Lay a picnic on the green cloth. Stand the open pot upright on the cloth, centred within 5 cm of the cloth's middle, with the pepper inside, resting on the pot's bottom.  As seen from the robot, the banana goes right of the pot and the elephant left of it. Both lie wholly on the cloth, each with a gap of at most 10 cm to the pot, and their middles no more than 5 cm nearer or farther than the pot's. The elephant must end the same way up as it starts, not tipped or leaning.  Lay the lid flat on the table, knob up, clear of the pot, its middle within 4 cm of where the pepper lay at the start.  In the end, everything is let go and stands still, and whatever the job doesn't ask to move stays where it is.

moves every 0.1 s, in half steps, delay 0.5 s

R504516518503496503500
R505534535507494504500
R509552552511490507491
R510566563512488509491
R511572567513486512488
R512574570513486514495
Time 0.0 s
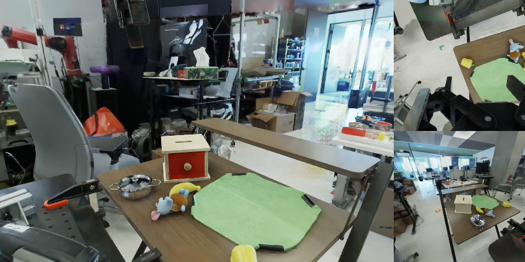C515 R479492342521596480470526592088e379392281

R514570572515484514491
R517566575515484514495
R519564576515484514492
R519564576513486514500
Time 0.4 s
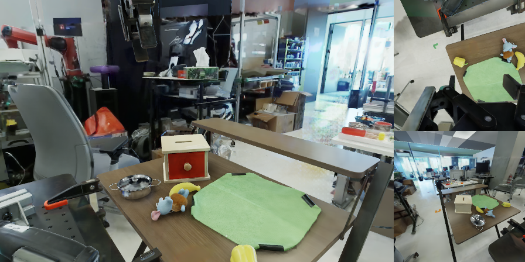C515 R480499349520597485466522591079e384391284

R519566576513486514491
R519566576513486514495
R521566576513486514491
R521566576513484514500
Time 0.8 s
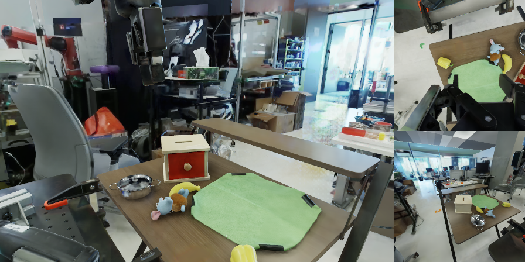C515 R481509358515598492458514590069e395390289

R523568577513484514491
R522568579513484514495
R522568579513486514500
R520568578513486514500
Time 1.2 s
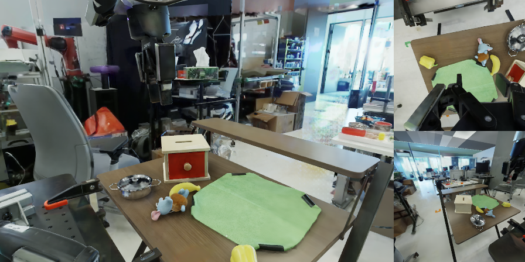C515 R482519368510600498452506588060e406392296

R520568580513486514500
R520568580515484514500
R520568580515484514500
R522568580513486514500
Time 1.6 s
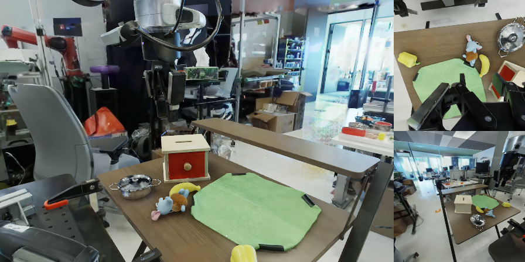C515 R484529377503600504446498584050e417395303

R523572575513486514500
R522574572513486514500
R519554553511490511500
R520554543512492509500
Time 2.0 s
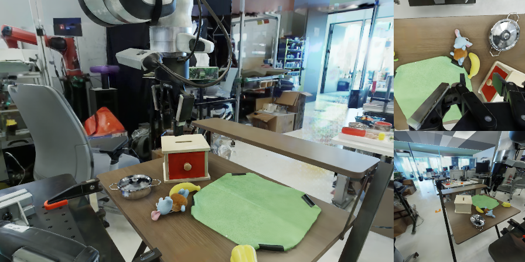C515 R485539387496600509441490580050e428402310

R517548536510492509500
R514546533510492509500
R512532526509494506500
R511530522507496504500
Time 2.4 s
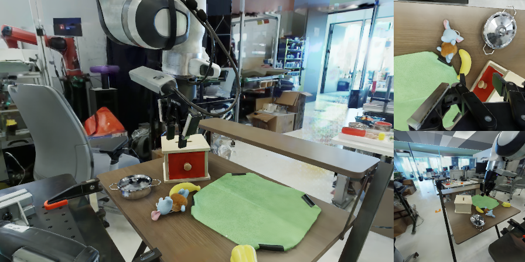C515 R486549396489599513436483575050e438410316

R510526517506498502500
R508524515506498502500
R507522512
R507520512
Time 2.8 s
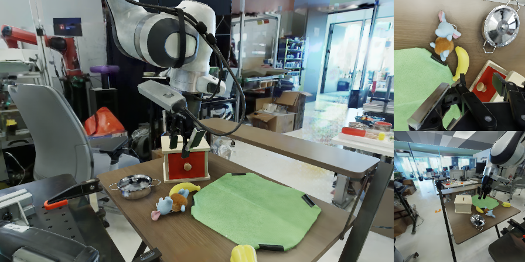C515 R488557400485598515434479572050e445416319

R507518512
R508518510
R508516510
R508510510
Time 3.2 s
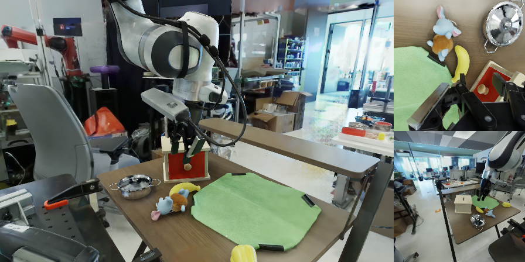C515 R488561401483597516434477572050e448420320

R508506508
R506502508
R507500506
R507498506
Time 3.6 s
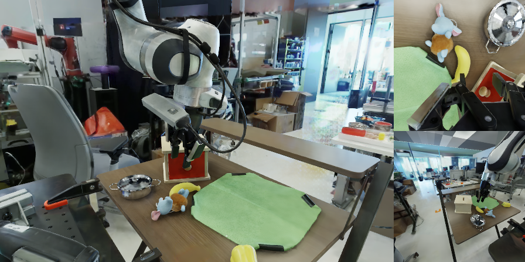C515 R488564402483597516434476571050e449422321

R507498506
R505498505
R503500503
hold
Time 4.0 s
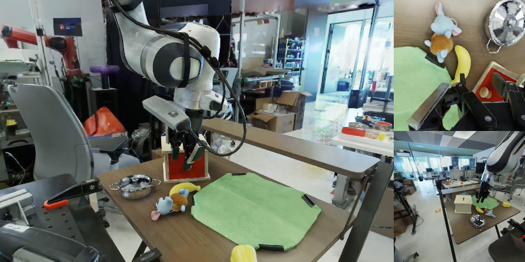C515 R488566402482597516434476571050e450423322

hold
hold
hold
hold
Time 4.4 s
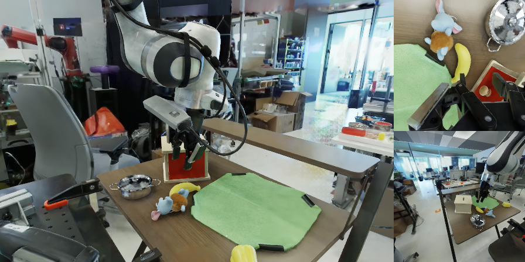C515 R489565402483597517433476571050e450423322

hold
R501520504
R502542507
R502566507
R504584507
R505584504
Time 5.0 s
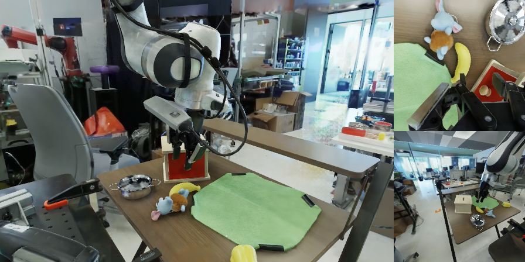C515 R489566403483597517433476570050e450423322

R506576502
R506558500
R504542499
R505528497497498495500
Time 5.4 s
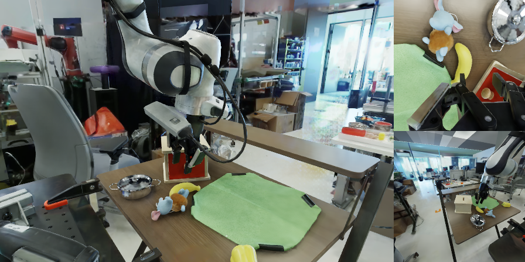C515 R489570403482597518434475571050e452426323

R505520497495498495500
R505514495495498495500
R505508495495496495500
R505506495495496495500
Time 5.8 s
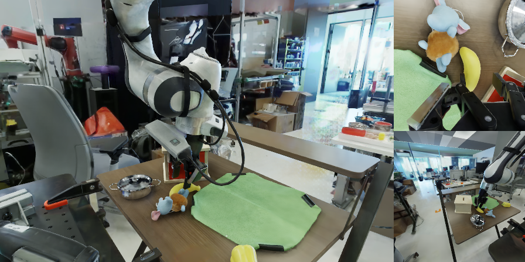C515 R488581403481596519435473571050e456434325

R505504495497498497500
R505504495497498497460
R504504495497498497460
R504504495497498497460
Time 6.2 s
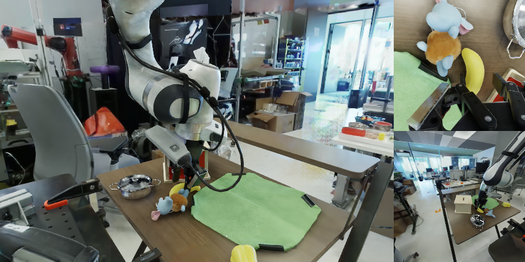C515 R488584403481596519435473571050e457436326

R501502498497498497463
R501502498496500499472
R499502498498502499473
R499502496498502499473
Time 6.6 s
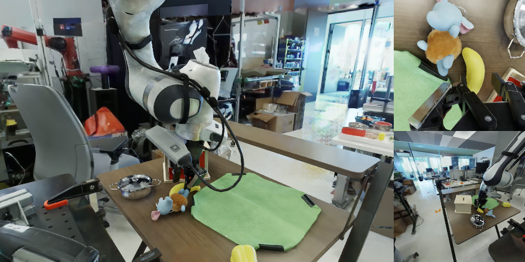C515 R488584403482596519435473571042e457436326

R497502495498502501473
R497502495
R497502495
R497502495
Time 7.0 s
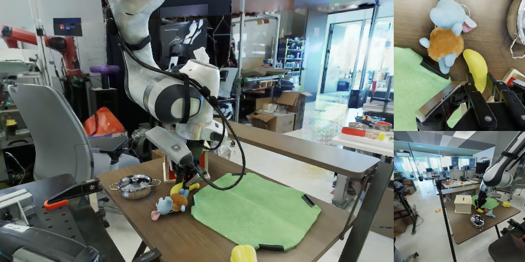C515 R489584403483597518433475570027e456436327

R497502495
R497490495
R497480495
R497460495
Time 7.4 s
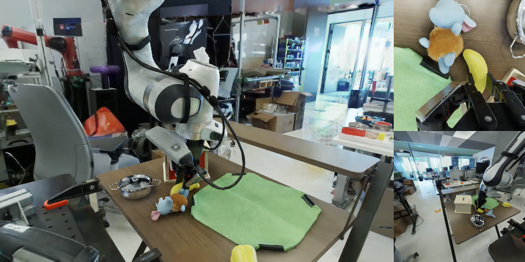C515 R489584403483597518433475570027e456436327

R497442495
R497442495
R495448495
R491460494
R488470492
R488478492
R491484495
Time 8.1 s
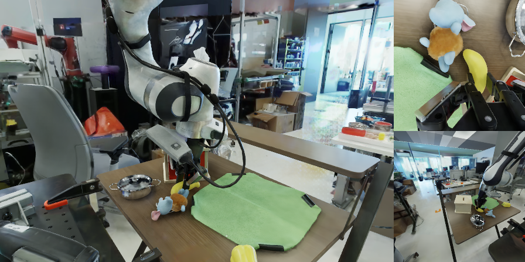C515 R490583404483597518434476571027e456435327

R494490498
R498496501
hold
R501502504
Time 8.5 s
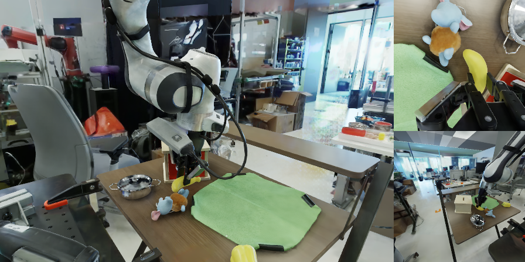C515 R490579403483597517433476571027e454432326

R501504504
R501504504
R501504504
R501504504
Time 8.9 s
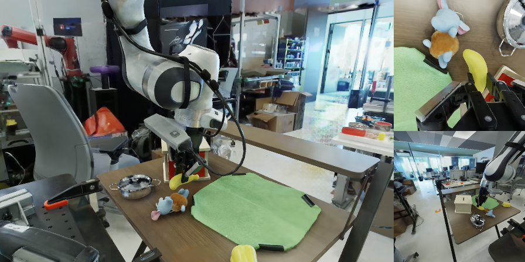C515 R489577402483597517433476571026e454430325

R501504504
R501504504
R501504502
R508476500
R513450497
R536434483
R559424466
R577440454
R583460448
R582480450
R581492454
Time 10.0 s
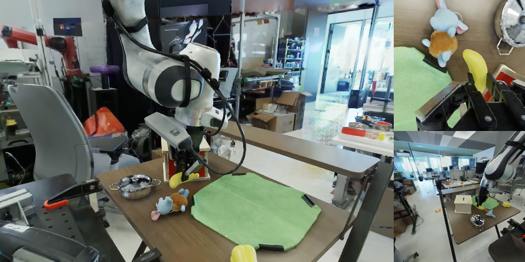C515 R489575403482597517434475571026e454429324

R582498458
R585502461
R588506460
R590510460
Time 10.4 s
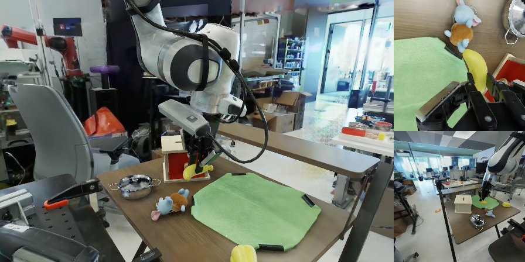C515 R500567396483597517435476572026e454426318

R592512459
R594512459
R594512459
R594510459
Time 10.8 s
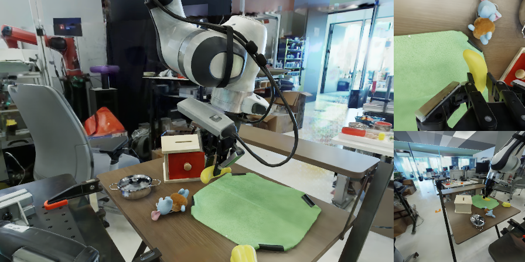C515 R511565388482597517435475572026e457426314

R596512460
R596512458
R596522458
R594532457499496498490
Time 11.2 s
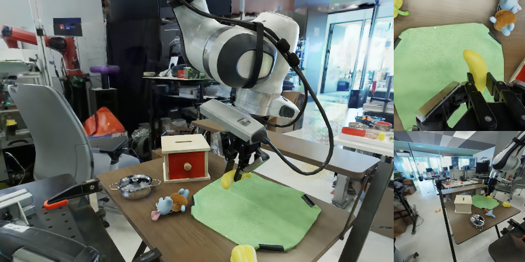C515 R523565381482597518435475572026e461430310

R582552464499496498490
R566566472497494497490
R550566483497494497490
R533564492497494495490
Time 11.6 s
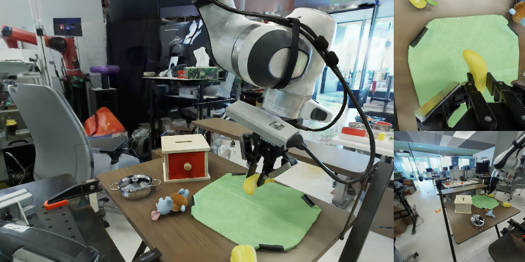C515 R535564375482597519436474572026e465434308

R526556497497494495490
R521548498497494495490
R521540498497494495490
R521536499496494493490
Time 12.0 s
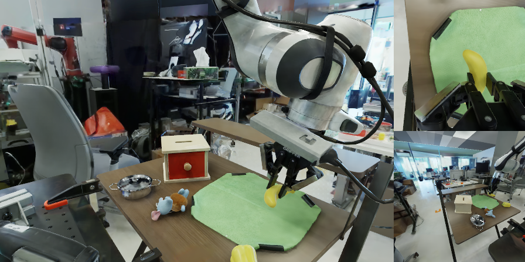C515 R545569369482596519436473572026e469442306

R521532499496494493490
R519532499496494493490
R519528499496494493490
R519528499496496493490
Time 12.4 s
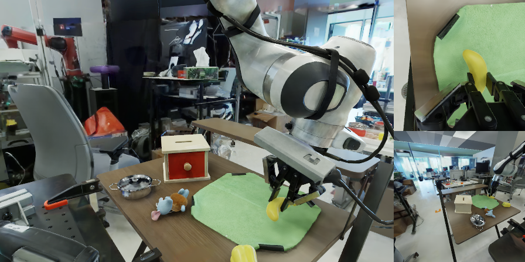C515 R546576368480596520436472572026e471448307

R519528499496496493490
R519524497496496493490
R519520497496494493490
R519518497496494491490
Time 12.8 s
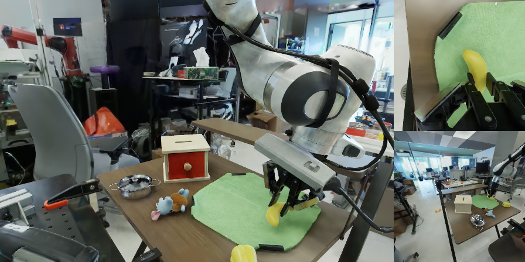C515 R546579369480596519436472572026e472451307

R519516497496494491490
R519514497496494491490
R519514497496496491490
R517514498496496493490
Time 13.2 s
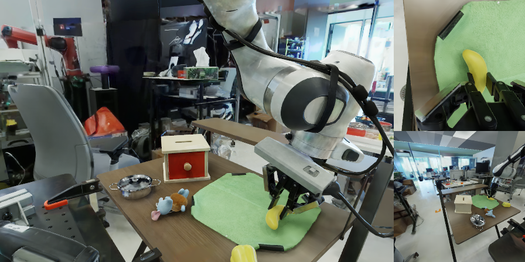C515 R546581369480596520436472572026e472452307

R510510501
R506506502
R504502501
hold
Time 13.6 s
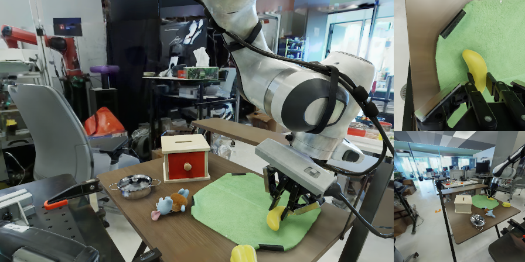C515 R547582368481596519435473571026e472453307

hold
hold
hold
hold
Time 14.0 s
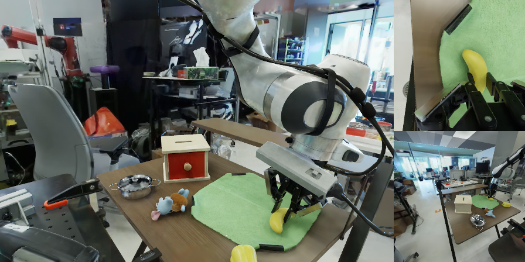C515 R548583369483597517433476571026e472454308

R499500498502502501524
R499500498502502501524
R499500498502500501524
R496500499501500502516
R498496501501500502507
R497494503
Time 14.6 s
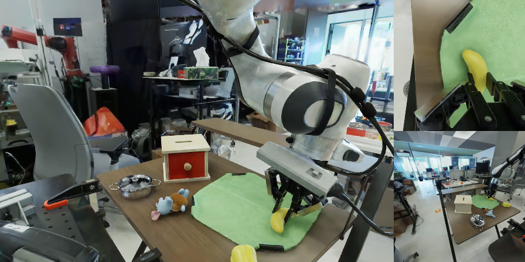C515 R549583369483597517433476571026e472454309

R497494503
R497494503
R497494503
R498496501
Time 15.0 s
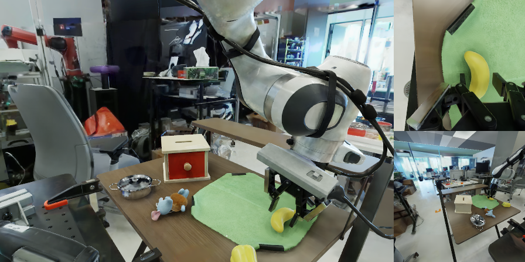C515 R549584368483597517434476571050e472455308

R498496501
R498496499
R496468499
R496440499
R487412486496490499500
R476394475495482496500
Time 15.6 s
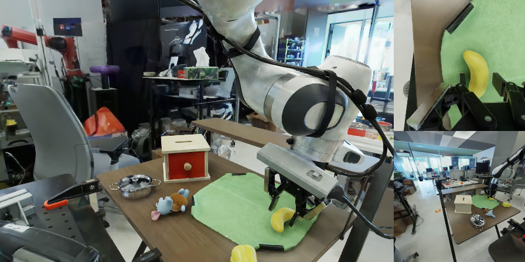C515 R549583368483597518434475571050e472454308

R453408452491468494509
R433430432488456492509
R419460416486450492513
R414478410486448490505
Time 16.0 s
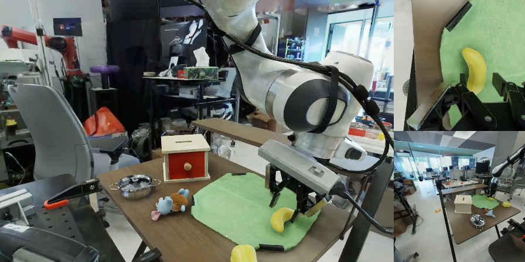C515 R550580369483597518433475570050e472452308

R416488411489446487510
R420490414492446483505
R421490416494446484509
R423486419496446482500
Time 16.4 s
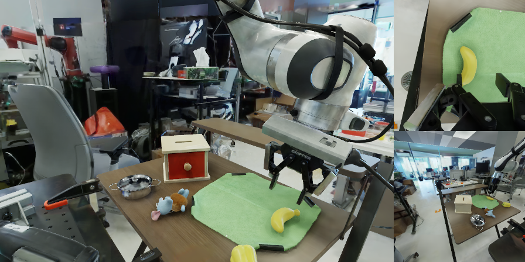C515 R547568365484598514422479559060e469442305

R440484440497462487500
R444482446498466485500
R452482450500466485500
R453484452500466485500
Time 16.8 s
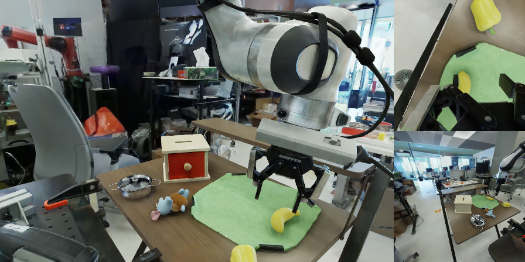C515 R538568354486599505408485536070e465432302

R462486463499476489500
R467486468501480490500
R472484474501482490500
R476486475501482490500
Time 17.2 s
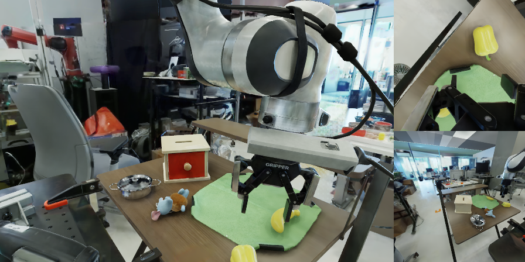C515 R531568345490600501402490516074e462425298

R477486477501484490500
R479486478503486490500
R481486480503486490500
R481486478503486490500
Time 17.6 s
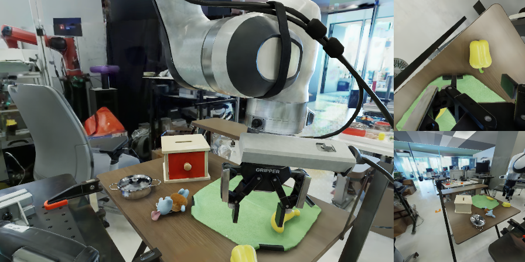C515 R526568340493600499400493503074e459421296

R482486481502488492500
R485486488502492492500
R489484493502496492500
R493484496502498494500
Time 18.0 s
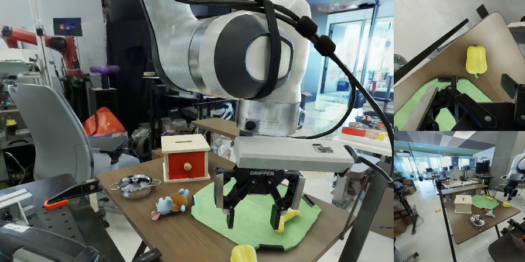C515 R524568337495600499400495496074e457419295

R494486498502498494500
R497486497502498494500
R497488497502498494500
R495488496
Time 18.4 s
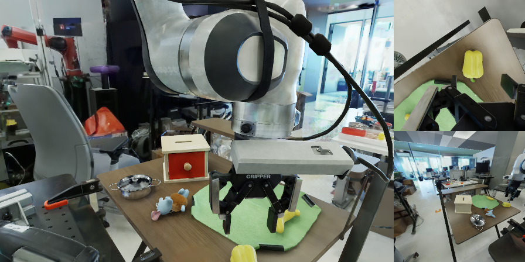C515 R522568335497600499400497491074e457418293

R497492497
R497494497
R500498500
hold
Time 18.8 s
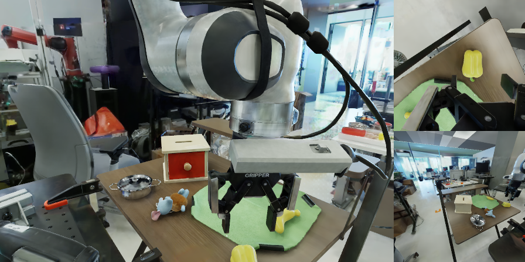C515 R522567335498600499401498490074e456417293

R501502502
R501504502
R501504502
R501504502
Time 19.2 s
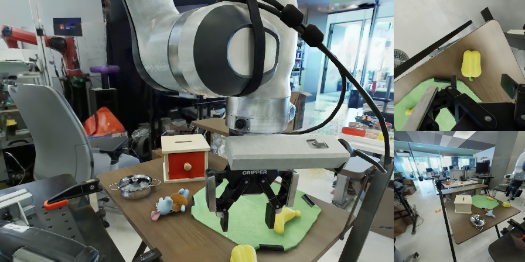C515 R521566334499600500401499489074e455415293

R501504502
R501504502
R501504502
R504528501
R506552502
R506576502
R508592500
R512574503
R515562506
R519550507
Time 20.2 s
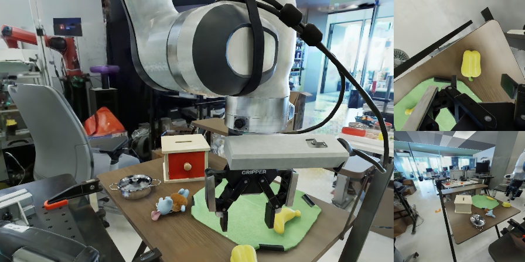C515 R521566334500600500401500489074e455416293

R519542505
R518536503
R516528502
R514520502
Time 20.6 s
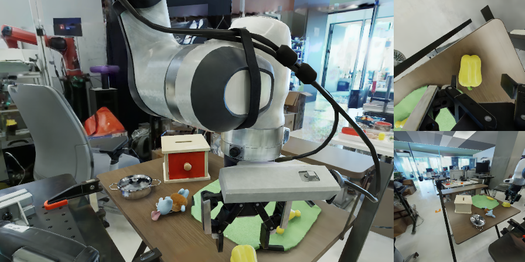C515 R519576334499600501401499489074e460421294

R514514502
R515512500
R515510500496500499460
R513510499496500499460
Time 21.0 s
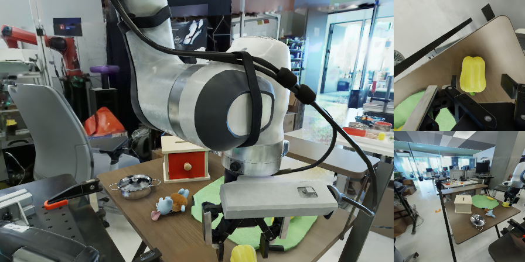C515 R520581334499600501401499489074e462425295

R510510501498500499460
R506508502498500499460
R502506499498500499460
R501504498498500499460
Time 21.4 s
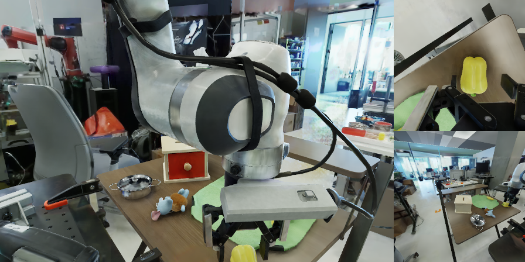C515 R520582335499600501401499489073e463426295

R497504495499500502460
R497504495499500502460
R497504495499500502460
R497504495
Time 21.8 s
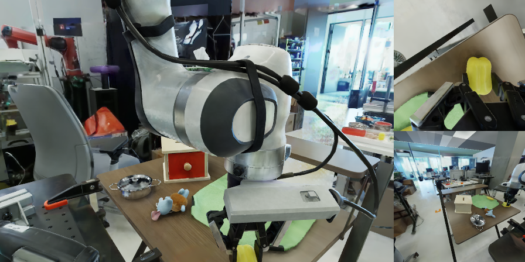C515 R522583335500600500401500489040e463427296

R497504497
R497504497
R497504497
R497492497
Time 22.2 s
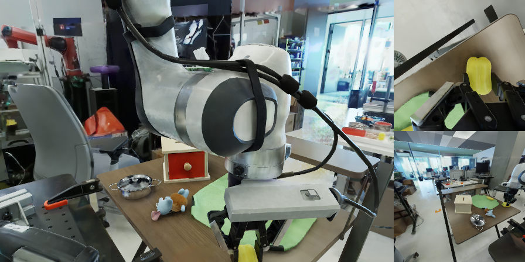C515 R522583335500600500401500489039e463427297

R497482497
R497462497
R497444497
R496444499
R498446501
R495454503
R490460506
R489466503
R489474501
R492484498
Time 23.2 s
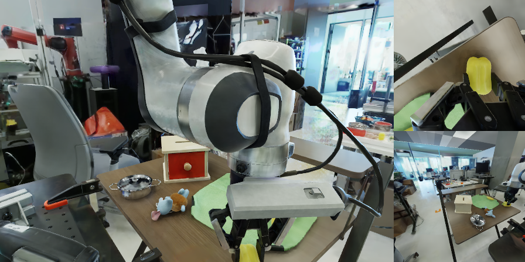C515 R522581334499600499400499490039e463426295

R497494497
hold
R502506501
R503506503
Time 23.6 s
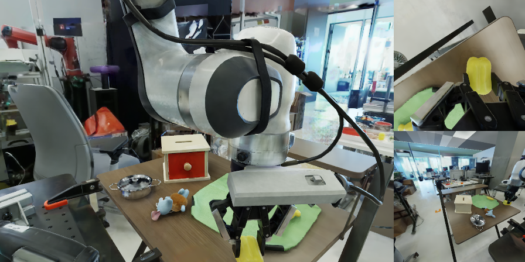C515 R522577335499600499401499489039e461424295

R505506504
R505506504
R505506504
R505506504
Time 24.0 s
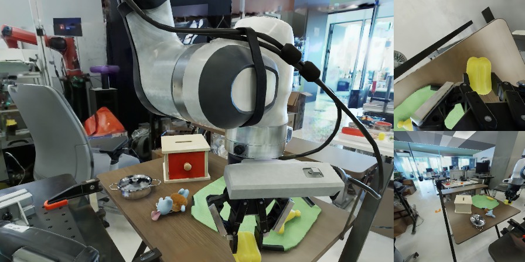C515 R521575334499600499401499489039e459421295

R505506504
R505506504
R501492521502504499490
R498478539502506499490
R493476562501510498490
R489478578499514498490
R483482585496518499490
R480486588496520501490
R481488586496520501490
R484492583496520501490
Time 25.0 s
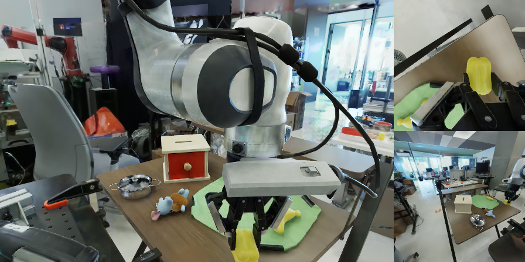C515 R520574337499600501401499490039e459421295

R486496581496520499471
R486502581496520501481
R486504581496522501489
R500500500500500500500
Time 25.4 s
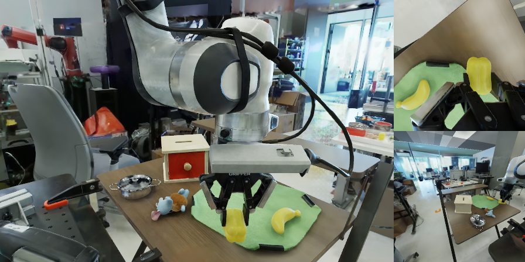C515 R518573350499600502400499496034e458421301

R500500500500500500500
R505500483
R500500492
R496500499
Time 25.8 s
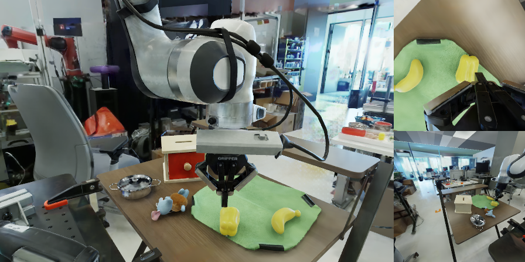C515 R514571363499600502400499504000e457422307

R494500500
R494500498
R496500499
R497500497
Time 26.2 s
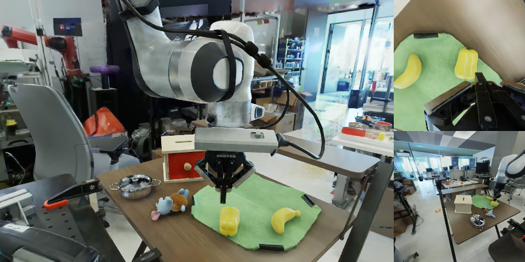C515 R514571365499600502400499505000e457423308

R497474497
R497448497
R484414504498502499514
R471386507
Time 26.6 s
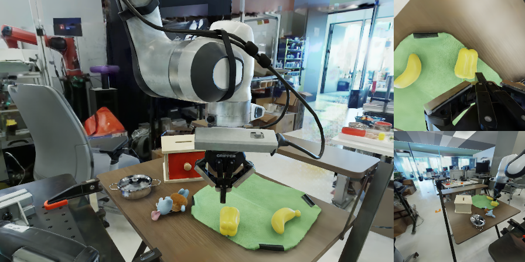C515 R514571366499600502400499505000e457422308

R448396517496506499508
R429414524496508499500
R415446529496512501504
R411470532496512501507
R413484532496514501511
R418488536496514499506
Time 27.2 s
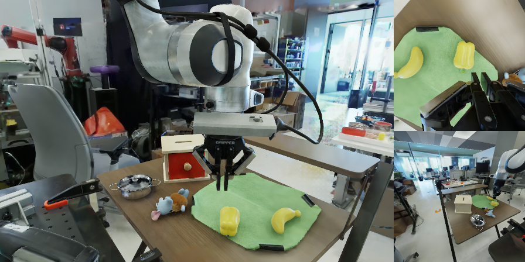C515 R513563369499600503400499505013e454418307

R421486539496514499512
R425484540497514497508
R428482543499514496513
R428482543499514496506
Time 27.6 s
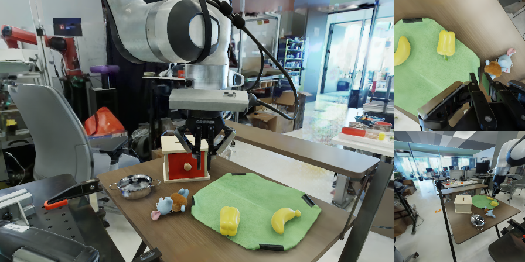C515 R502555375499600503400499507018e446412308

R430482543499514496511
R430484543500514494506
R430484543500514494511
R430484543500514494506
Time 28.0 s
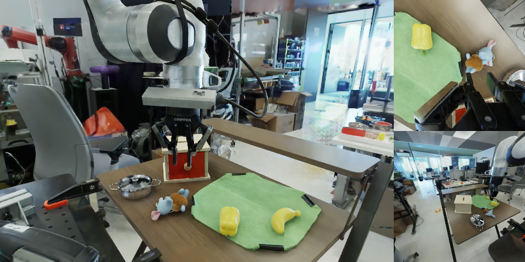C515 R490556382497600501401497511031e443411312

R432486544500514494500
R434486544500514494500
R435490542500514494500
R437494543500512494500
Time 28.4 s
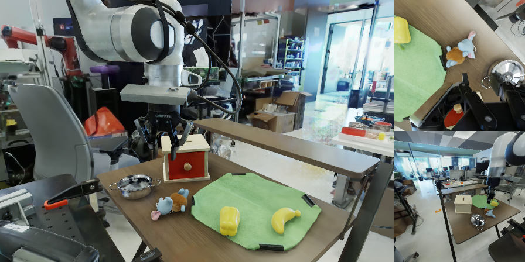C515 R478556389497600500401497516043e439410316

R459494528500510494500
R469508523500510494500
R478518519500510494500
R480528519502510494500
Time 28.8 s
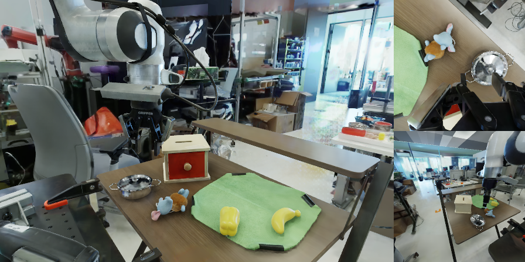C515 R466555397497600500402497521048e435409320

R487524517502508494500
R496528514501506496500
R505530512501506496500
R511528511504506495500
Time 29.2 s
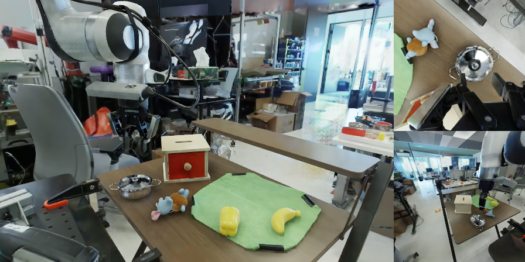C515 R458556402497600499403497525048e432409323

R513528514504506495500
R510526515502506494500
R510524515501506496500
R510522517502506494500
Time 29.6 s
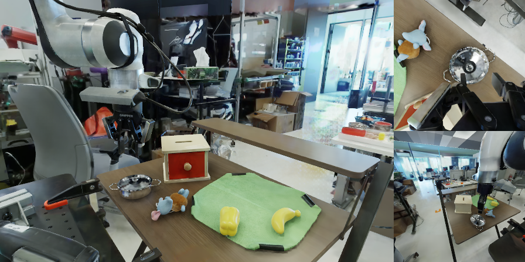C515 R454559402497600498404498527048e432411325

R512520518504506495500
R512516518504504495500
R510510517501504496500
R512506516501504496500
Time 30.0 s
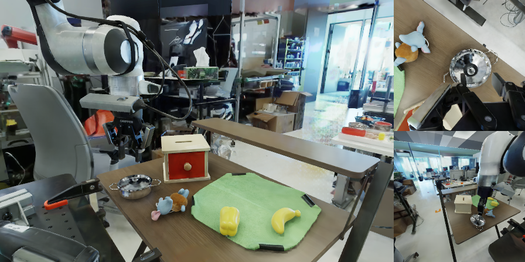C515 R454563402497600498404498528048e433413327

R512504516502504494500
R511504513502504494500
R511504513502504494500
R509502513
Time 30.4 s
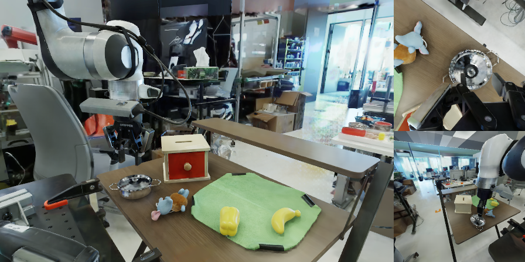C515 R454565402497600499404498529048e434414328

R506502510
R503502505
hold
hold
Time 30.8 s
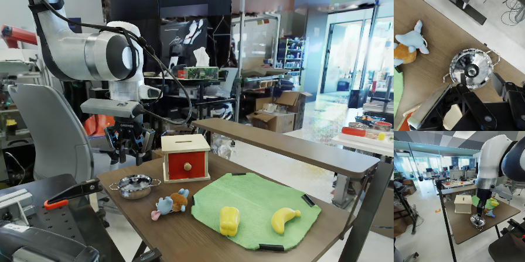C515 R454565402498600499404499529048e434415329

hold
hold
hold
R499520502
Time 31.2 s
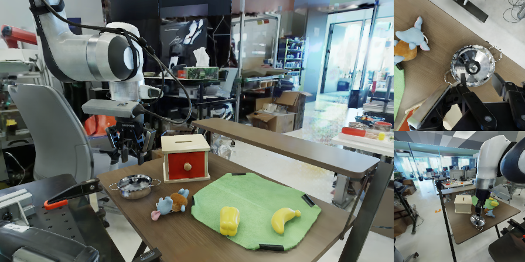C515 R455566404500600499405500531048e434415330

R497540503
R497558503
R496568505
R498560506
R502550507
R504536507
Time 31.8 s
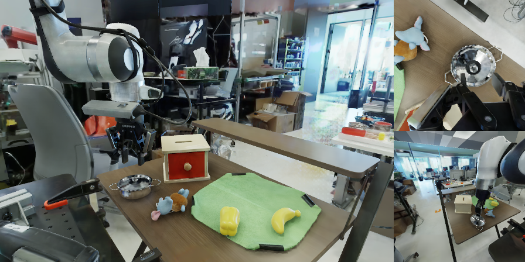C515 R455567404500600500405500531048e434416330

R505526505
R503514505
R501508504
R501502504
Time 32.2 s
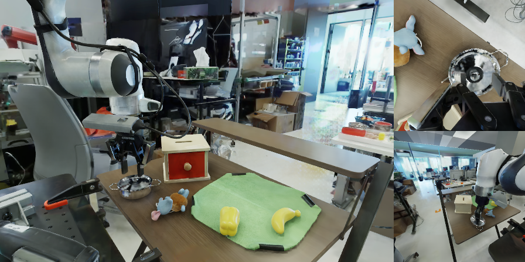C515 R454575404500600499405500530048e436421334

hold
R501500502500500500460
R502500501500500500460
R500500500500500500460
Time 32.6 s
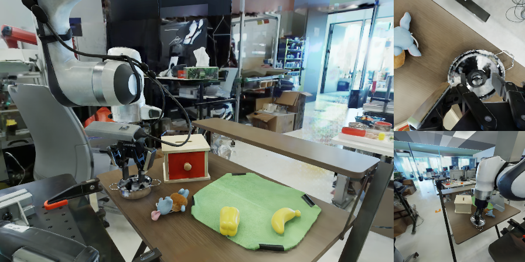C515 R455579404500600499405500530048e437424336

R500500500500500500465
R500500500500500500475
R500500500500500500482
R500500500500500500482
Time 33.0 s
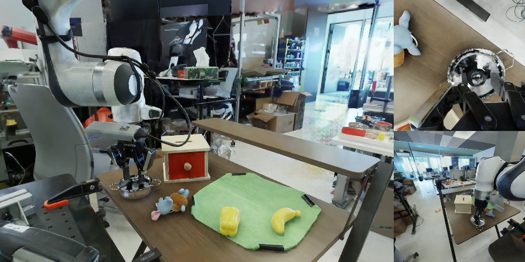C515 R455579405500600500405500530040e437424337

R500500500500500500482
hold
hold
hold
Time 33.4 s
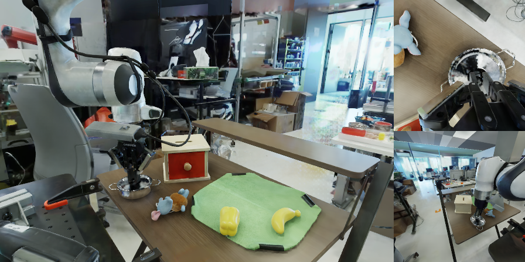C515 R455579405500600500405500530017e437424336

hold
R500490500
R500480500
R500460500
R499442498
R497444495
R497452489
R493466479
R490476475495500505490
R488480474495500505490
R490480475495500505490
R493480479
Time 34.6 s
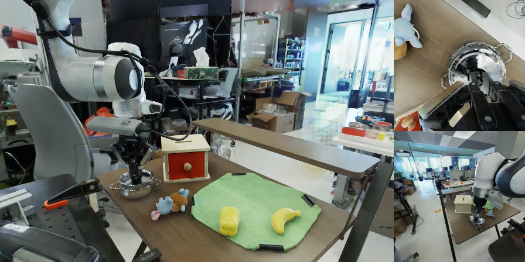C515 R456576407501600502405500530017e437423336

R495484486
R498490493
R499496498
hold
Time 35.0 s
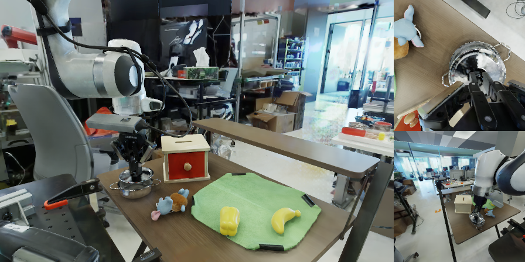C515 R456574407501600501405500531017e436421335

R499504502
R501504502
R501504504
R501504504
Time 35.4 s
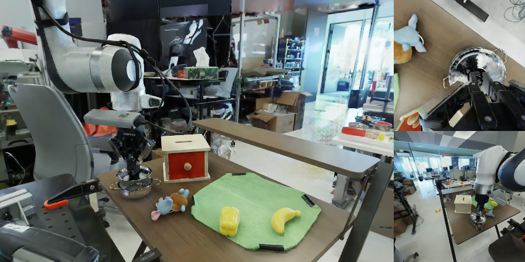C515 R455572404500600499405500531017e436419333

R501504504
R501504504
R501504504
R501504504
R513490491
R525474478
R543474456
R557472437
R561478421
R557482418
R555484420
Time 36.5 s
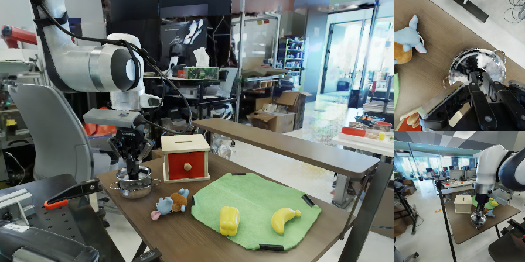C515 R455571404499600499405499530017e436419332

R551486425
R551486427
R552486429
R554486432
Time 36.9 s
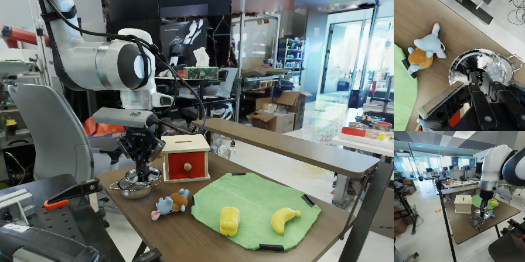C515 R465570396499600499405499530017e439417327

R556486432
R556488432
R556488432
R555488434
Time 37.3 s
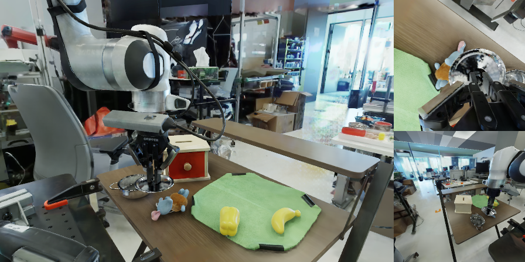C515 R474569384498600497405499531017e442415321

R555488434
R555488434
R557488435
R557488435
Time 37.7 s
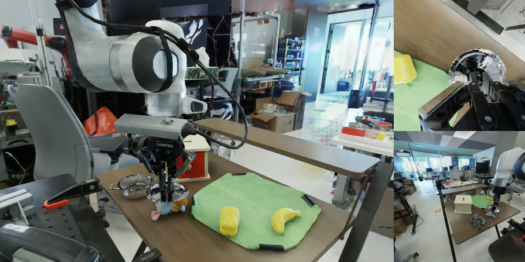C515 R484569373498600497405499530017e445414315

R559488435
R561488436
R562488438
R566490441
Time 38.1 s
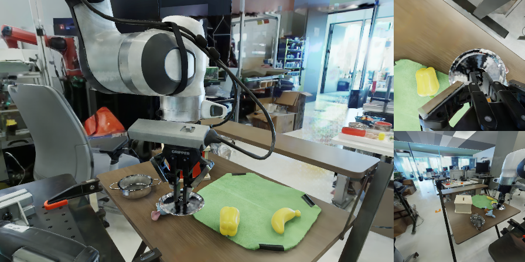C515 R493569362498600498405499530017e448414309

R568492442
R565504443
R565516443
R553542456
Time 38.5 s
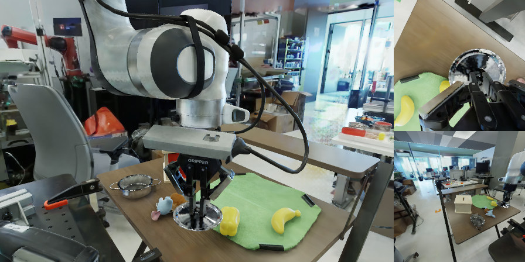C515 R501569351498600498405498530017e451414303

R543560470
R533564486
R525564500
R521556506
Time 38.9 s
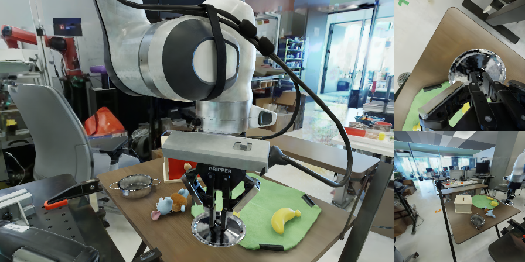C515 R511568340499600499405499530017e453414298

R521550508502498494490
R521540508502498494490
R519534507500498494490
R519530507500498494490
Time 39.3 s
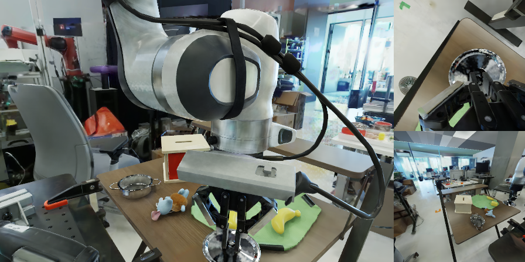C515 R515574334497600499405498531017e457418295

R519530507500498492490
R519526507500498492490
R517526507500498494490
R515524506500500494490
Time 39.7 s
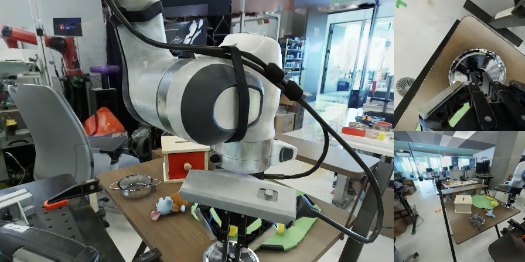C515 R515580334496600500405497531017e460423296

R517520507500500494490
R517516507500500494490
R515512506500500494490
R515510506500500494490
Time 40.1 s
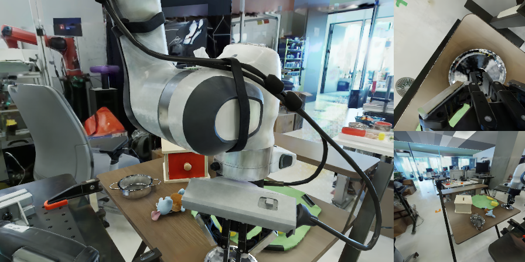C515 R515583334497600499405497530017e462425297

R515510504500500494490
R515510504500500494490
R511510505
R507508504
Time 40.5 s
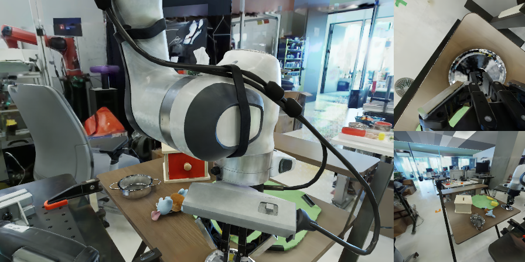C515 R515584334496600499405497530017e463426297

R503504503
hold
hold
R501498498500500500520
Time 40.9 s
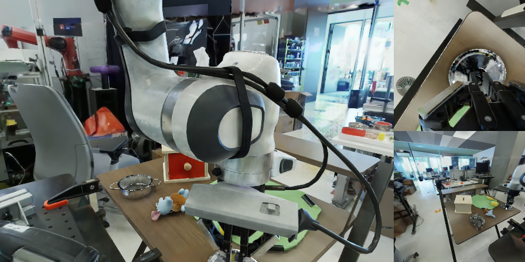C515 R517585334498600499404498529017e463427298

R498498499500500500520
R498498499500500500520
R498498499500500500512
hold
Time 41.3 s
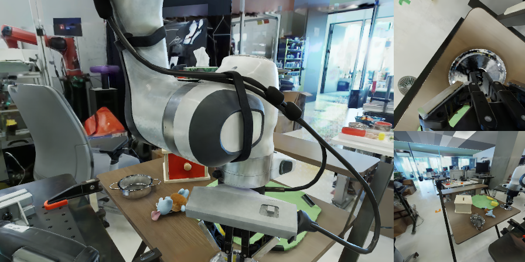C515 R517586335499600499405500530017e464428299

hold
hold
hold
hold
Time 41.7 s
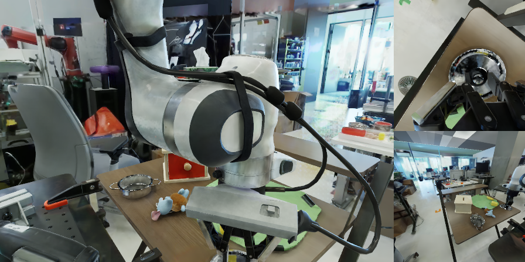C515 R517586335499600499405500530036e463428299

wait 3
R498472499
R498444499
R492406508500506500500
R480376513499510502500
R457384530499520504514
R441402542498528506514
R442438532498522506510
R436466538498524508510
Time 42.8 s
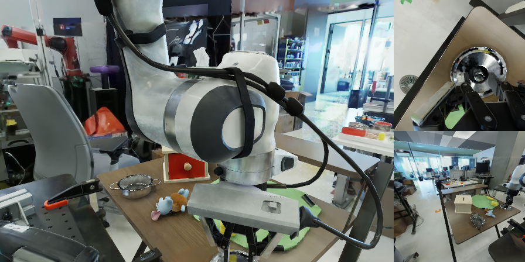C515 R519583336501600500405501530038e462426298

R436482545498528508508
R435490557496532507517
R435490565496534505510
R437490566496534505517
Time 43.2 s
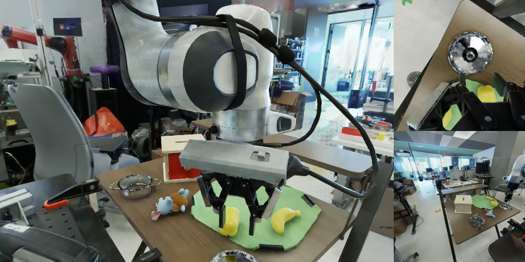C515 R517569342502600501408502538051e455417298

R439488564497534503509
R442488561497536503514
R443488559497536503506
R444488560497536503505
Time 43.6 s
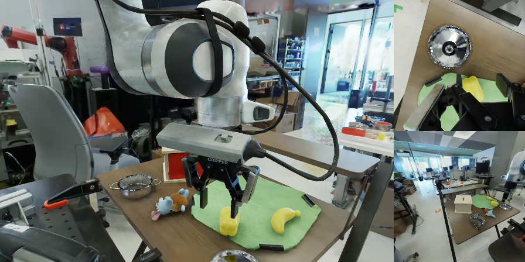C515 R509567351501600501414500550064e451415302

R444488561497534503500
R462488540497526503500
R467490537497524503500
R473490532497522503500
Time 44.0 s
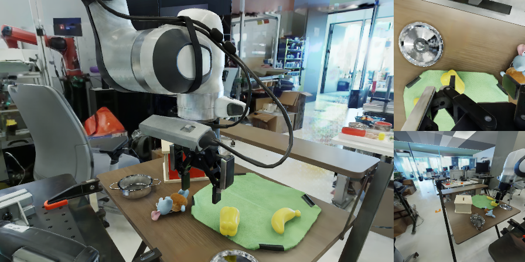C515 R501567363501600501423500564081e448414310

R475492532497522503500
R481492524497516503500
R482492522497514503500
R485494519497514503500
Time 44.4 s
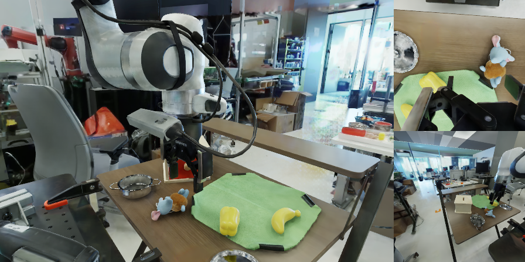C515 R493567373501600501434500575084e445414315

R487494519497512503500
R487494517495512503500
R488496515495510503500
R488496515495510505500
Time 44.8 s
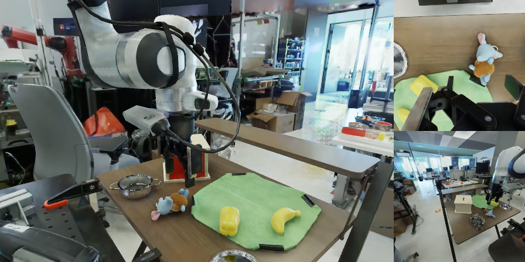C515 R489567378501600501441499581084e443414318

R486496513496510505500
R489498511496510505500
R492498506495506505500
R493500502495504505500
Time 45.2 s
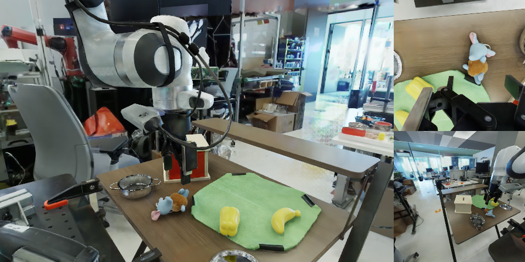C515 R487566381501600502445499584084e442414320

R496500499495504505500
R497500497495502505500
R497500497495502505500
R497500497495502505500
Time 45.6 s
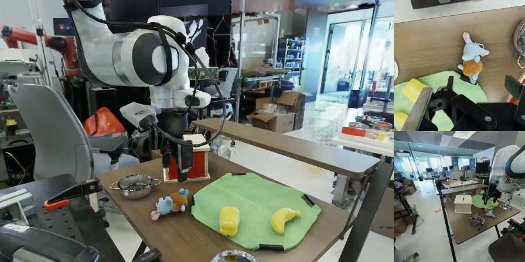C515 R486566383502600502448499586084e441414321

hold
hold
hold
hold
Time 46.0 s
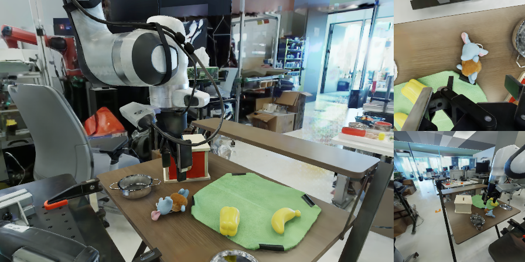C515 R485566384502600501449500586084e440414322

hold
hold
hold
hold
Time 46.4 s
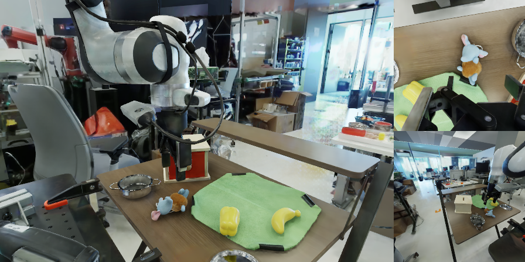C515 R485566384500600499450500587084e440414322

hold
hold
R502526499
R505550497
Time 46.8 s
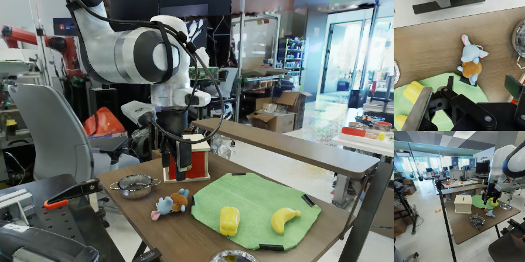C515 R485566383500600499450501587084e440414322

R507572498
R510586503
R510568509
R509556511505498497500
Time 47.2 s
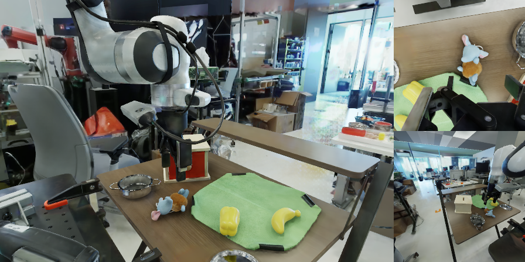C515 R485566383500600499450501586084e440415322

R511546513505498495500
R511534511505498495500
R509530511504498495500
R509520511504498495500
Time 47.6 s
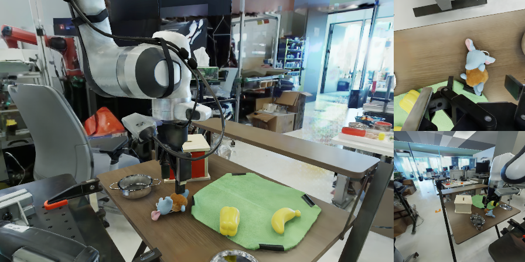C515 R485574381498600498450501587084e443419325

R508510510504498495500
R508504510504498495500
R508502508504498495500
R506500508504498495460
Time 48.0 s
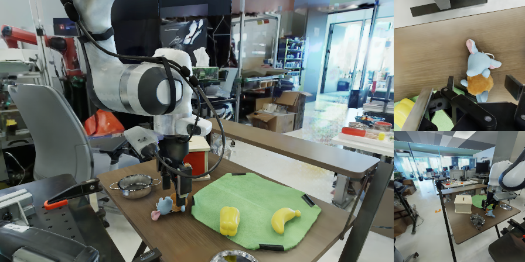C515 R485581381497600498451500587084e446424328

R506502508504498495460
R503502505503500497460
R501502502502502499460
R499502502502502499460
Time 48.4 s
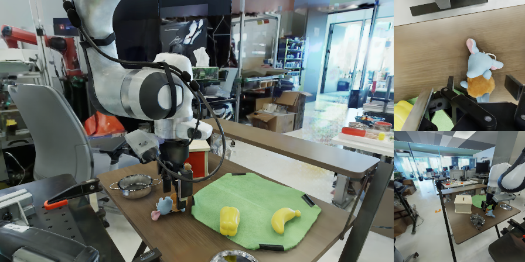C515 R485583382497600498450500587084e447426329

R498500499500502500460
R499500498500502500460
R499498498500502500468
R499498498500502500468
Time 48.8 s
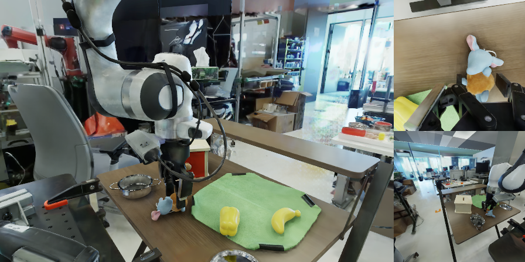C515 R486583383499600499449500586055e447426329

R499498498500500500468
hold
hold
hold
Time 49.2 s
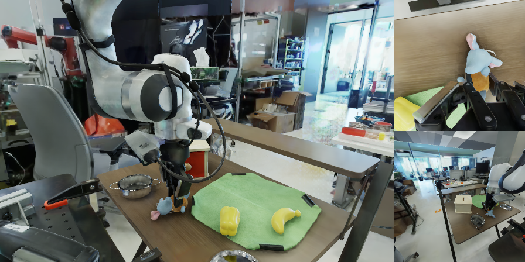C515 R486584383500600500449500586031e447426329

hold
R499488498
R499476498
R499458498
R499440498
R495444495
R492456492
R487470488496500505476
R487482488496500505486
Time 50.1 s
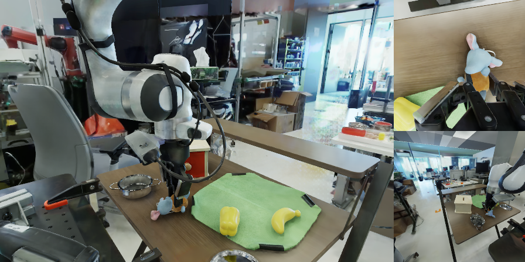C515 R486583383500600500450500586031e447426329

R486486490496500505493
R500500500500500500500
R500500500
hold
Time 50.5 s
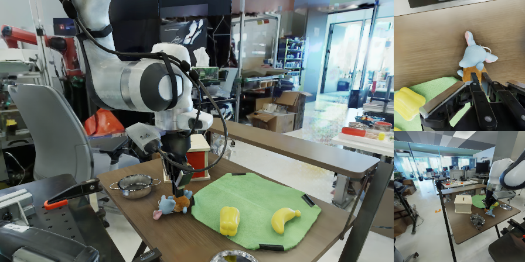C515 R488578384502600501450500586010e445423327

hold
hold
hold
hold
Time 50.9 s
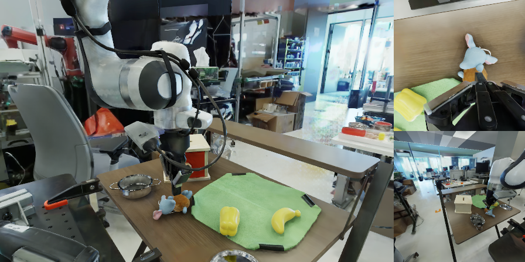C515 R487578383501600501450500586000e445422327

R509484505492512498540
R515468506484522498540
R512470508484520500540
R509474511488514499540
R504486509494508500540
R501496502496506501540
R502500501495504503532
R502500501495504503523
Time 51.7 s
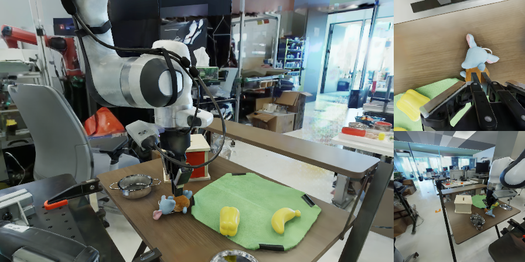C515 R488576383502600498454503589017e444421327

R501500502498502501513
R500500506
R501502504
hold
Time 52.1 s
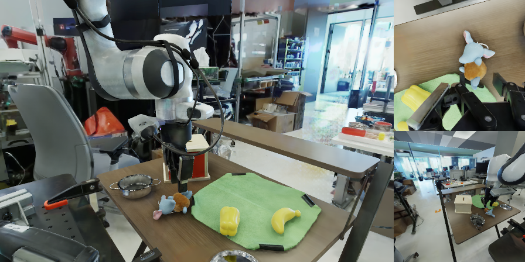C515 R488574384502600496457505590056e442420328

hold
R502504501
R500504500
R500504500
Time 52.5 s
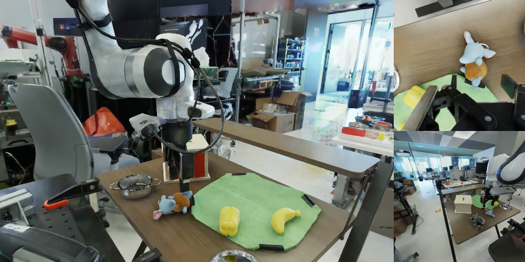C515 R488573384502600494458506591074e442420329

R500504500
R501524502
R503538503499500502500
R505542505
R506542508
R506538508
R506534508
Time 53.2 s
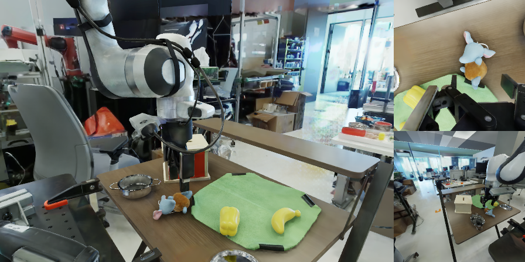C515 R488573384502600494459506591074e442421329

R506526510
R506522510
R506520510
R506520510
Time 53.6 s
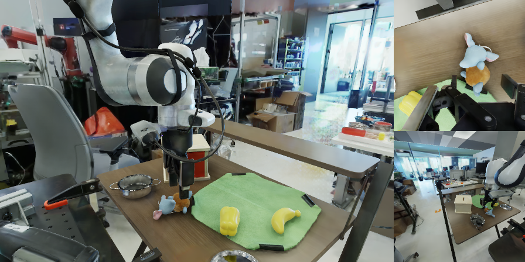C515 R488579384500600492459507591074e443424331

R504520507
R504520507
R504514507
R506510508
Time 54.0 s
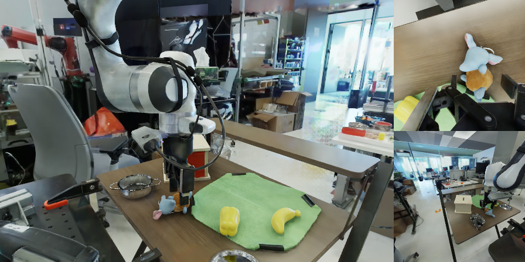C515 R488582383499600492459507591074e445427332

R506504510
R506502510
R506502510505500497460
R504502507505500497460
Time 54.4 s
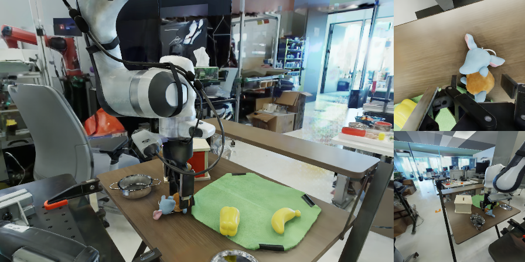C515 R488585383499600492459507591074e445428333

R503504505502500499460
R501504502502500499460
R502502501501500498460
R500500500500500500460
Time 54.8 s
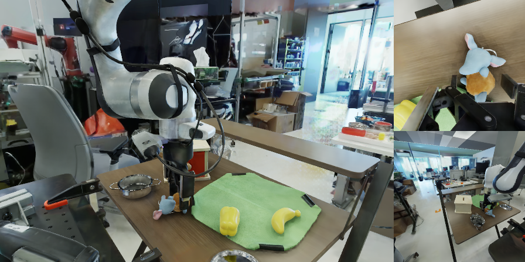C515 R488585383499600492459507591073e446429333

R501500498500500500468
R501500498500498500468
R501500498500498500468
hold
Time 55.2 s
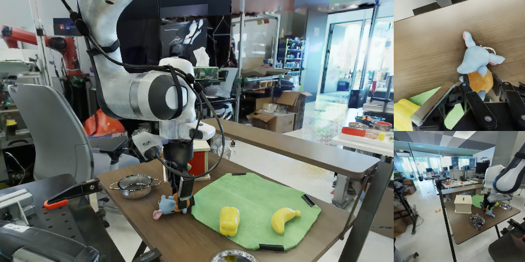C515 R488586384500600493459506591036e446429333

hold
hold
hold
hold
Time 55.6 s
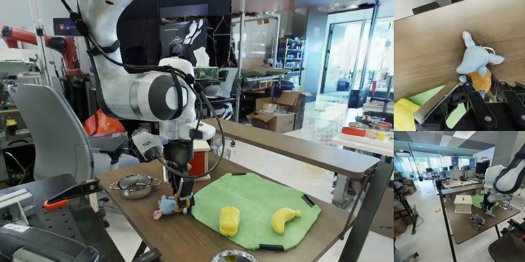C515 R489586384500600494458506591032e446429333

hold
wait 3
R496500501
R496500501
R496500501
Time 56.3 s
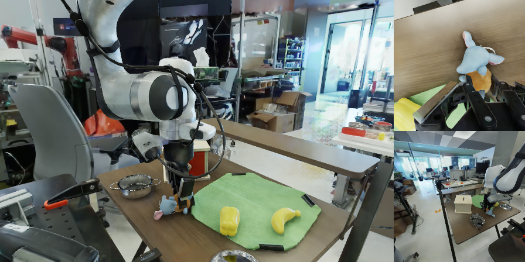C515 R489586384501600493458506591032e446429333

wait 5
R504472501
R508444502
R532424511497502497490
R554410515491502495490
R571424519487504494490
R584446525485504494490
R590470527485504494490
R594488530483504495490
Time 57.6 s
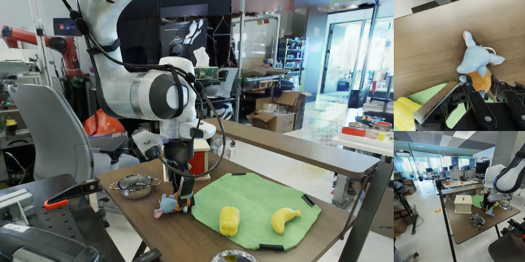C515 R489584385501600495458505591032e446428332

R594502536483502495490
R594508544483502493490
R592510552483502493490
R590508558483502493490
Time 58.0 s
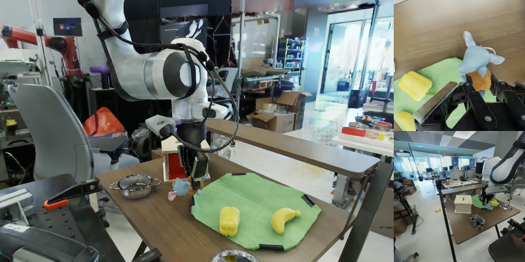C515 R499574389504600492460509591032e445426331

R583506570483502493490
R576504579484502491490
R567510580484502491490
R556518577484502491490
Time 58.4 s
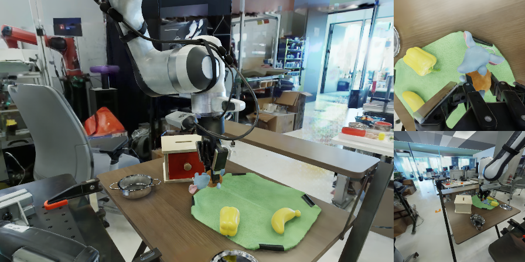C515 R512573392506599487463514592032e448432334

R544520566485502494490
R533530548489502495490
R524532535491502495490
R517530523493502496490
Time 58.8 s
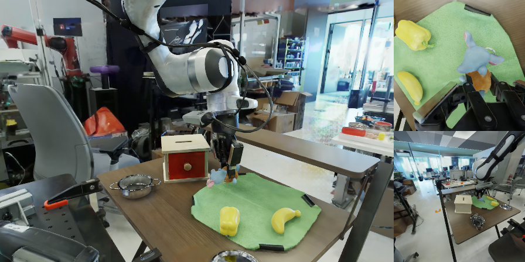C515 R523573400508598482464520591032e450443339

R510522517493502496490
R504514516495500496490
R500510515494500498490
R499508512494500498490
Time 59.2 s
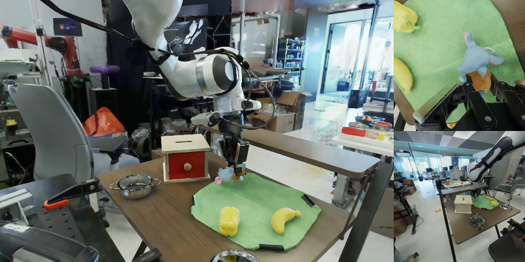C515 R528577408510597478465524591032e451457343

R497504512494500498490
R495504509494500498490
R494504509492500498490
R494500509492500498490
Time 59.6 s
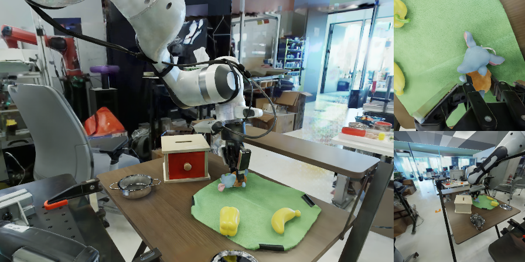C515 R530582409510597478466525591032e452465344

R494498509494500498490
R494498507494500498490
R492498506494500498490
R492498506494500498490
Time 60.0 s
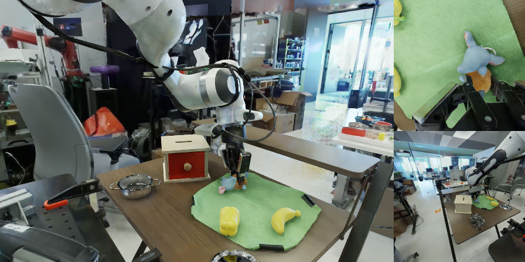C515 R531584410511597478466525591032e452467344

R492498506494500498490
R492498506
R494498507
R497498503
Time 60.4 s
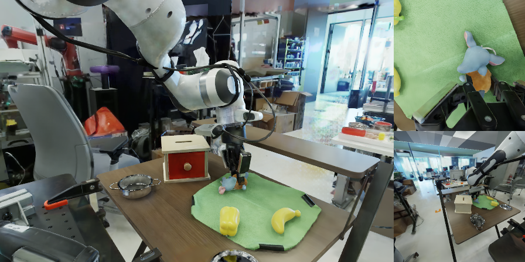C515 R531584410511597477466525591032e452468344

hold
hold
hold
hold
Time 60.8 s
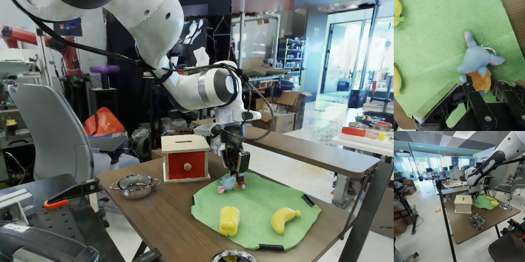C515 R530584410512596475466527590032e451469345

hold
hold
hold
hold
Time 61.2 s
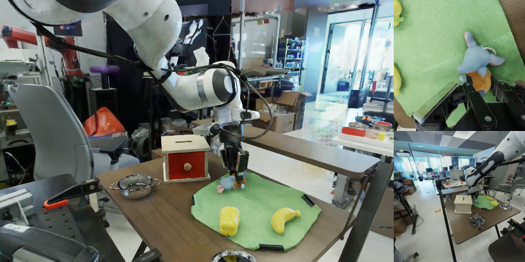C515 R530584411512596475466528590032e450470346

hold
hold
hold
R498500501499498502530
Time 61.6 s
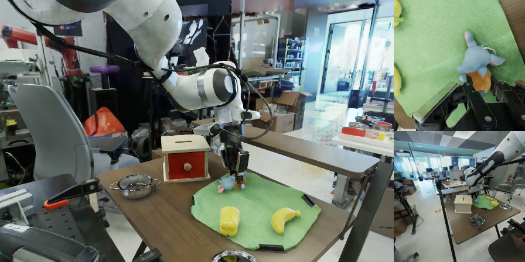C515 R530584411512596475467528590031e450470346

R498500501499498502530
R498500501499498502530
R498500501499498502523
R498500501500500500513
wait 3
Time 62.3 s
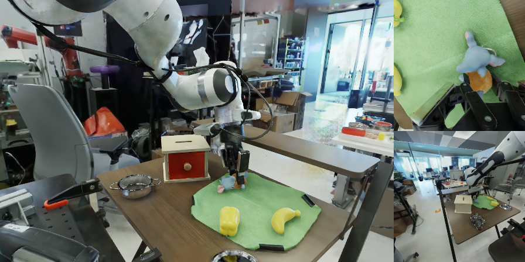C515 R530584411512596475467528590044e450470346

hold
hold
hold
hold
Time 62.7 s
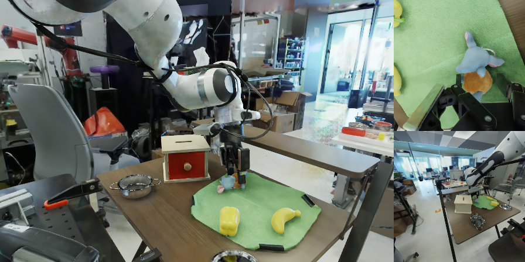C515 R530584411511596475466528590061e450470346

hold
R500472500
R500444500
R498402499
R495370496
R470354490499496504500
R446352485500492506500
R416384479502488507500
R397416474502486507500
R413454470501488504500
R412478472503488503494
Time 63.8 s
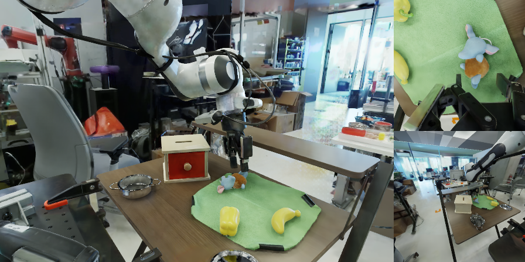C515 R532573413513596476467527591061e450463345

R410492473504488501494
R402498478506488502494
R398494480506486502500
R395488482508488500500
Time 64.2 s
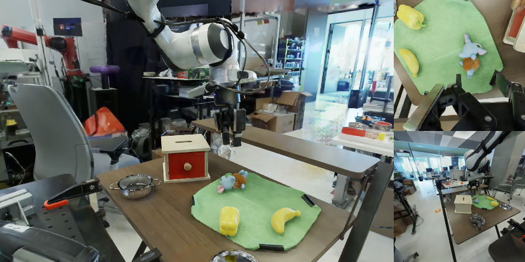C515 R524556415510597479463523590061e447446343

R397486482508488500500
R398484480508488500500
R398484479508490500500
R400486479509490498494
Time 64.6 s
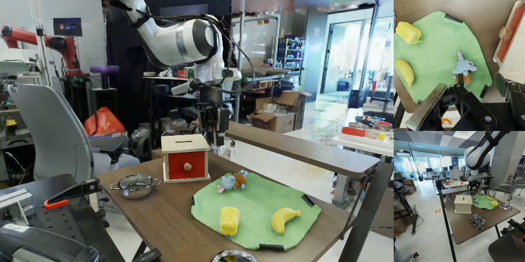C515 R511556414508598481458520588054e443436341

R399486481509490498494
R399486481509490498494
R401486483509492498500
R403486484509492498500
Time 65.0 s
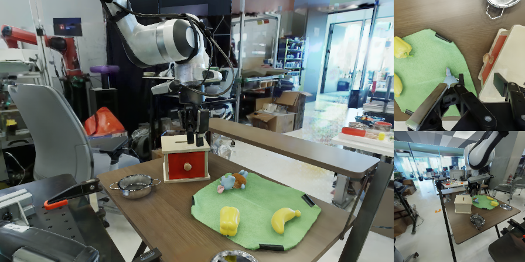C515 R497556415506599485451516586054e439428339

R405486484508492500500
R405486484508492500500
R405486484510492501500
R407488485510492501500
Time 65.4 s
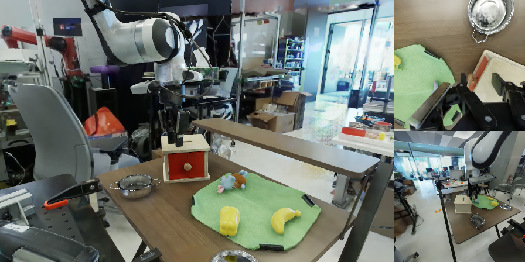C515 R482556415505599489446512583047e434422337

R407492485510492501500
R433490486508496500500
R444504487508496500500
R454512487508498500500
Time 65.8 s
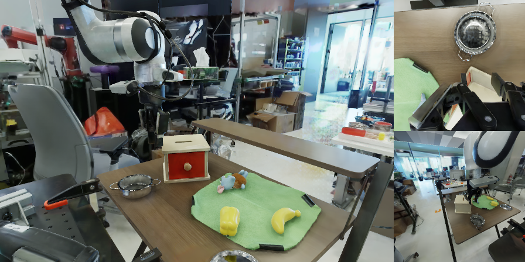C515 R467556416503600492441508580046e430418335

R458520488508498500500
R470514490506498500500
R481516495
R490520497
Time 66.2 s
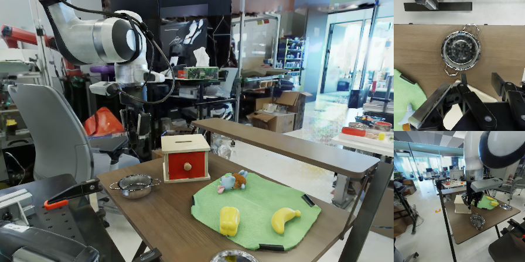C515 R455557415501600495436505577046e427415334

R496524499506500500500
R498528499506500500500
R500528500506498500500
R502526499507498498500
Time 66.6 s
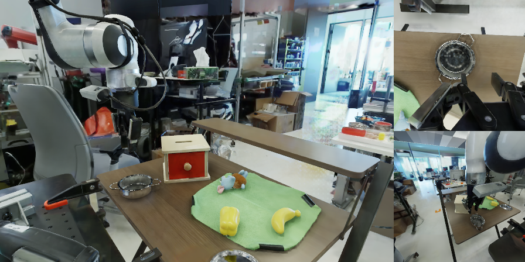C515 R449559414500600496434503575046e426414334

R504524499505498497500
R507522498505496497500
R507516498505496497500
R508512500505496497500
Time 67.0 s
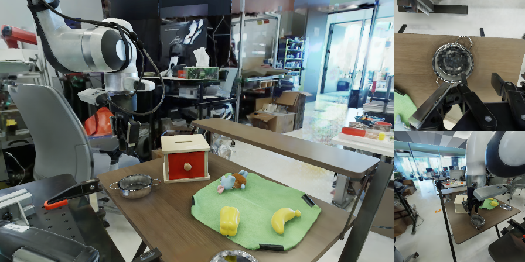C515 R448562414499600497434501575046e427415335

R508508500505498497500
R508504500505498497500
R510504501505498497500
R511504499503498497500
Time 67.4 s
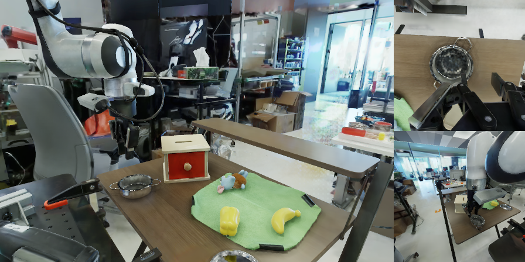C515 R447565414498600498434500575046e428417336

R507504496
R503504497
hold
hold
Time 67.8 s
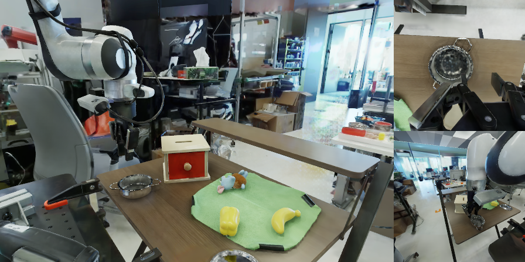C515 R447566414498600498434500575046e428417336

hold
hold
hold
R500518500
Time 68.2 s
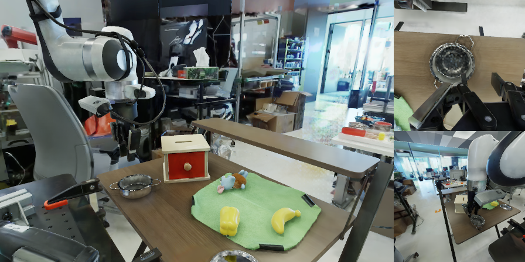C515 R448566414499600499433500574046e428418337

R499540502
R499562502
R499580504
R500582508
R503576513
R504562518
R505548518
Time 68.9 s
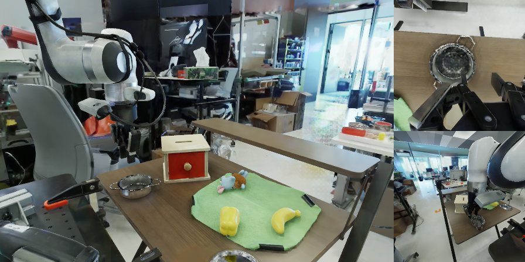C515 R448569414500600500433500574046e429419338

R505536518
R505528518
R506518516
R507510514
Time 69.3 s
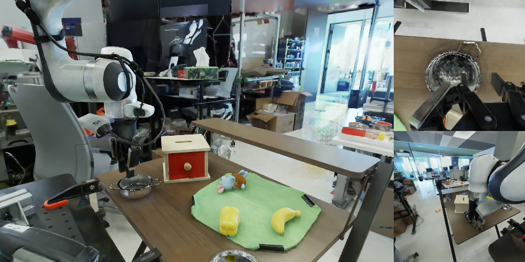C515 R447580412499600499432500573046e430425342

R507506514
R505504512
R505504512501502498460
R503504511501502498460
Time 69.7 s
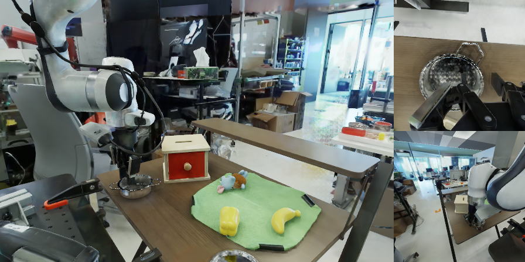C515 R447585413499600499432500573046e431429345

R504506509501502498460
R502504507500502500467
R501504504500502500477
R502502501500500500487
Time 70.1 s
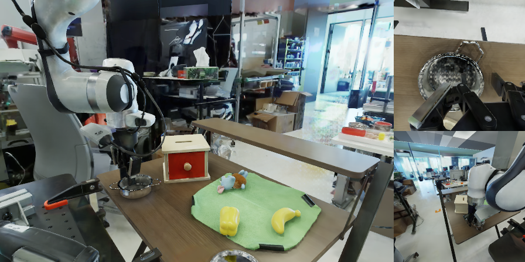C515 R447585413499600500432500573045e431430345

R501502498500500500491
R499502498500500500491
R499502498500500500491
hold
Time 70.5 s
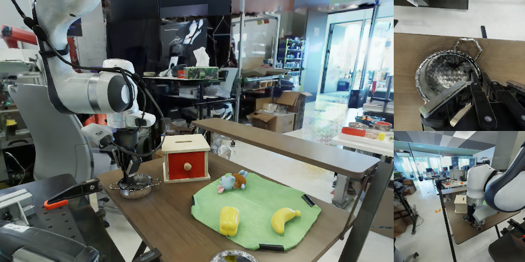C515 R448586414500600500433500574011e431430346

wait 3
R499492498
R499480498
R499462498
R499442498
R499444498
R498448493
R493458486
R493464481
R491468481
R493468481
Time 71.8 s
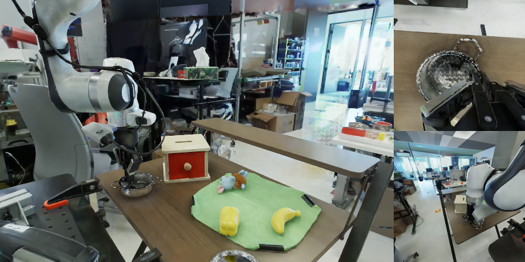C515 R448584416501600501433500574009e431430345

R494470484
R497476489
R498486493
R497496497
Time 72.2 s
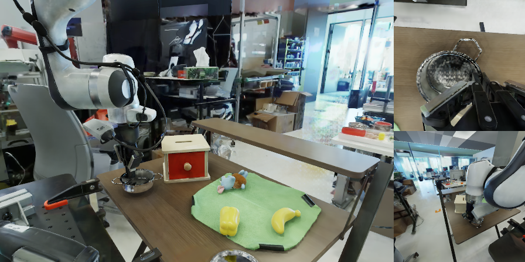C515 R449582416501600502433499574009e431429345

R498504501
R499506504
R501506504
R503506505
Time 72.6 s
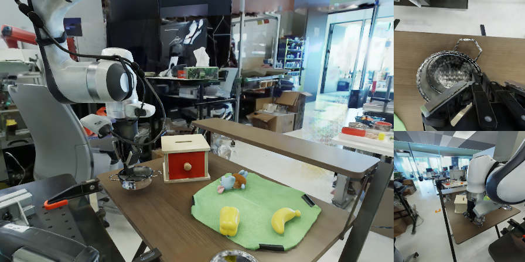C515 R448578414501600500433500574009e430426343

R503506505
R503506505
R503506505
R503506505
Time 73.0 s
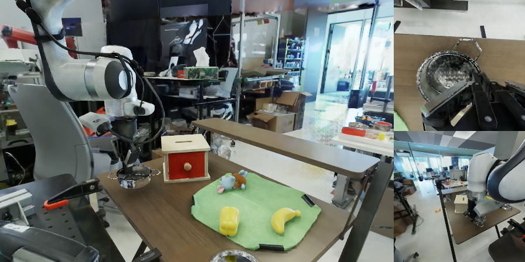C515 R448578414500600500433500575009e430424342

R503506505
R508478502
R513448499
R534430482
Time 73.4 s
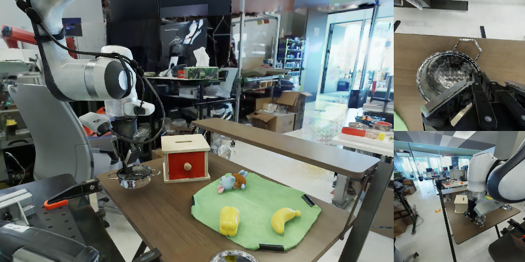C515 R448578414500600500433500574009e430424341

R554418463
R568434442498496499491
R571454428498492499491
R570472426498488499491
R567482429498486501491
R566486439498484499491
R570484447500484500491
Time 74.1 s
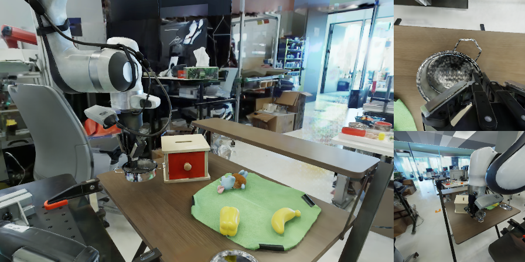C515 R453571413500600501433499574009e432422338

R572484455500484500491
R577484461498484499491
R583484471498484499491
R588486480499482498491
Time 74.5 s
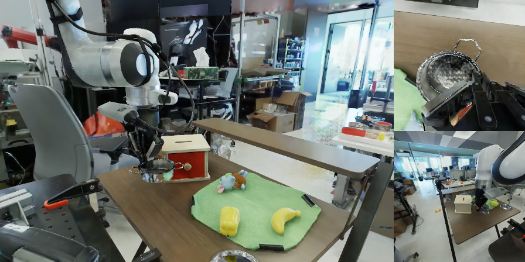C515 R467569404500600500429500570009e436419332

R590490489501482498491
R592498496500482500491
R594504498500484500491
R597506501500484500491
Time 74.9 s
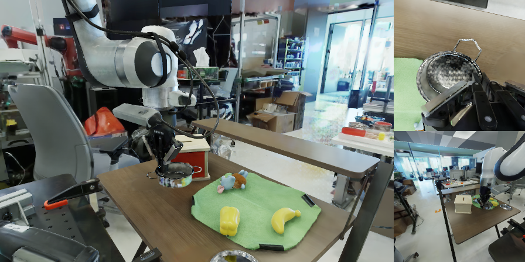C515 R479568397499600500424499565009e441419327

R596506503500484500491
R598506504498484499491
R598506504498484499491
R600506506498484499491
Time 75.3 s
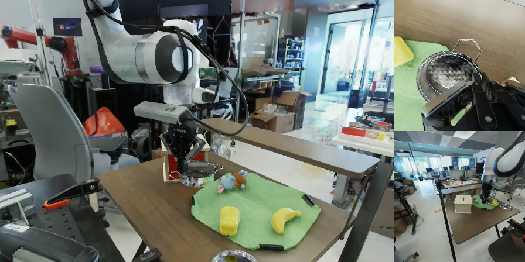C515 R492566393500600500419500558009e446420323

R600514506500484500491
R600522504500484500491
R586544505500486500491
R569558506500488500491
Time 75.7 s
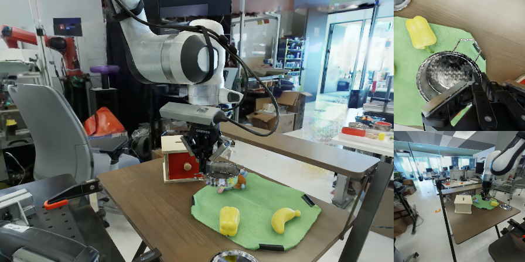C515 R506566392500600500414500552009e452425321

R547558511498490499491
R528558512499494498491
R520550512
R514542510
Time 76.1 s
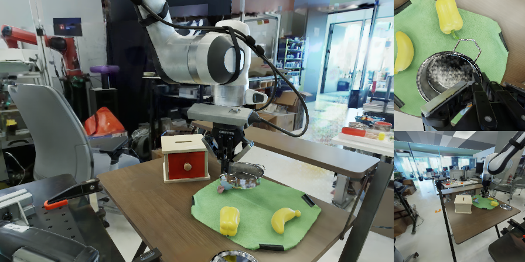C515 R520567390499600500411499545009e457431320

R514532510
R514526510500496494491
R514522510500496494491
R514522510500498494491
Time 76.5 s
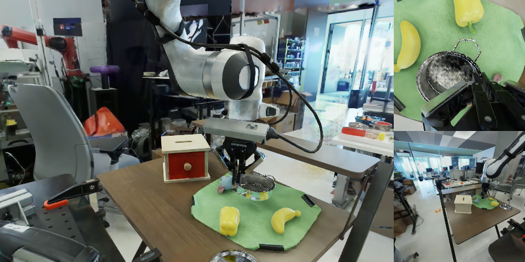C515 R526575390498600501409498542009e462439321

R514520510500498494491
R514520510500498494491
R514520510500498492491
R514516510500498492491
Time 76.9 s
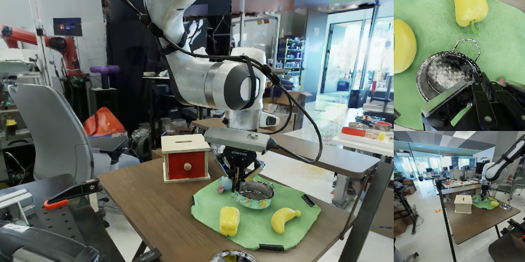C515 R526580390497600500409497541009e463443322

R514512510500498492491
R514508508498498491491
R512508508498498491491
R512508508498498491491
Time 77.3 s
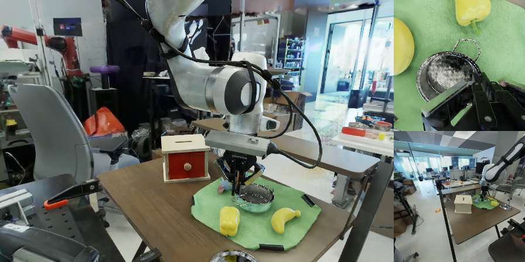C515 R526582390496600500409496541009e464445322

R512508508498498491491
R511506507500500494491
R507504504
R504504501
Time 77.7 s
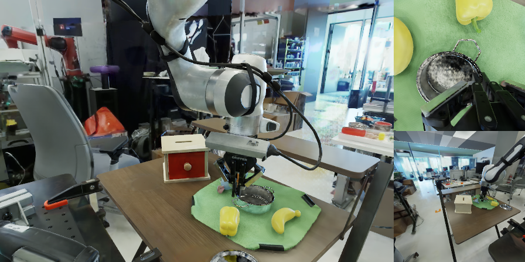C515 R526583391496600500409496541009e464446322

hold
hold
hold
hold
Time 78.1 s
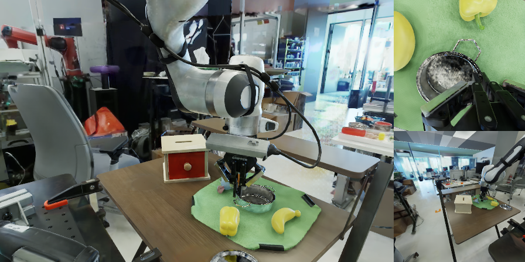C515 R527584391499600500408499539009e464447323

R499500498500500500523
R499500498500500500523
R499500498500500500523
R498498499500500500513
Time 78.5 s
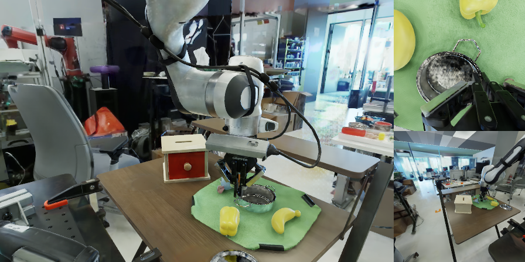C515 R528584392500600500408500540009e464447323

hold
R499496502
R499496502
R498496501
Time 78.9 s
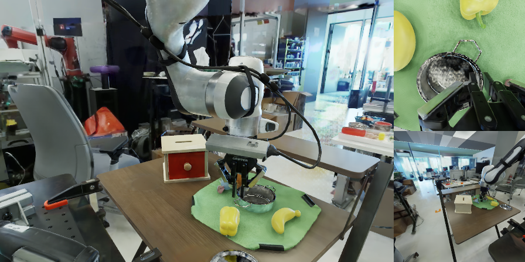C515 R528584391500600500409500540023e464447323

R498496501
R498496501
R498496501
R498496499
R500472500
R500446500
R495412486499498502507
R486388469499494502507
R469398438496490505521
R456418409496484507516
R446450392494480507528
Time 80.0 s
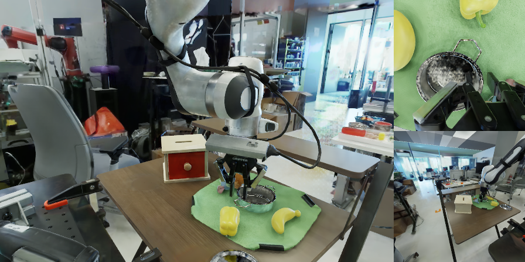C515 R528584392500600500408500540032e463446323

R442474387496478507518
R450486416498482506514
R455490428499484504511
R461490438501484502500
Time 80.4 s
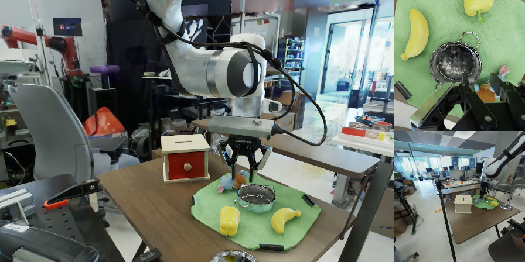C515 R530571391503600502408502539047e462439320

R464490443502484501500
R471488455502486501500
R476488458502488501500
R479488463502488501500
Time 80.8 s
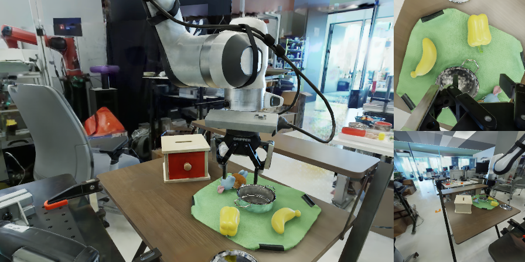C515 R525567378500600499406500533070e460429313

R480488466502488501500
R480488466501490502500
R482488468501490502500
R483488471502490501500
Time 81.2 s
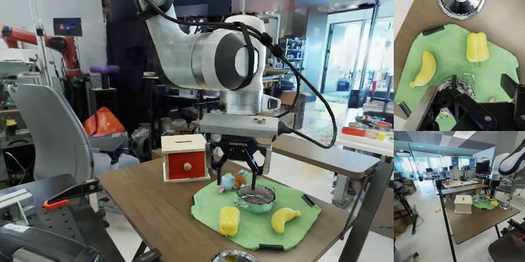C515 R522567372500600499404500528073e459426310

R485490473502490501500
R484490475502490501500
R487490480502492501500
R490488485502492501500
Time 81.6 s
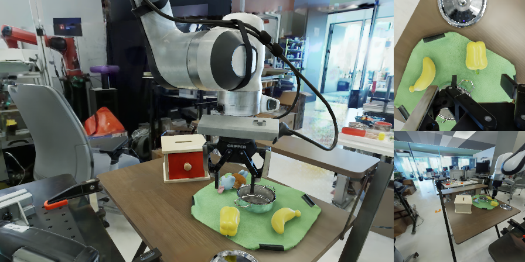C515 R521567368500600499403500526073e458424308

R491488489502494501500
R492488492502494501500
R492490492
R492490490
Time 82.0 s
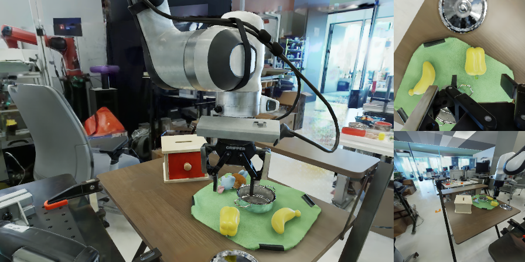C515 R520567365500600499403500524073e457423307

R494492490
R496494493
R497496497
hold
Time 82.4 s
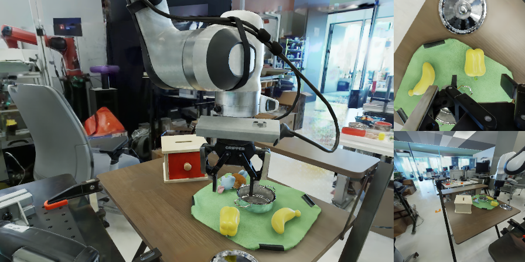C515 R519567365500600499403500523073e457422306

R499500504
R501502504
hold
hold
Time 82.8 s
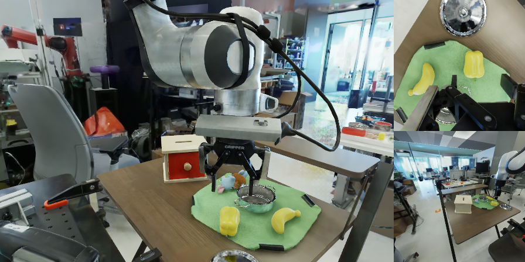C515 R519566363500600500402500521073e457421305

hold
hold
hold
hold
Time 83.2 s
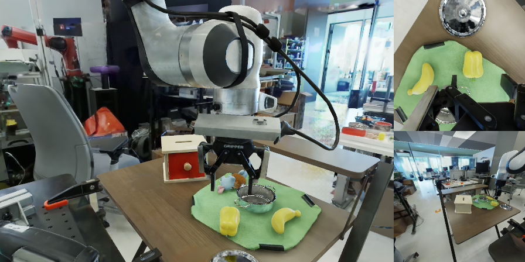C515 R518566363500600500402500521073e456421305

hold
R501522502
R501542502
R501564502
R503582503
R507582504
R511578505
R515564506
R515552506
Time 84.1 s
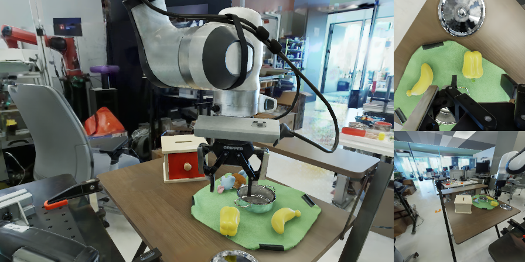C515 R518567363499600500402499521073e457422305

R515540506
R515532506
R514524504
R514518504
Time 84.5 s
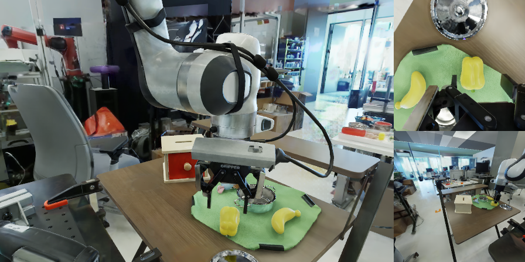C515 R516577363498600501402498521073e461427307

R512516503
R512514503
R510514503497500497460
R510514503497500497460
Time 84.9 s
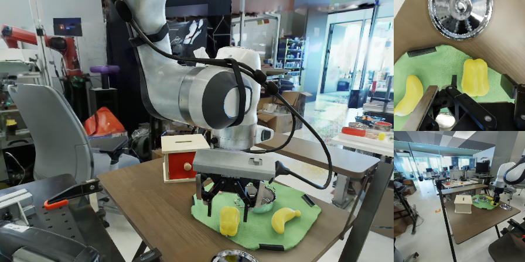C515 R517582363498600501402498521073e462431308

R508512502497502497460
R504510501499502498460
R502504501498502499460
R502502501500502500460
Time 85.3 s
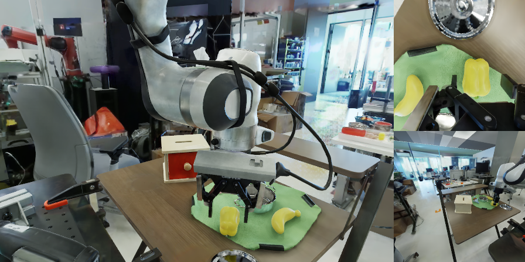C515 R517582363498600501402498520072e463431309

R501502498500500500460
R499502498500500500460
R499500498500500500460
hold
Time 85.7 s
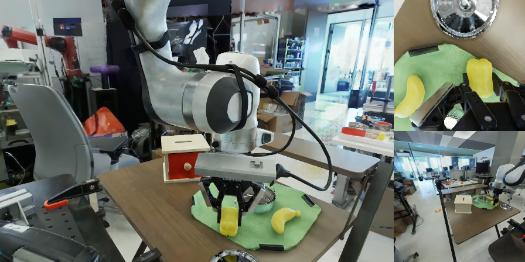C515 R518584364500600500402500521040e463433309

hold
hold
hold
R499490498
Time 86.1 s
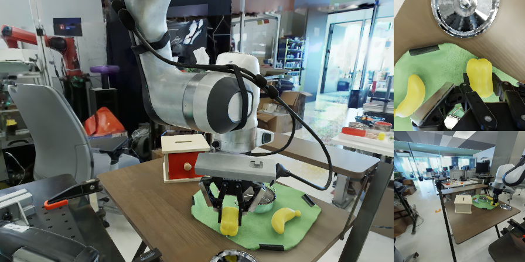C515 R519584364500600500402500521040e463433310

R499480498
R499460498
R499440498
R497442497
R491450495
R484462491
R478472490498500506490
R482476491
R488482492
R493490496
R498498499
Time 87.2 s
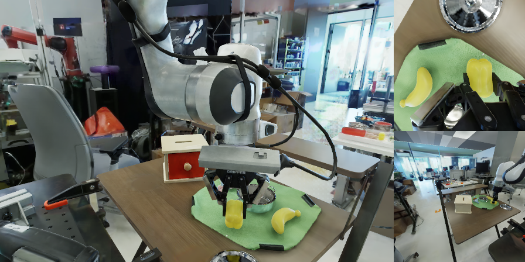C515 R521580365502600501402502521040e462431309

hold
R503504503
R503504503
R503504503
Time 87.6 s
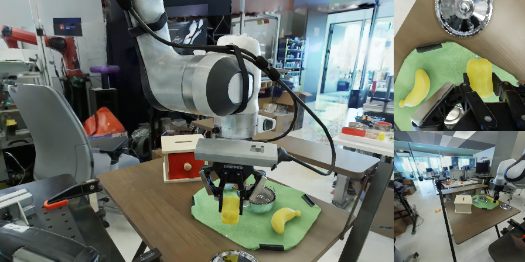C515 R519576363500600500402500522040e461428307

R503504503
R503504503
R503504503
R503504503
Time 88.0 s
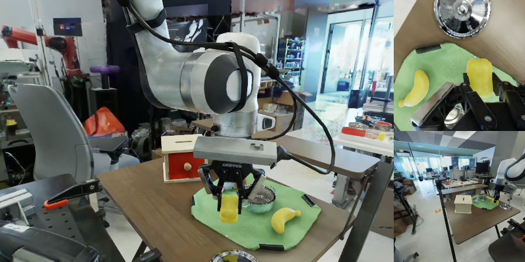C515 R518576363500600500402500521040e460427307

R503504503
R513484514
R524466525
R542462545
R557466559
R565478567
R569496575
R570512579
R571522581
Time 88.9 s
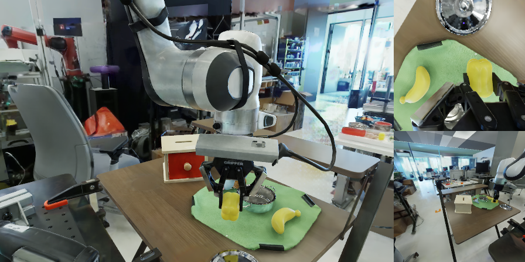C515 R519574365500600501402500521040e460427308

R570536577
R564542569
R554544554
R538550535
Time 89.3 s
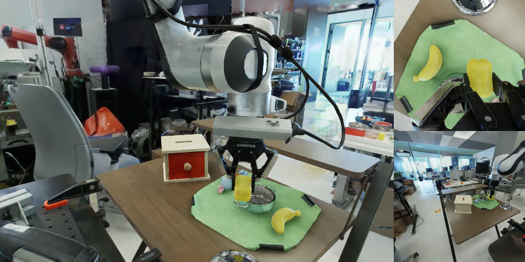C515 R528568374500600500402500521040e461430310

R525550521
R518548511
R515540506
R514534504
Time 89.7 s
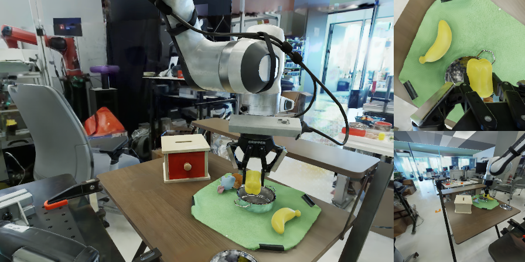C515 R535570383500600501402499521040e464439315

R512528501
R510526501
R508522500
R508522500
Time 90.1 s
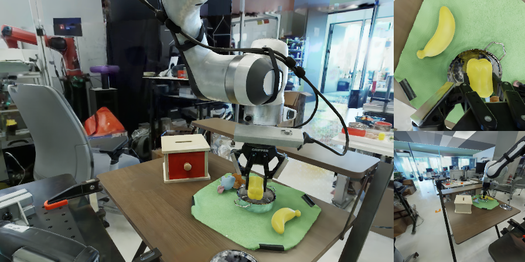C515 R538577387498600501402498521040e467446317

R508524500497498495490
R510520501497498495490
R512516503498500493490
R514512504498500493490
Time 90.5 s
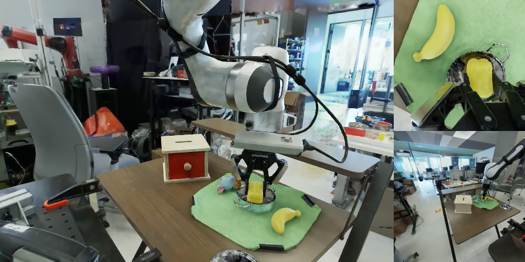C515 R538580386498600501402497521040e467449317

R515510504498500493490
R515510504498500493490
R515510504498500493490
R512510503
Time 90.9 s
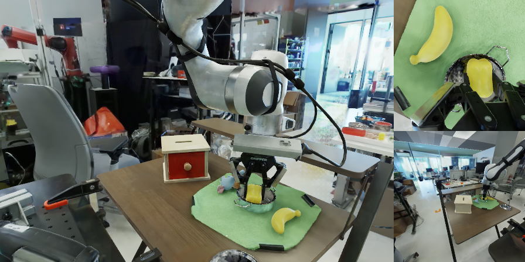C515 R537582386497600501402497521040e467450318

R509508505
R506506502
R504504499
R501504498
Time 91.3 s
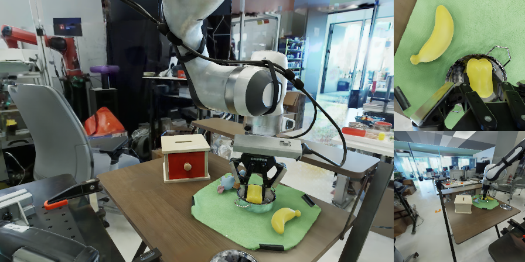C515 R537582386498600500402498521040e467450318

R501504498
R499504498
R499504498
R499504498
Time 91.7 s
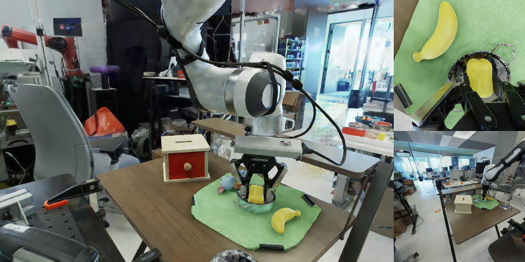C515 R538582387500600500402500520039e467451319

R499504498
R499504498
R499502498
R499502498
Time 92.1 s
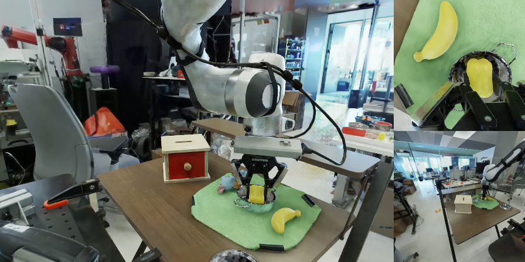C515 R539583387500600499402500521039e467451319

R499502498499500502514
R499502498499500502512
R499502498499500502512
R500500500502500501507
R503490505
R505484505
R503484505
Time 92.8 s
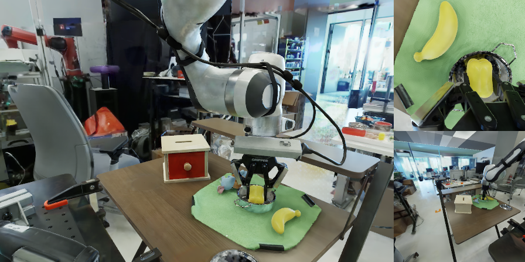C515 R539583387500600499402500521042e467451319

R499486504
R496490501
R494492498
R495494496
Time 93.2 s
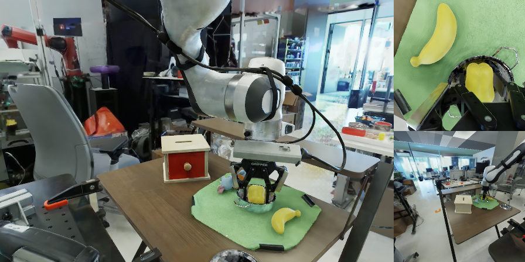C515 R538585386500600499402500521052e467452319

R495466496
R493438496
R491400494498498501507
R487372488497498503507
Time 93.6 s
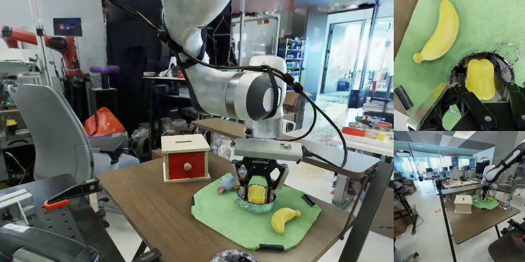C515 R539584387500600500402500522052e467452319

R481354485495498505531
R476348481495498505526
R474350482496500507527
R472354482496500507517
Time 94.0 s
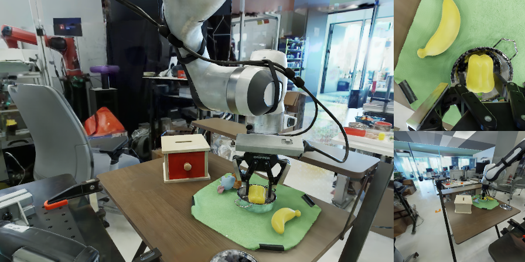C515 R540579388501600502402501522053e467449318

R471402484498500508507
R473448484498498508500
R475488487498498508500
R478508490498498508500
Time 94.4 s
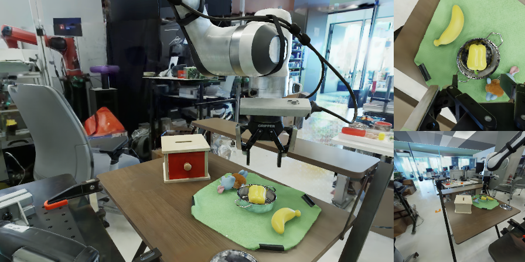C515 R542558389503600501402503521076e463438315

R481512493500500508500
R485506494500500506500
R491502495
R495500496
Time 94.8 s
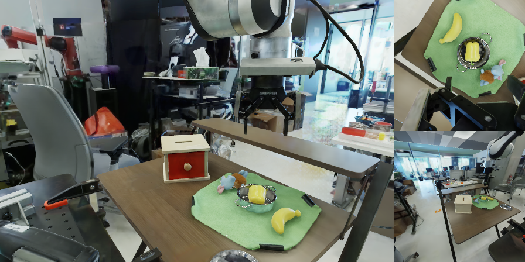C515 R541542388503600500402503522089e459428313

R496498499
hold
hold
hold
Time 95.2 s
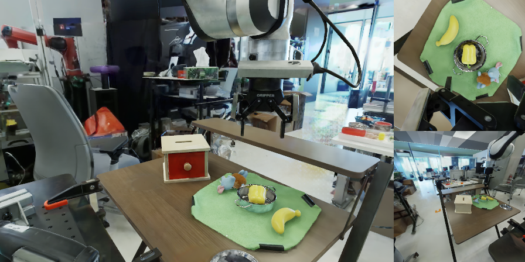C515 R539543387501600500402501521089e459428313

hold
hold
hold
hold
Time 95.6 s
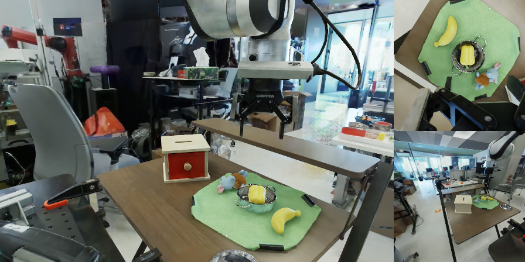C515 R538543386500600500402499521089e459428312

hold
hold
hold
hold
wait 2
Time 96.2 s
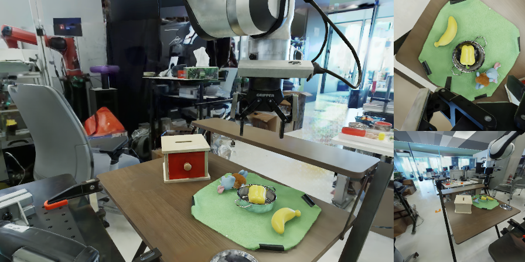C515 R539543386500600500402500521089e459427312

hold
hold
hold
hold
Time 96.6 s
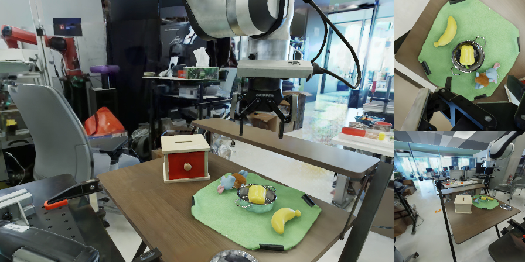C515 R538543387500600500402500521089e459427312

hold
hold
hold
hold
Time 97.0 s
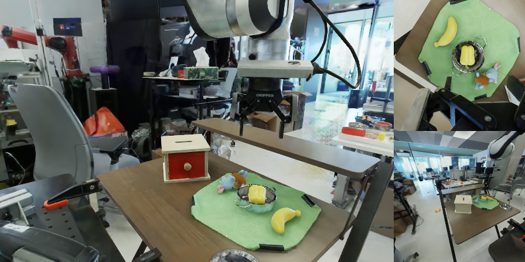C515 R538543386500600500402500521089e459427313

done
